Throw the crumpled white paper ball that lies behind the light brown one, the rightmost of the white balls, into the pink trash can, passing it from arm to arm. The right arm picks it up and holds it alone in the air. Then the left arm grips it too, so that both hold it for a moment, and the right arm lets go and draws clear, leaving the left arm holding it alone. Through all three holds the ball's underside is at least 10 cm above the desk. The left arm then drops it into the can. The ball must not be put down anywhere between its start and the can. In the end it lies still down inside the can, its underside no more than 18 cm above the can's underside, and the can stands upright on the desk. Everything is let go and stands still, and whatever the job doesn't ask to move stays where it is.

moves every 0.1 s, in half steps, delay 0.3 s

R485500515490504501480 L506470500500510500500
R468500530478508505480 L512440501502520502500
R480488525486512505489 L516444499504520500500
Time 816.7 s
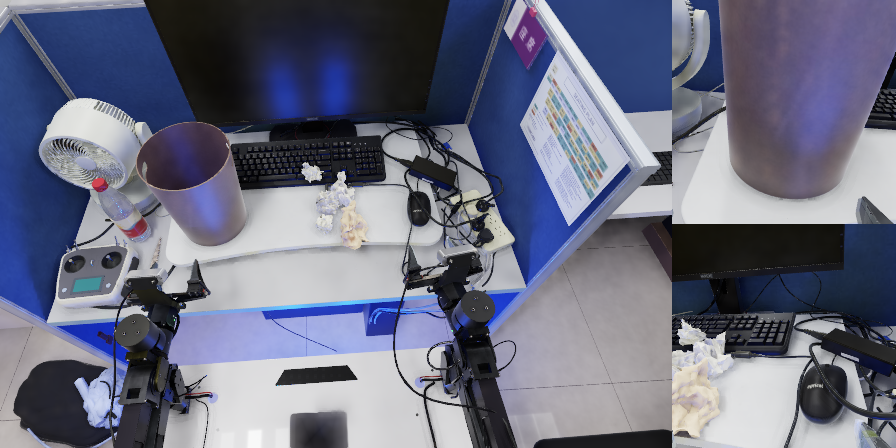C556 R547684362474500597596509525088 L408688353498504600599488502088

R488482525492514505500 L520446499502524500500
R482490527485512507500 L518438501500526502500
R474490530484512507500 L522420499504530502500
R485488521489510507500 L520446497504522502500
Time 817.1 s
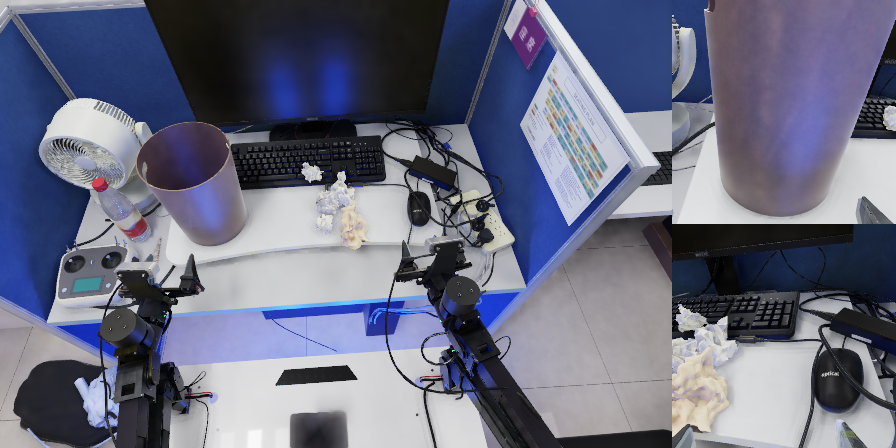C556 R541686366477513596597512522069 L409680353506503600599488495088

R482490523487510507500 L522448499502524502500
R476492528484510507500 L522438503500528502500
R470496530480510507500 L528422502504532502500
R470498532478512507500 L534426504504534502500
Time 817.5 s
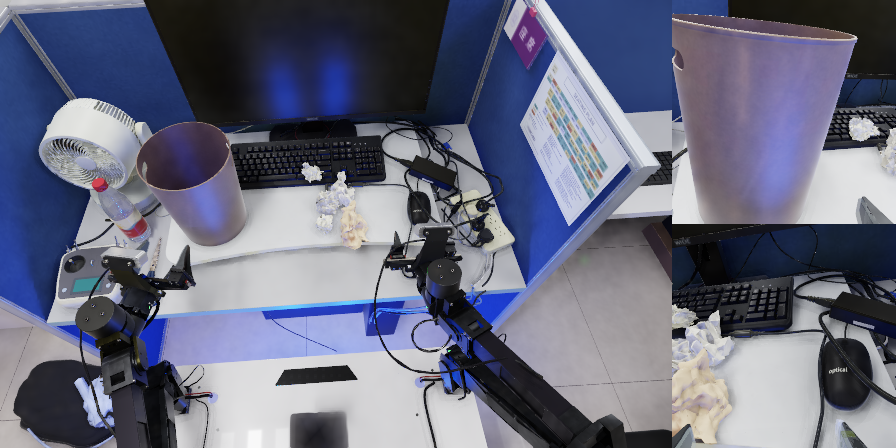C556 R537686370482523596598517514069 L411668353520502598597489481088

R468498534474514506500 L538428509504536502500
R472500528478512507500 L531440510502530502500
R472502528476512506500 L537444513504532502500
R466502532474514506500 L545444517504536502500
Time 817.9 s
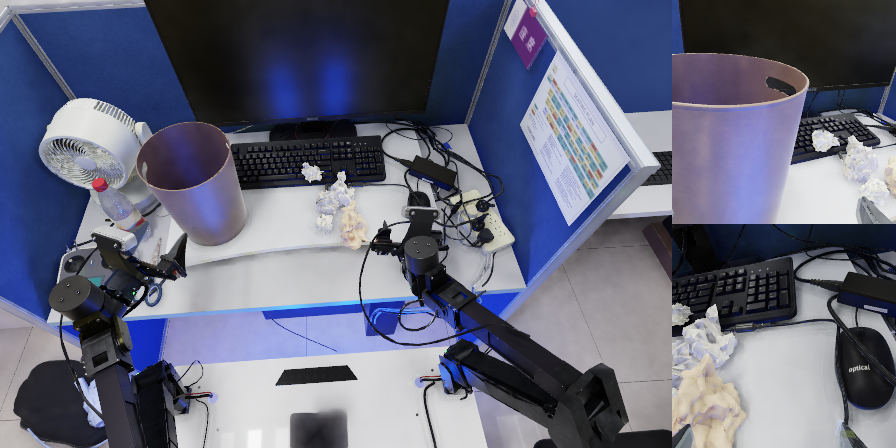C556 R531685376487536592598521506069 L416654355538501593592490463088

R472500526480512505500 L539454515504530502500
R474504526478512505500 L543458519504530504500
R470502532472514506500 L552460526504534504500
R472502524478510505500 L543470521504526502500
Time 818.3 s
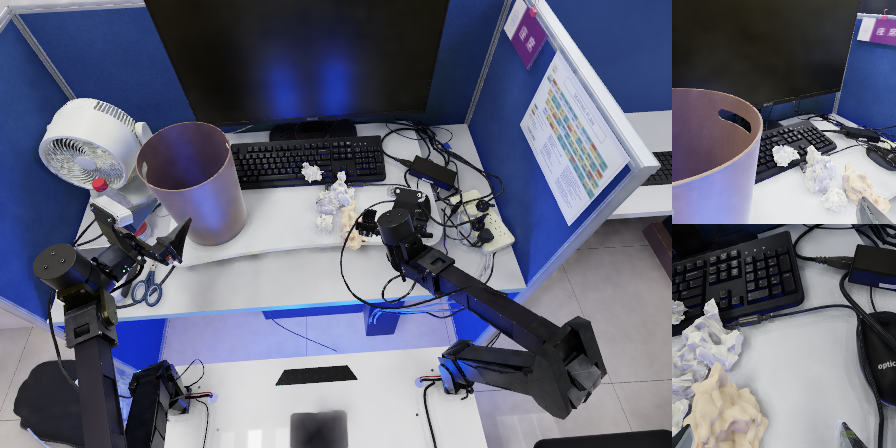C556 R524685383491550586597524496069 L422644358556501583583491445088

R473504520476510504500 L545476523504526502500
R466504526474510506500 L556474530506532502500
R470502522478510507500 L550478527506528502500
R473506520476510504500 L550482527506528502500
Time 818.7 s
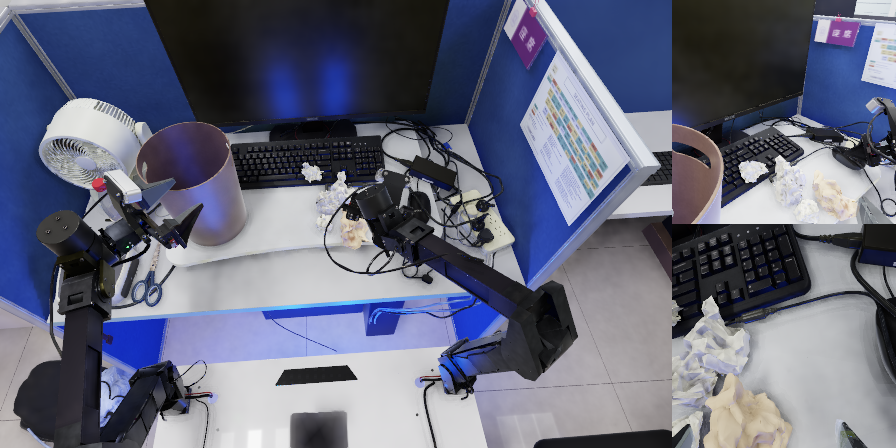C556 R519685389496562579596525485069 L431638363570501571571492430088

R470504526474512504500 L558482532506530504500
R472504522476510504500 L556488532506528502500
R475504520474510504500 L556490532506530502500
R474502522474510504500 L556488532506530502500
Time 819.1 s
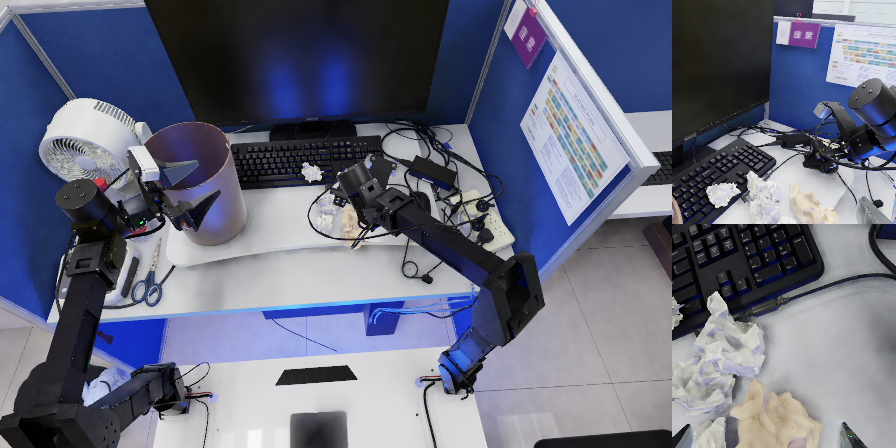C556 R512685395498573569594526476069 L441635369582501557557493418088

R475504520476510504500 L552488528506528502500
R487506507484506501500 L533490514504518502500
R492504503486506501500 L527492510504516500500
R489498507486506501500 L527492512504516500500
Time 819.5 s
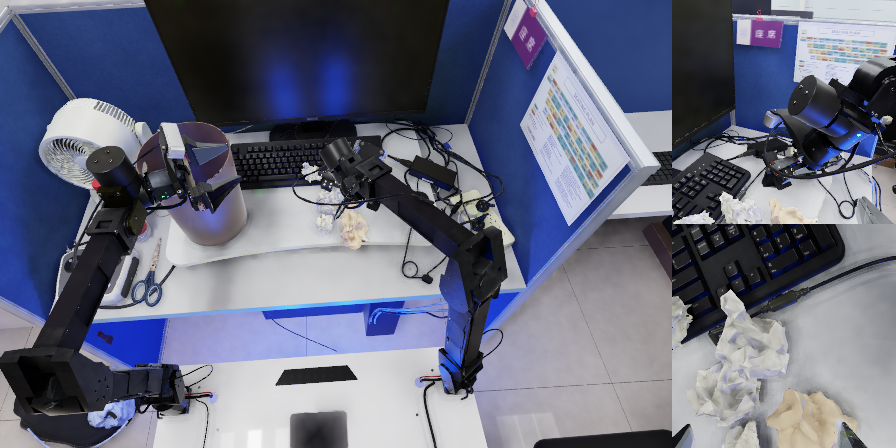C556 R505685401499582557591524466069 L451634377591501541541495409088

R487500507488506501500 L527494514502516500500
R494502504488504501500 L523492510502512500500
R496502504490504501500 L520494505502510502500
R496500502492504499500 L516496503502510502500
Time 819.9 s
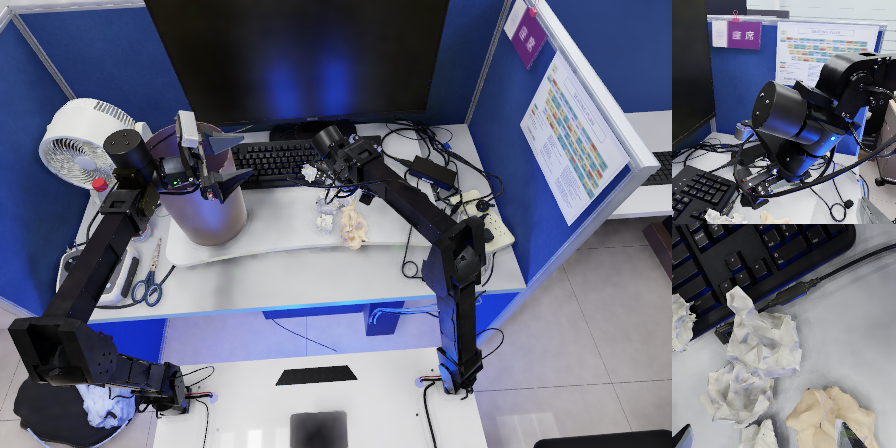C556 R502686403500587550589523461069 L457633380595501532532496405088

R496500502492504499500 L514498503502510500500
R496500502492502499500 L516498503500508500500
R496500500492502499500 L516494505502508500500
R498500498 L512494501502506500500
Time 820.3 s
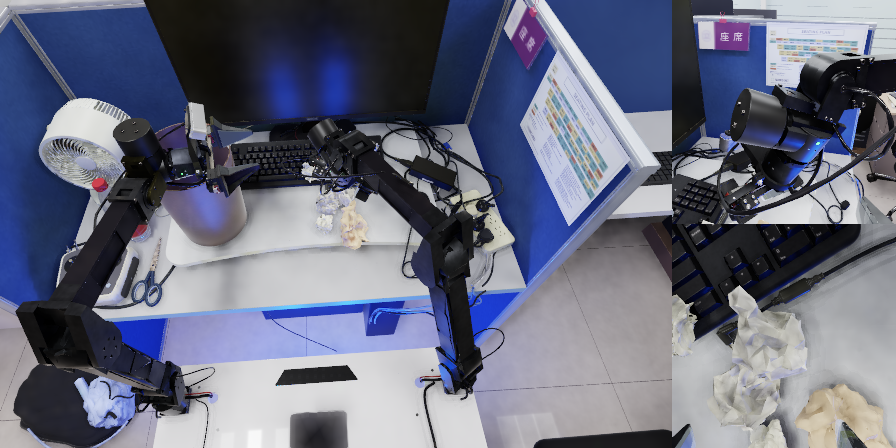C556 R501686405500589546588521458069 L460632383597501526526497404088

L506498498
R504500496 L504496496
R504498498 L502496496
R504498498 L502496496
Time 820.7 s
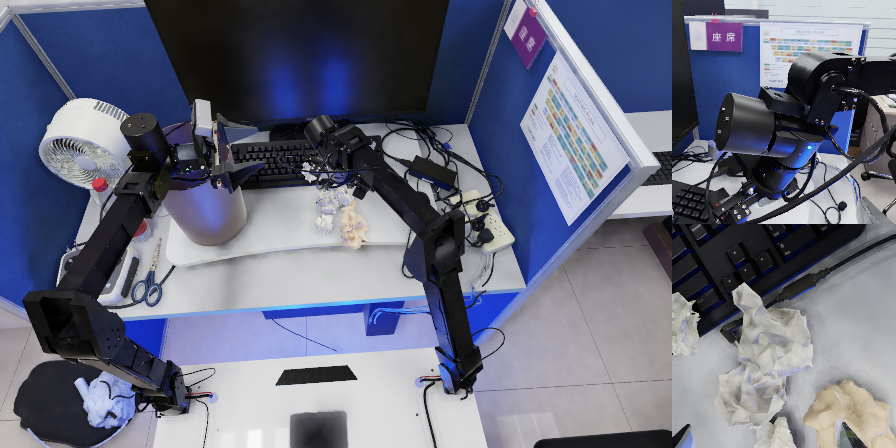C556 R499686406501590543588520457069 L462632384597501523523497403088

L502498496
L502498496
hold
hold
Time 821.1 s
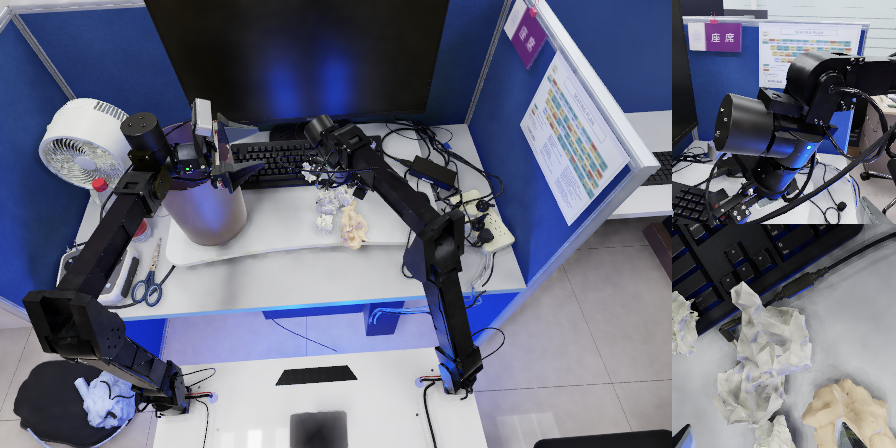C556 R499686406501591542588520456069 L462632384597501523523497403088

hold
R493522514496500498500
R488542529492498493500
R490562533489496489500
R494560528489496489500
R496546524493496491500
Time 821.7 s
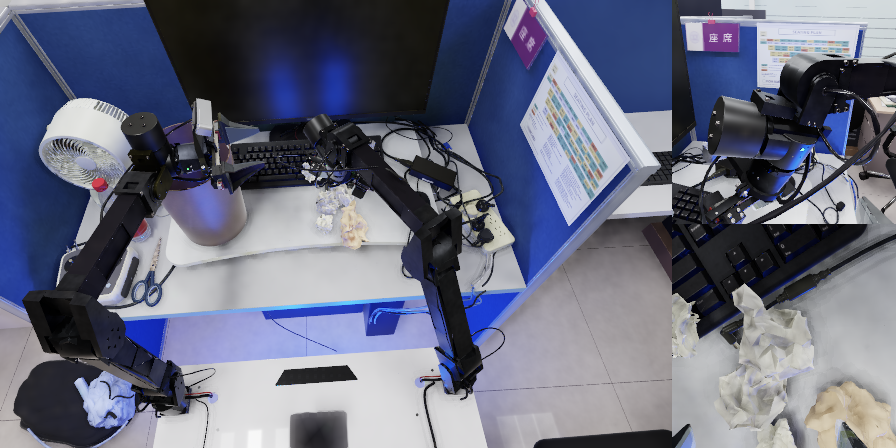C556 R499688408501591541588519456069 L462632383598501522522497403088

R499524514496496494500
R501522510496496496500
R501522508496498496500
R503526508496498496500
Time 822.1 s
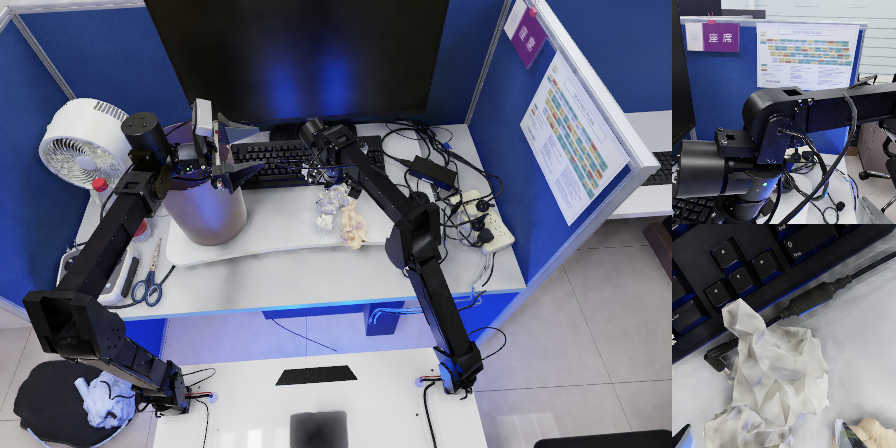C556 R497699413506593536589511456069 L462632383598501522522497403088

R504522506
R504516506498498498500
R502516506
R500518506498498496500
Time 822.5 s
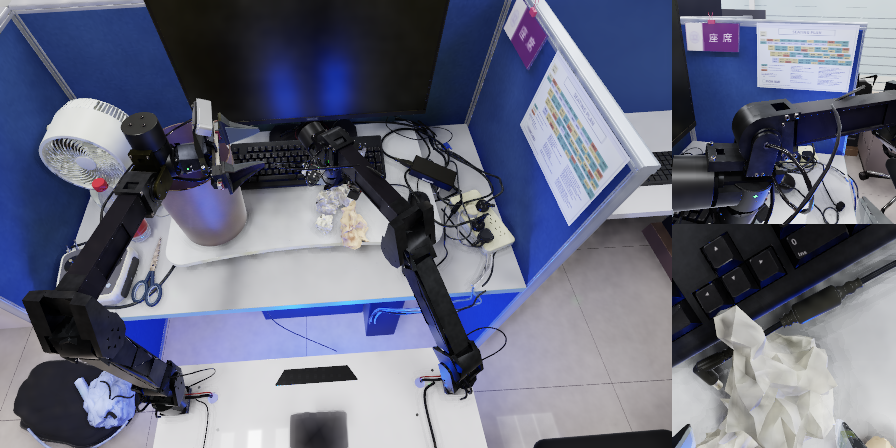C556 R497703415508594534590508457069 L462632383598501522522497403088

R500516506
R502514504
R502506504
R502504502
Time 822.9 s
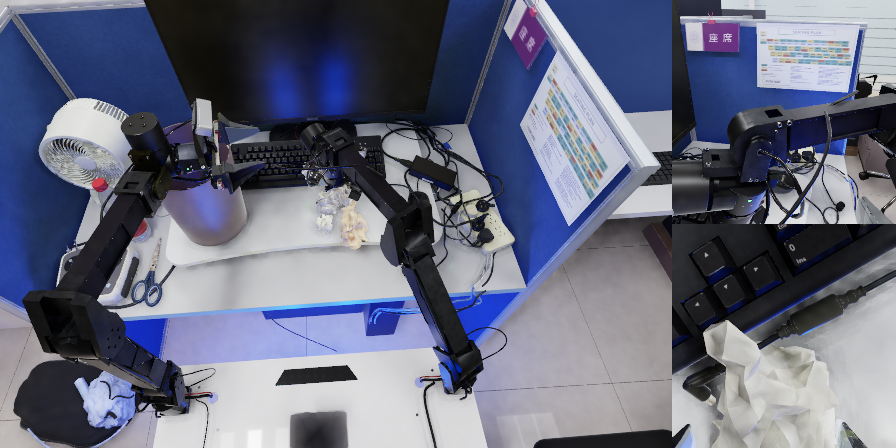C556 R498706416509594532590507456069 L462632383598501522522497403088

hold
hold
hold
hold
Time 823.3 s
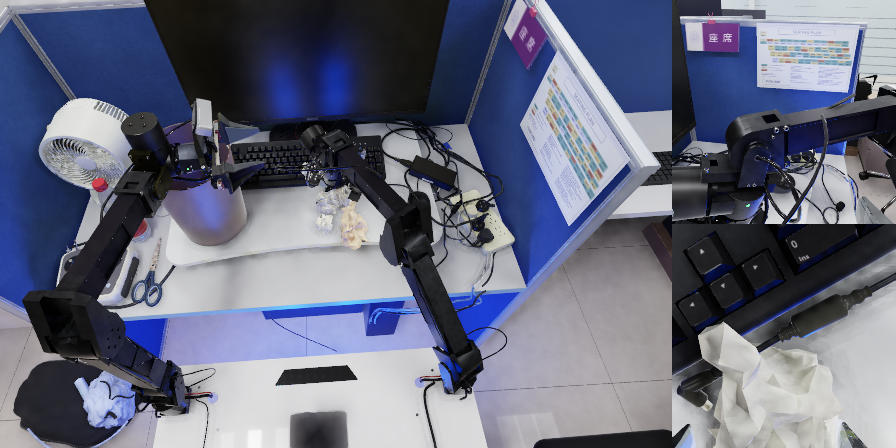C556 R498708416509594532590506457069 L462632383598501522522497403088

hold
R502496502
R502496502
hold
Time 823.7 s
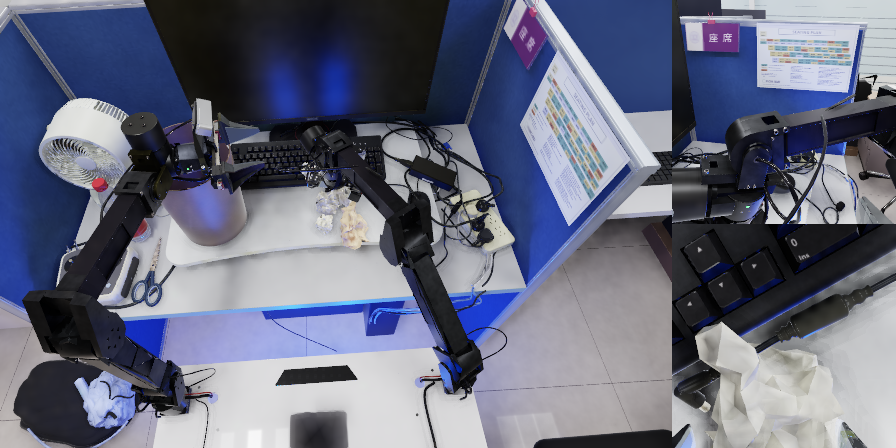C556 R498708416509594532590506457069 L462632383598501522522497403088

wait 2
R500500500498500500494
R500500500498500500494
R500506498498500500488
R500508498498500500488
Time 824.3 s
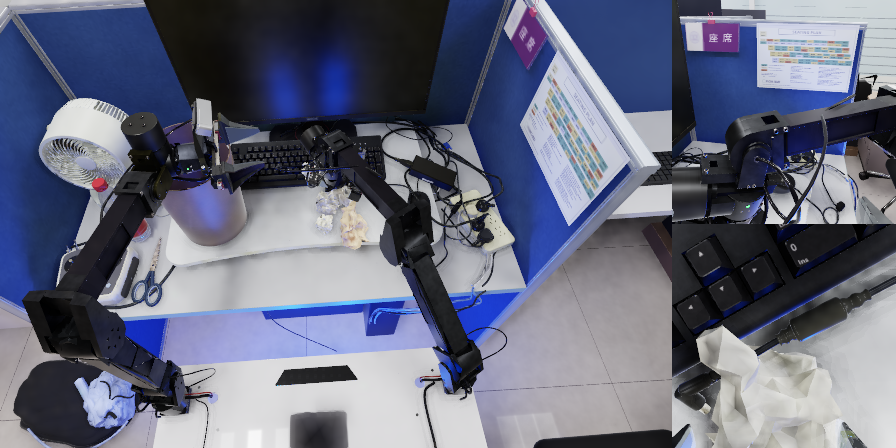C556 R498707416509594533590506457068 L462632383598501522522497403088

R498506502500500500488
R498502502500500500488
R498502502500500500488
R500504500500500500488
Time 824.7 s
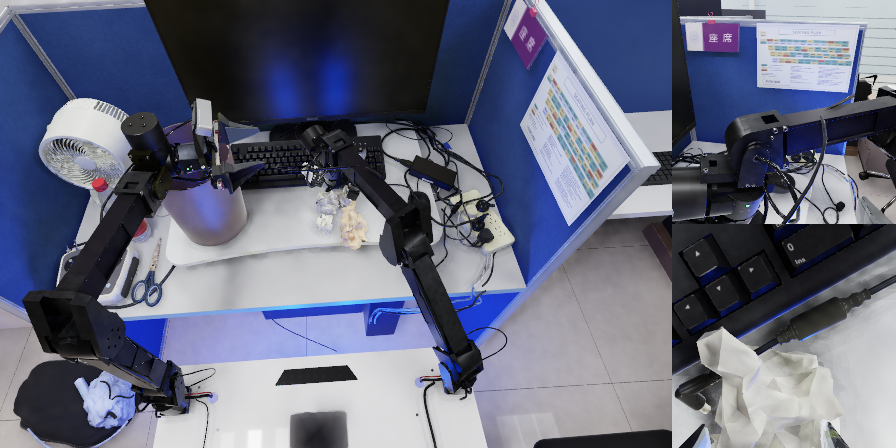C556 R499708416510594532590505457053 L462632383598501522522497403088

R500504500500500500488
R500504500500500500488
R504500498500482500488
R510498499500466500488
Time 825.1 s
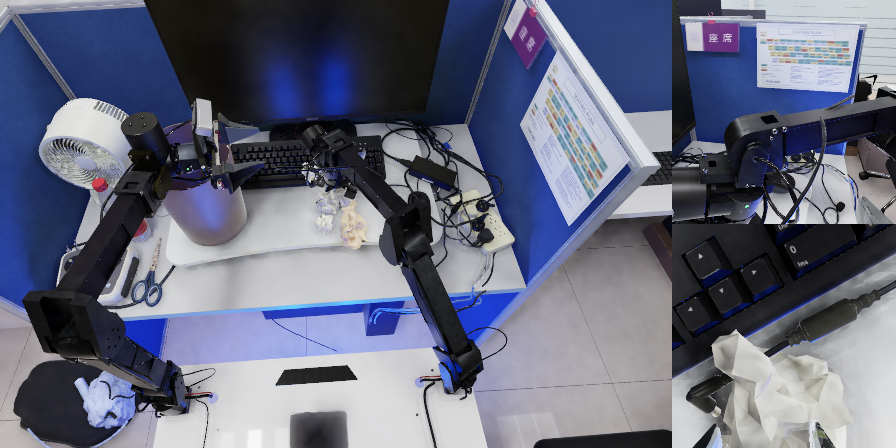C556 R498708417510594532590505457043 L462632383598501522522497403088

R512498497498456502494
R516496497498456502494
R516496497498454500494
R512494497500454500504
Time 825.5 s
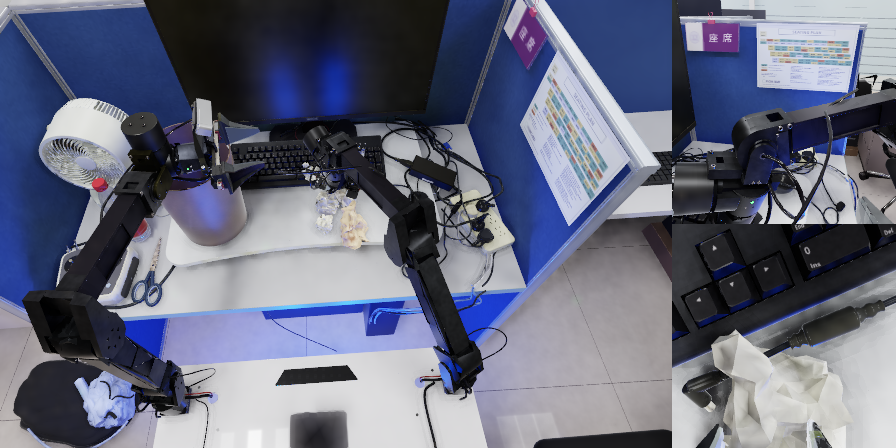C556 R499707416505594534595506469041 L462632383598501522522497403088

R512492495500454500500
R511490493500454502500
R509472491503456508500
R505452486505458516500
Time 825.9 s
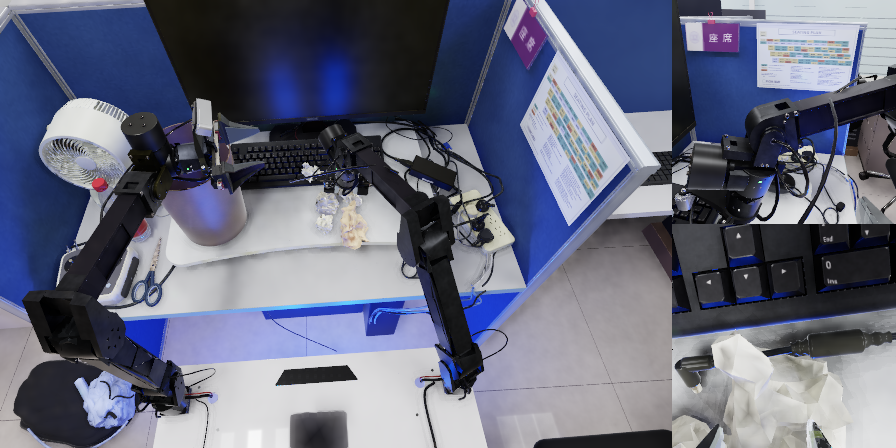C556 R502707415496594533600505496041 L462632383598501522522497403088

R495422484510466529500
R491404481511472539500
R484400477511476543500
R478402472511478543500
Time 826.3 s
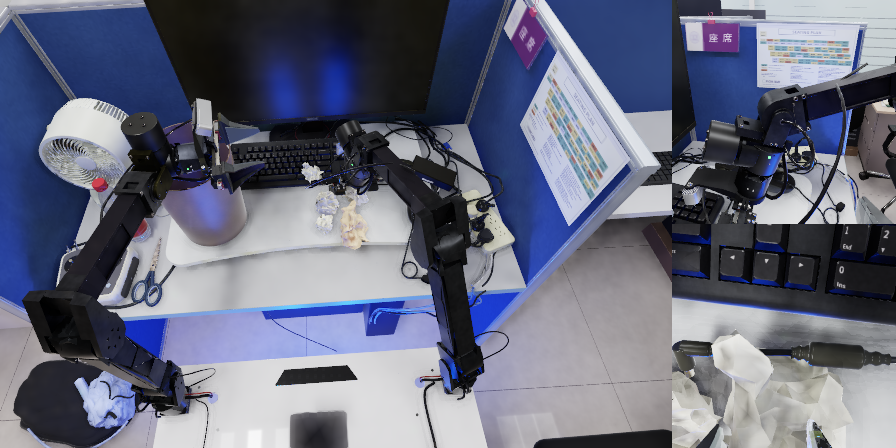C556 R505703413483594531597511521041 L462632383598501522522497403088

R474408468511480543500
R468410464511480545500
R466410464511478545500
R466408464511478545500
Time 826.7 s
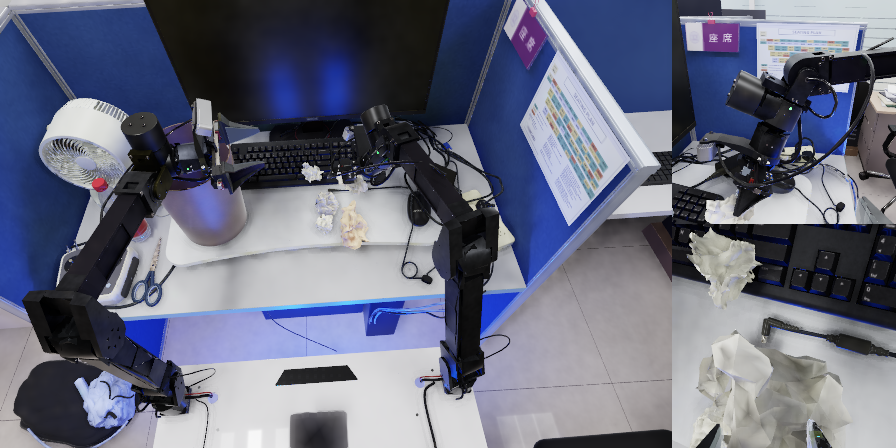C556 R504686409457584533588532534041 L462632383598501522522497403088

R466408462511478543500
R467408460511478545500
R467408460511480545500
R467406460511480545500
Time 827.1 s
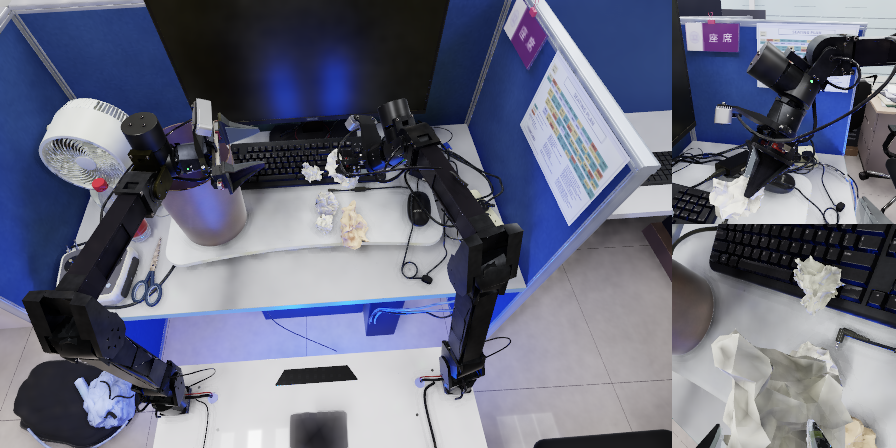C556 R500670403434568531573550546041 L462632383598501522522497403088

R469404460511478545500
R471404458509478545500
R473406458509478545500
R473404456511478545500
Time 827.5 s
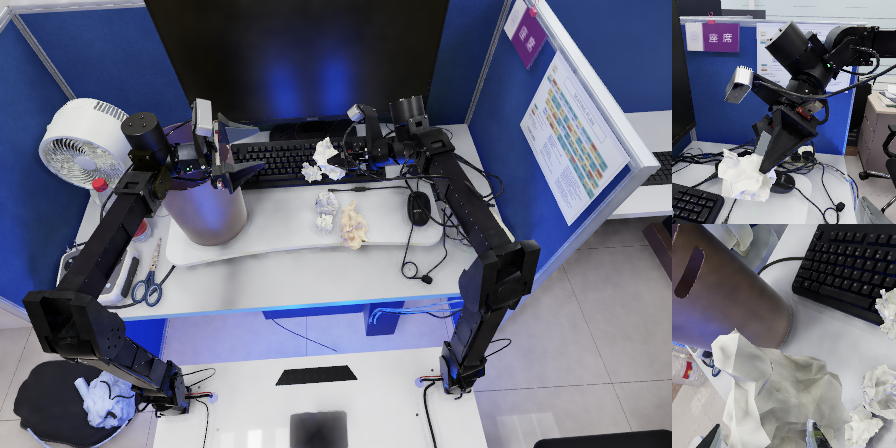C556 R494655396416547527553564556041 L462632383598501522522497403088

R473402456511478543500
R475402456511478543500
R482434467508484529500
R493466480505490514500
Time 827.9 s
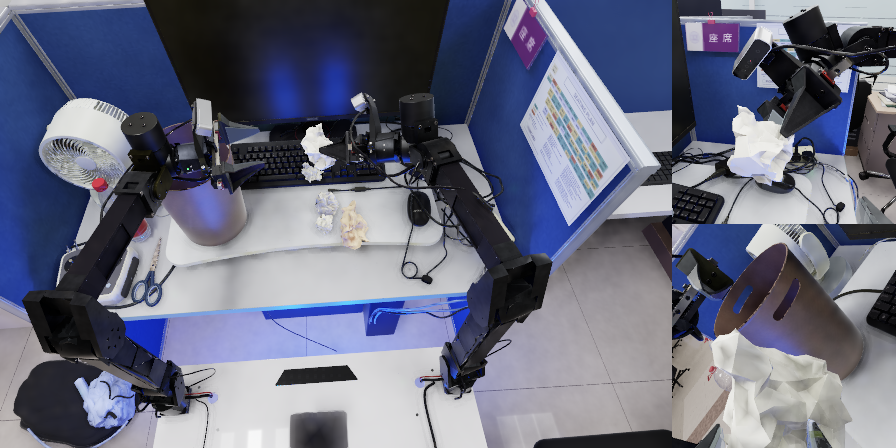C556 R490640390404522519529571564041 L462632383598501522522497403088

R499486490502496504500
R499492492
R499492492
R499492492
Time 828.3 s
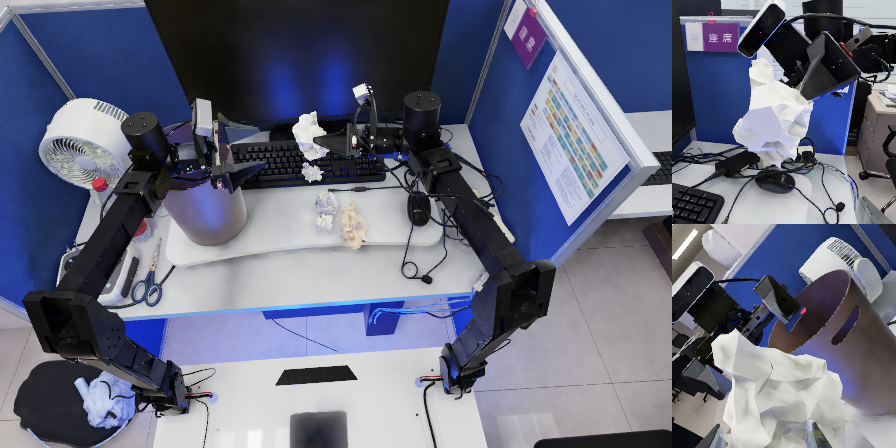C556 R488631386401507513514572568041 L462632383598501522522497403088

R499492492
R500494494
R500496498
hold
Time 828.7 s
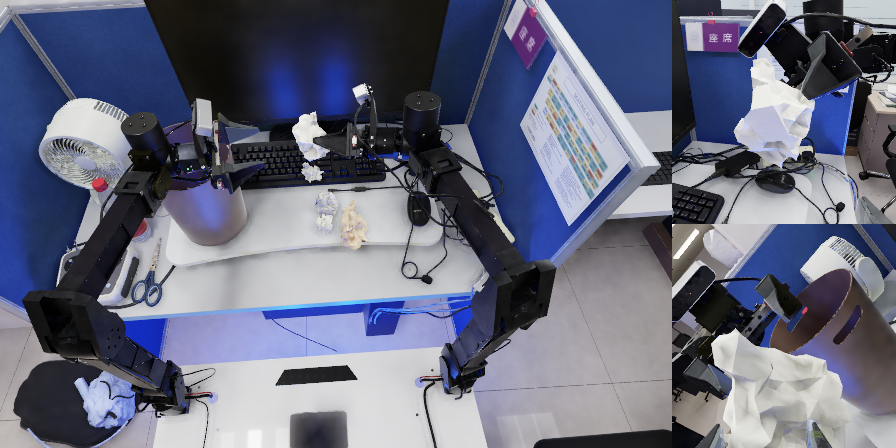C556 R488630385401506512513572568041 L462632383598501522522497403088

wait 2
L520498505
L539498511
L557500518
L557504522
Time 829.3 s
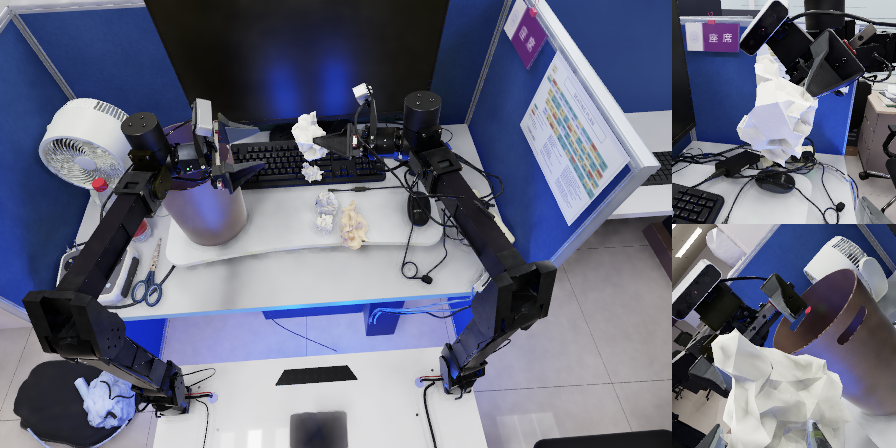C556 R488630385401506512512572568041 L463632383598501522522497402088

L551504519
L527504514
L521504513
L523504514
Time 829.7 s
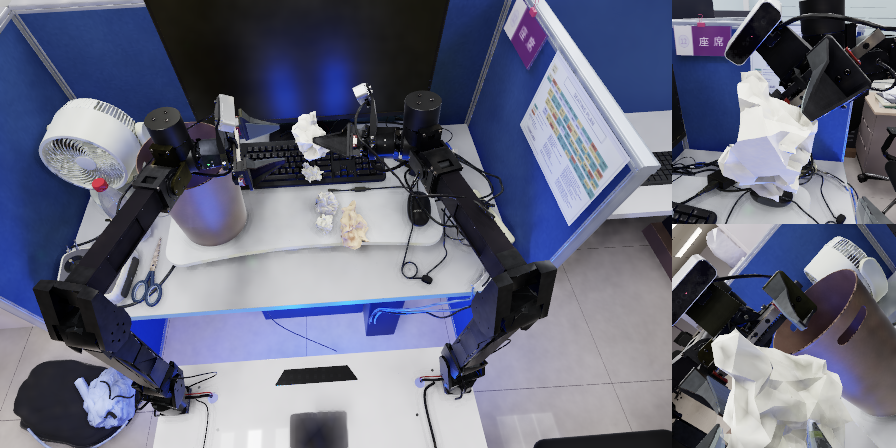C556 R488630385401506512512572568041 L473631385598501520520498402088

L527504512
L521504511
L517504511
L515504511
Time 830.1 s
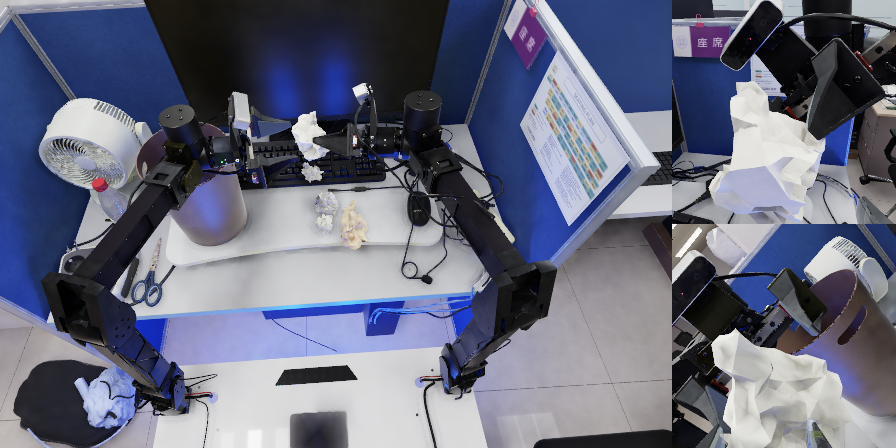C556 R488630385401506512512572568041 L478631386598501521521498402088

L515504511
L515504509
L513504509
L508504507
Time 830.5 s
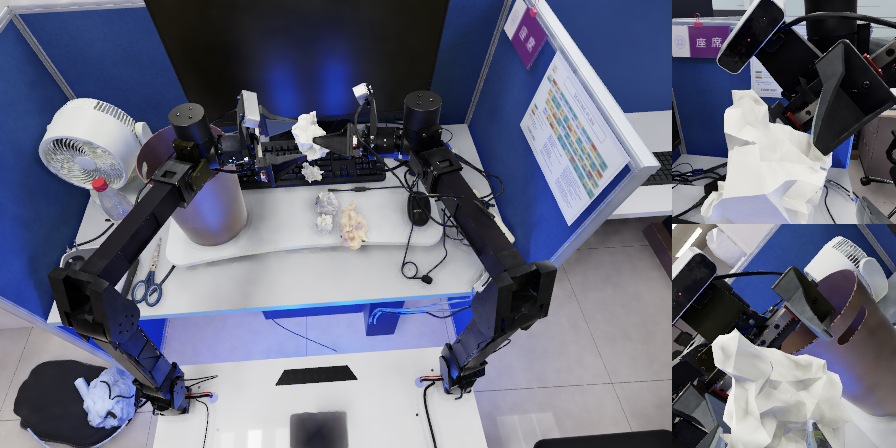C556 R488630385401506512512572568041 L482631387598501521521498402088

L502504506
L502504506
L502504506
L500504506
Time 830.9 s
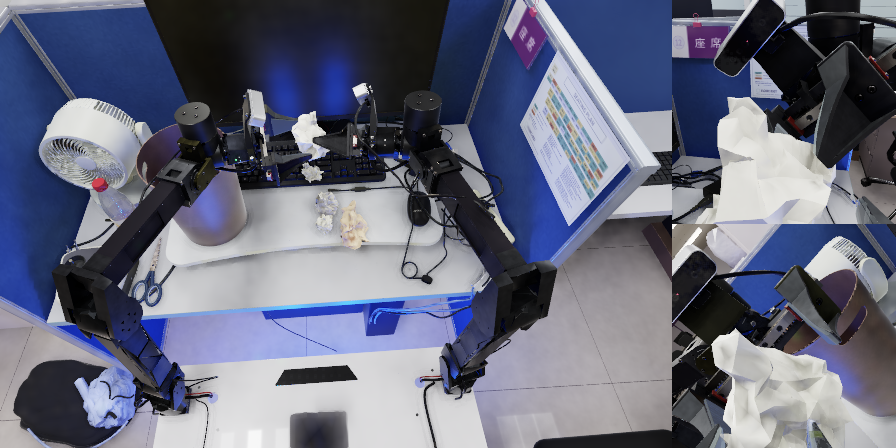C556 R488630385401506512512572568041 L484631387598501521521498402088

L500504504
hold
hold
L500502502500500500460
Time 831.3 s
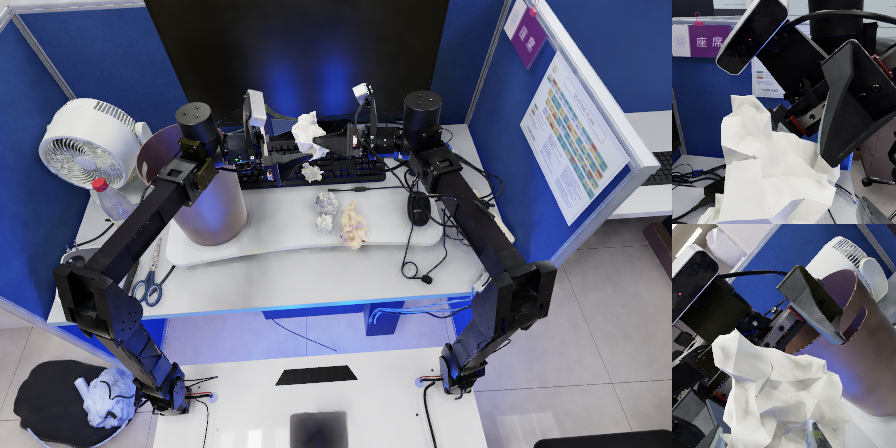C556 R488630385401506512512572568041 L484631388598501521521498402088

L500502502500500500460
L500500500500500500460
L500498498500502500460
L500500498500502500460
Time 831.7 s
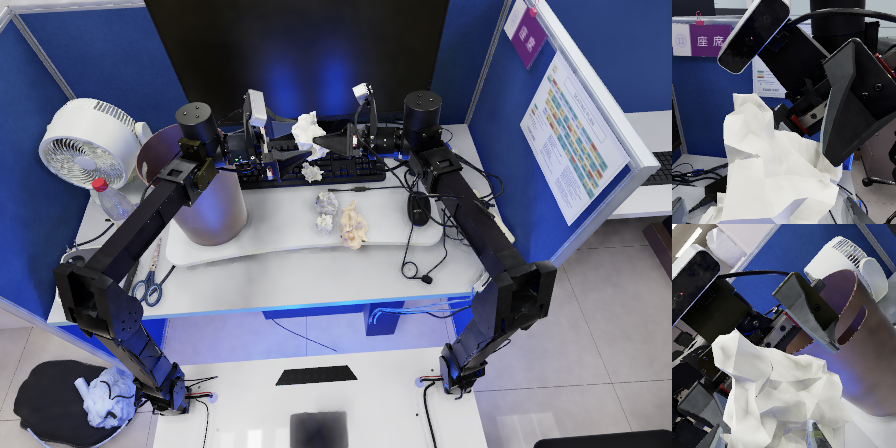C556 R488630385401506511512572568041 L484632388598502522522498402064

L500500498500502500460
L500500496500502500460
hold
hold
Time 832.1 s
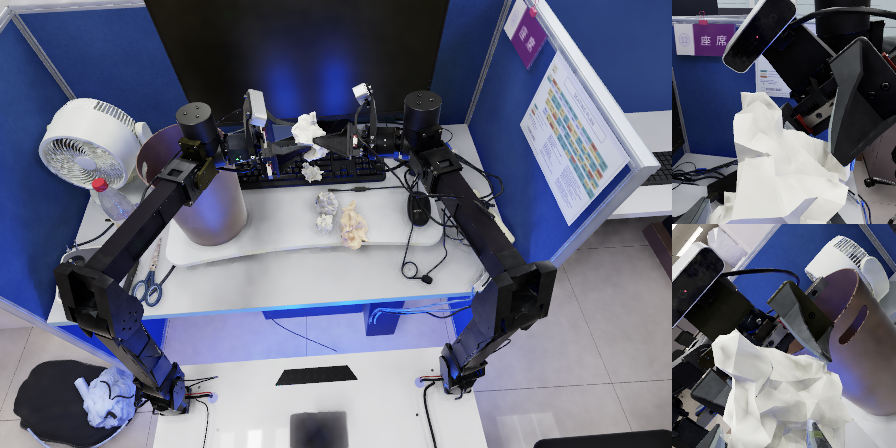C556 R488630385401506511512572568041 L484632389597502523523498403051

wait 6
R502500500500500500527
R502500500500500500527
R502500500500500500517
L499500510
R528498496504504498500 L499500510
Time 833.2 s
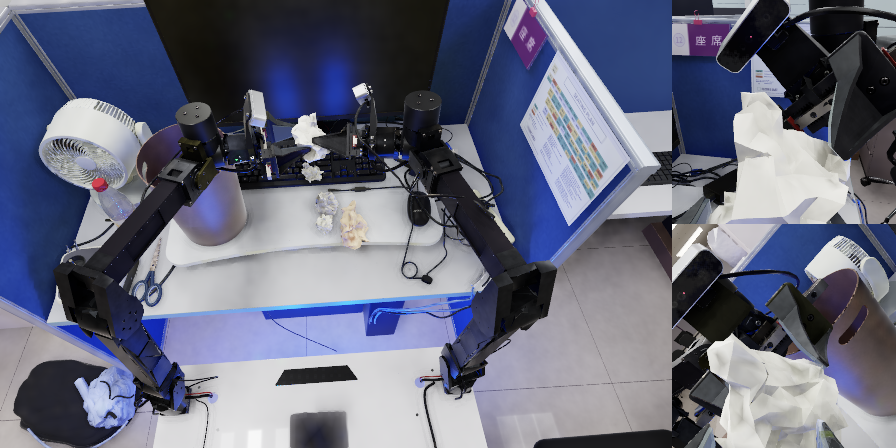C556 R487630385401506512512572568057 L484632388598502520520498402051

R557498492506510496500 L499500508
R567496492508512495500 L500498504
R559498494510512495500
R546504501509512493500 L472498506496490506490
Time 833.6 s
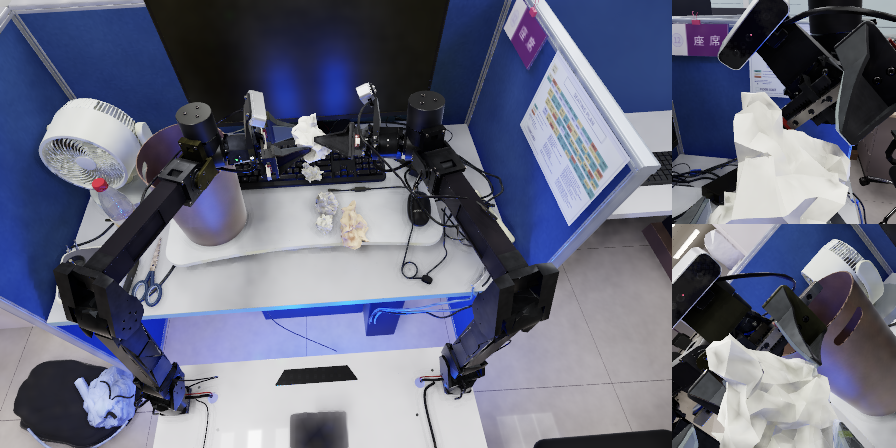C556 R491629385401506515515571569066 L484632388598502520521498402051

R538502505509512493500 L445498510491482511490
R532502506508512495500 L425498511491476515490
R526500506508512495500 L421498511491474515490
R518502505506510496500 L437502508491480513490
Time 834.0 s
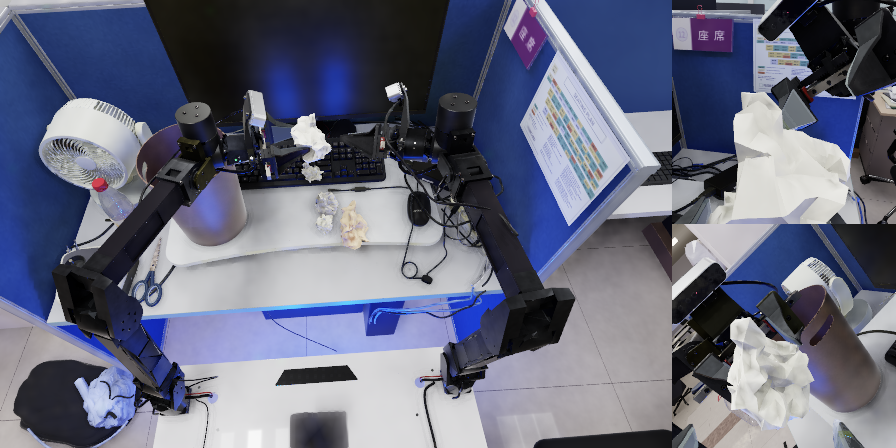C556 R502628385403508524523565572066 L482632389597504524524495403051

R518504507504508496500 L437502508491480513490
R520502507504508496500 L429502507489478515490
R516502505504508496500 L437500506491480513490
R514500503504508496500 L437502506491480513490
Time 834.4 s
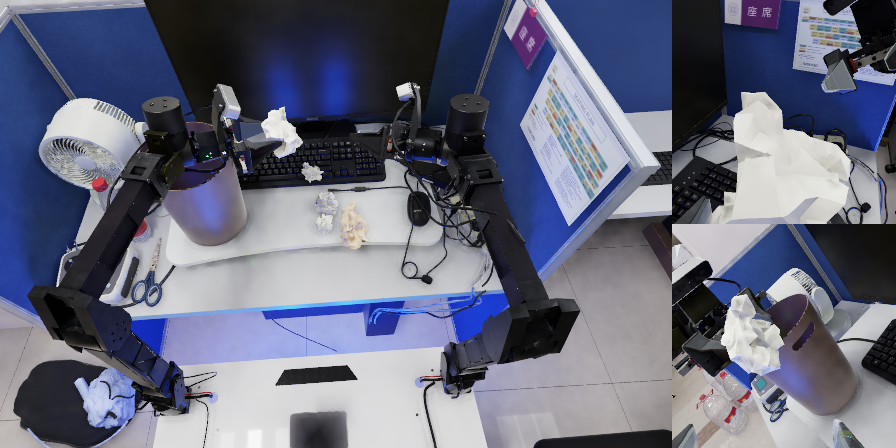C556 R506627386405509531530561573066 L468632391591515538540493408051

R514502503504508496500 L431504507489478513490
R512504505502506498500 L437504506491480511490
R512504505502504498500 L435506506491480513490
R512504505502506498500 L431506507491478515490
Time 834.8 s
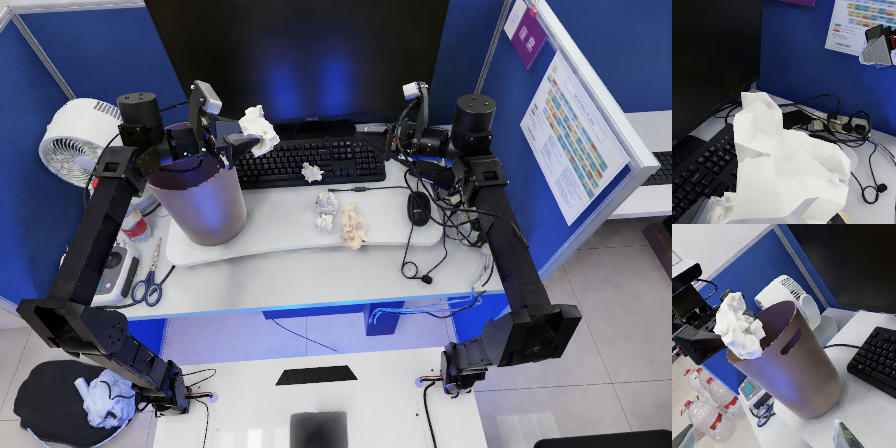C556 R509627387407510536535557574066 L456632393583525549552491415051

R510502503 L437506506491482513490
R508502503502504498500 L437514508489480513490
R508504503 L429518509487478513490
R506502500502502498500 L439514508489482513490
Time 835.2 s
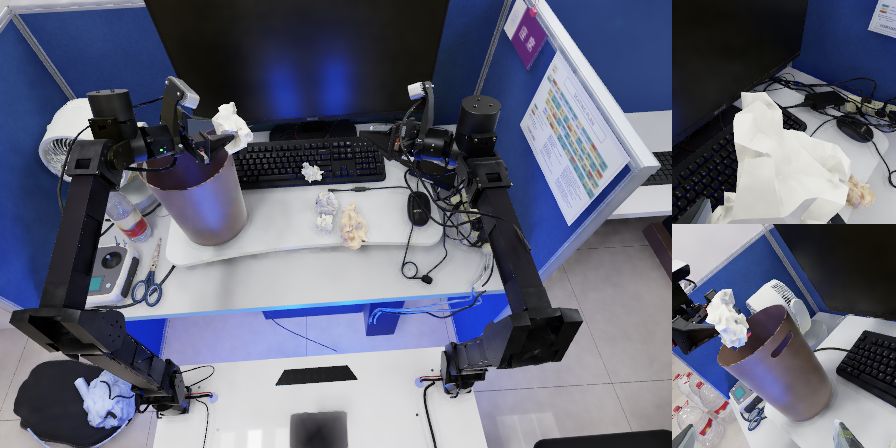C556 R511627388409510540538556574066 L443631394573534559565492424051

R504502500 L437516508489480513490
R504504500500502498500 L437516508489482513490
R504504500 L437514508489482511490
R504504500 L464512504493488508490
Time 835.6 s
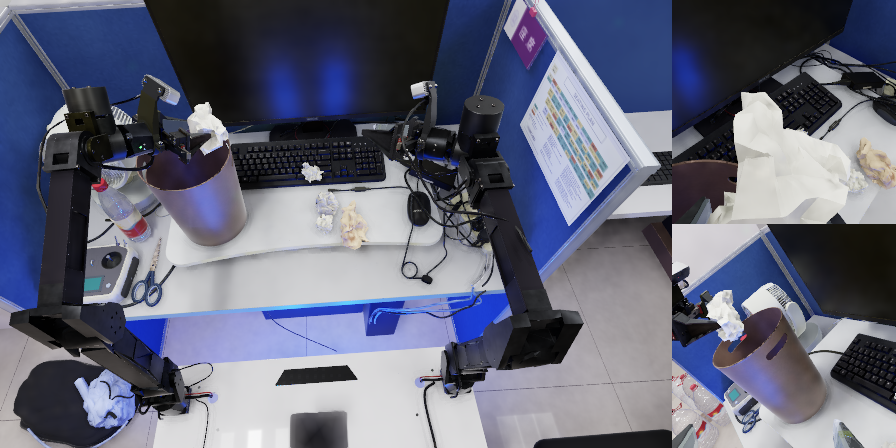C556 R512627388409510541540554574066 L430633396561544565575494434051

L472512502494492506490
L472508502496492506490
L470508502496492506490
L474508502496492504490
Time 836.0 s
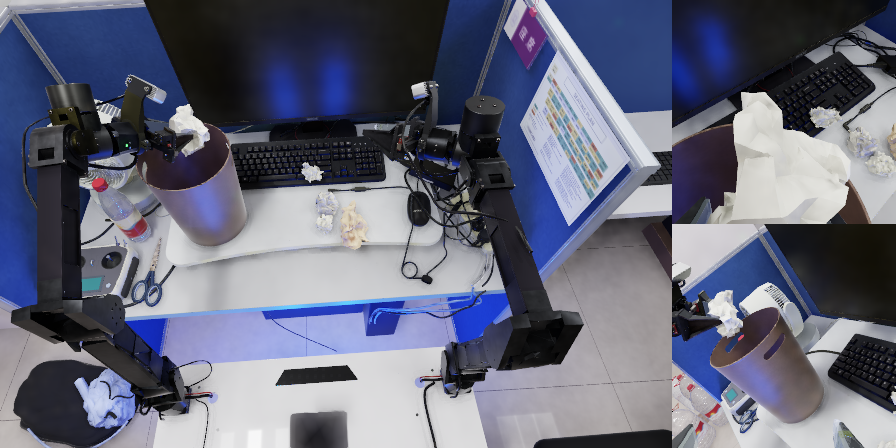C556 R513627388410511542541554574067 L421635397551552569582496443051

L480508503496494504490
L482506503496494504490
L482506503496496504490
L484506503498496502490
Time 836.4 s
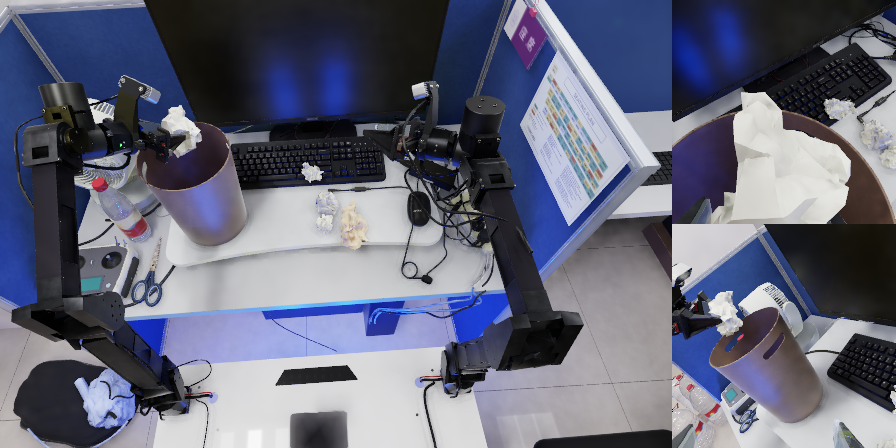C556 R513627388410511542541554574067 L416636398546555570585497447051

L484506501498496502490
L488504501
L494502502
hold
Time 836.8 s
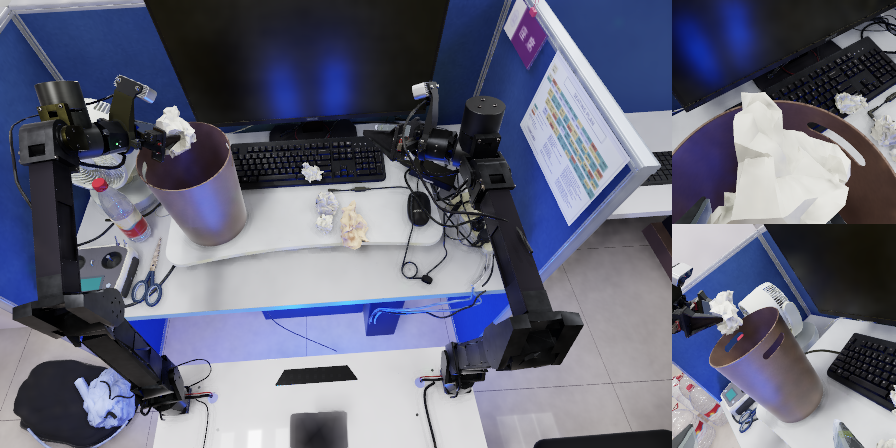C556 R513627388410511542541554574067 L413637398542557571586498450051

hold
hold
hold
L500502500498500500537
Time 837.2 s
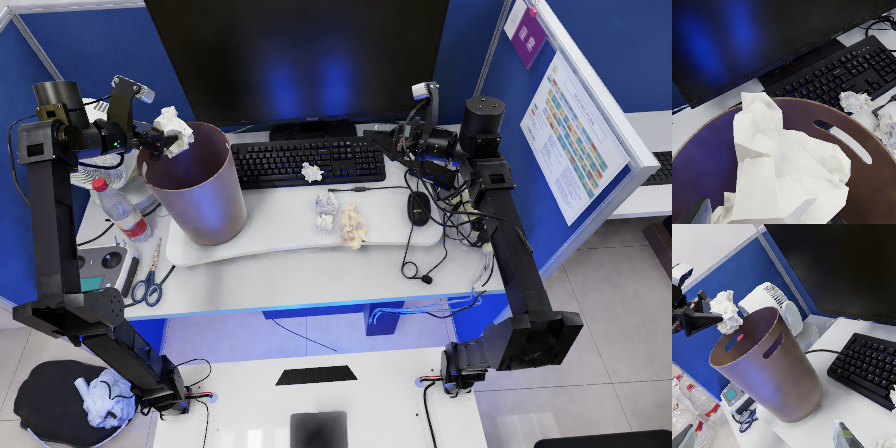C556 R513627388410511542541554574067 L412637398541557571587498451051

L500500498498500500537
L498500498500500500531
L498500498500500500511
hold
hold
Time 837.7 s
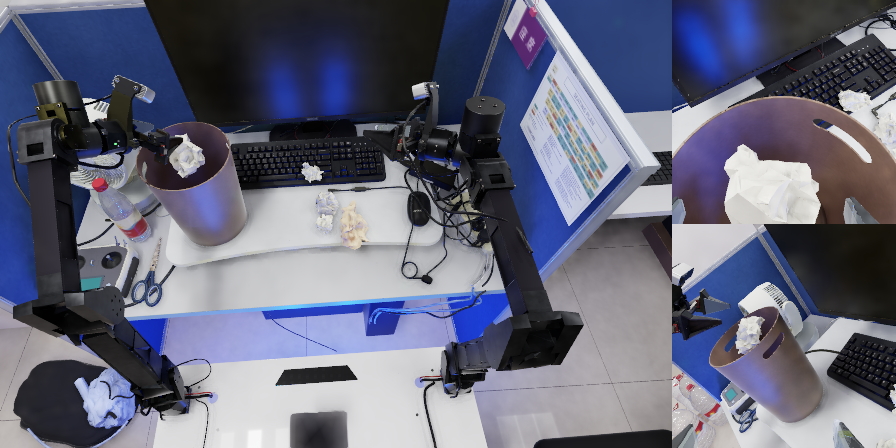C556 R513627388410511542541554574067 L412637398541558570587498450081

L491482479502496500500
L481468459502492498500
L474456442502490498500
L474452436502490498500
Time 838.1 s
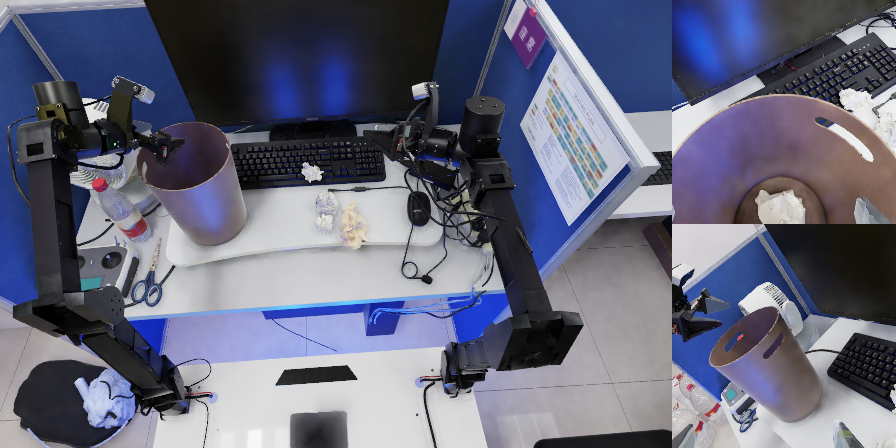C556 R513627388410511542541554574067 L411637398541558570587498451087

L487472459
L499490482
L504502496
L504502498
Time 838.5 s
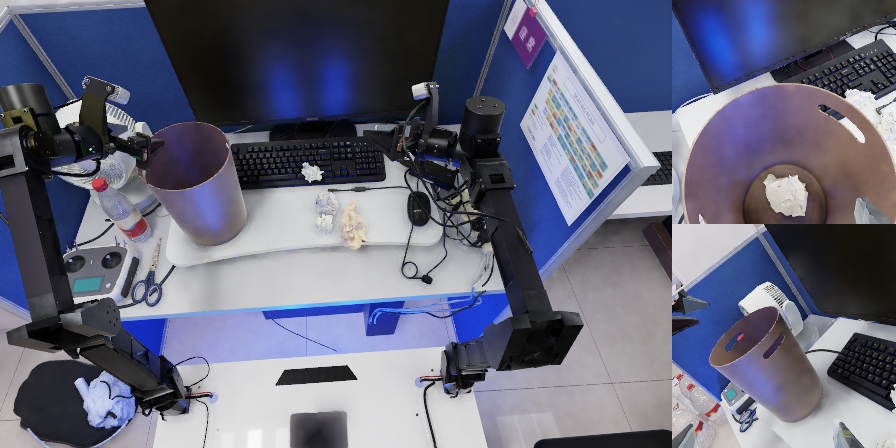C556 R513627388410511542541554574067 L406629388535556575591499457087

L504502498
hold
hold
hold
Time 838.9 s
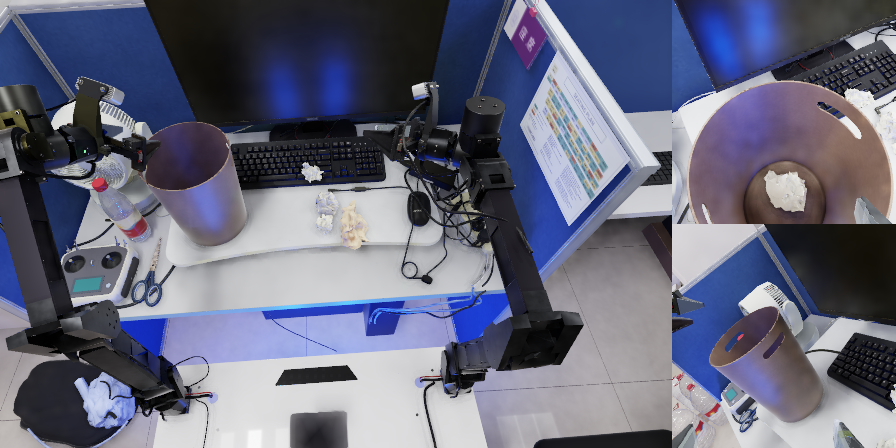C556 R513627388410511542541554574067 L406628387535556575591499458087

hold
hold
hold
hold
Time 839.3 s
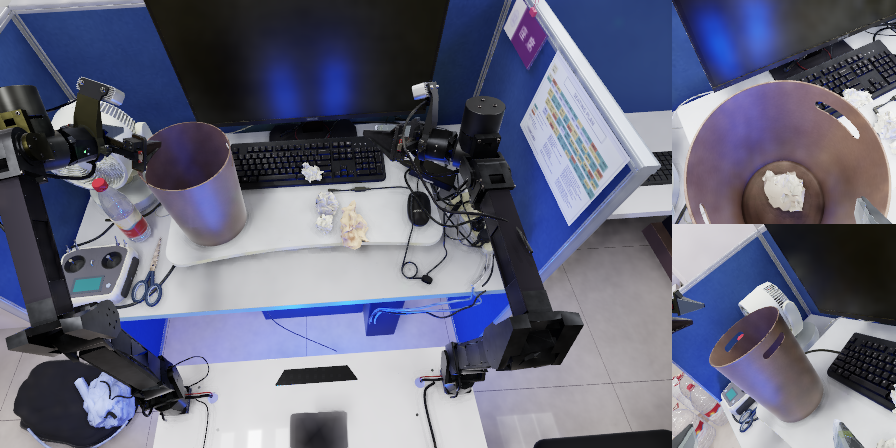C556 R513627388410511542541554574067 L406629387536556574590499457087

hold
hold
hold
hold
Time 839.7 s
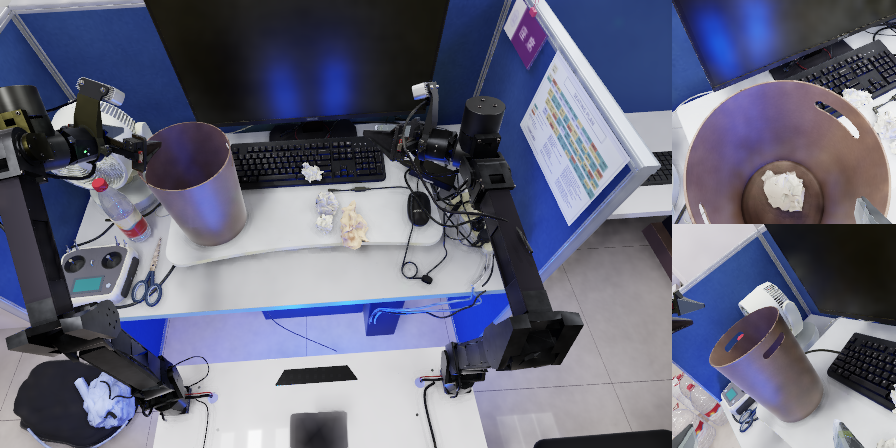C556 R513627388410511542541554574067 L406629387536556574590498457087

hold
hold
hold
hold
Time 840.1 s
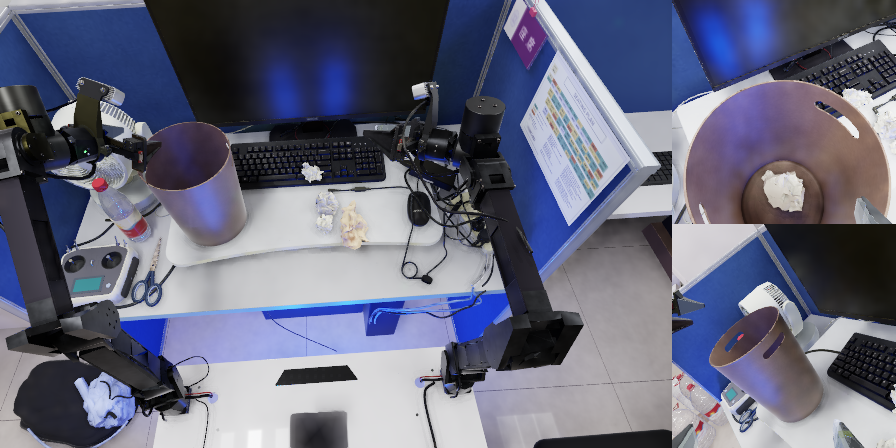C556 R513627388410511542541554574067 L406629387536556574590498457087

done
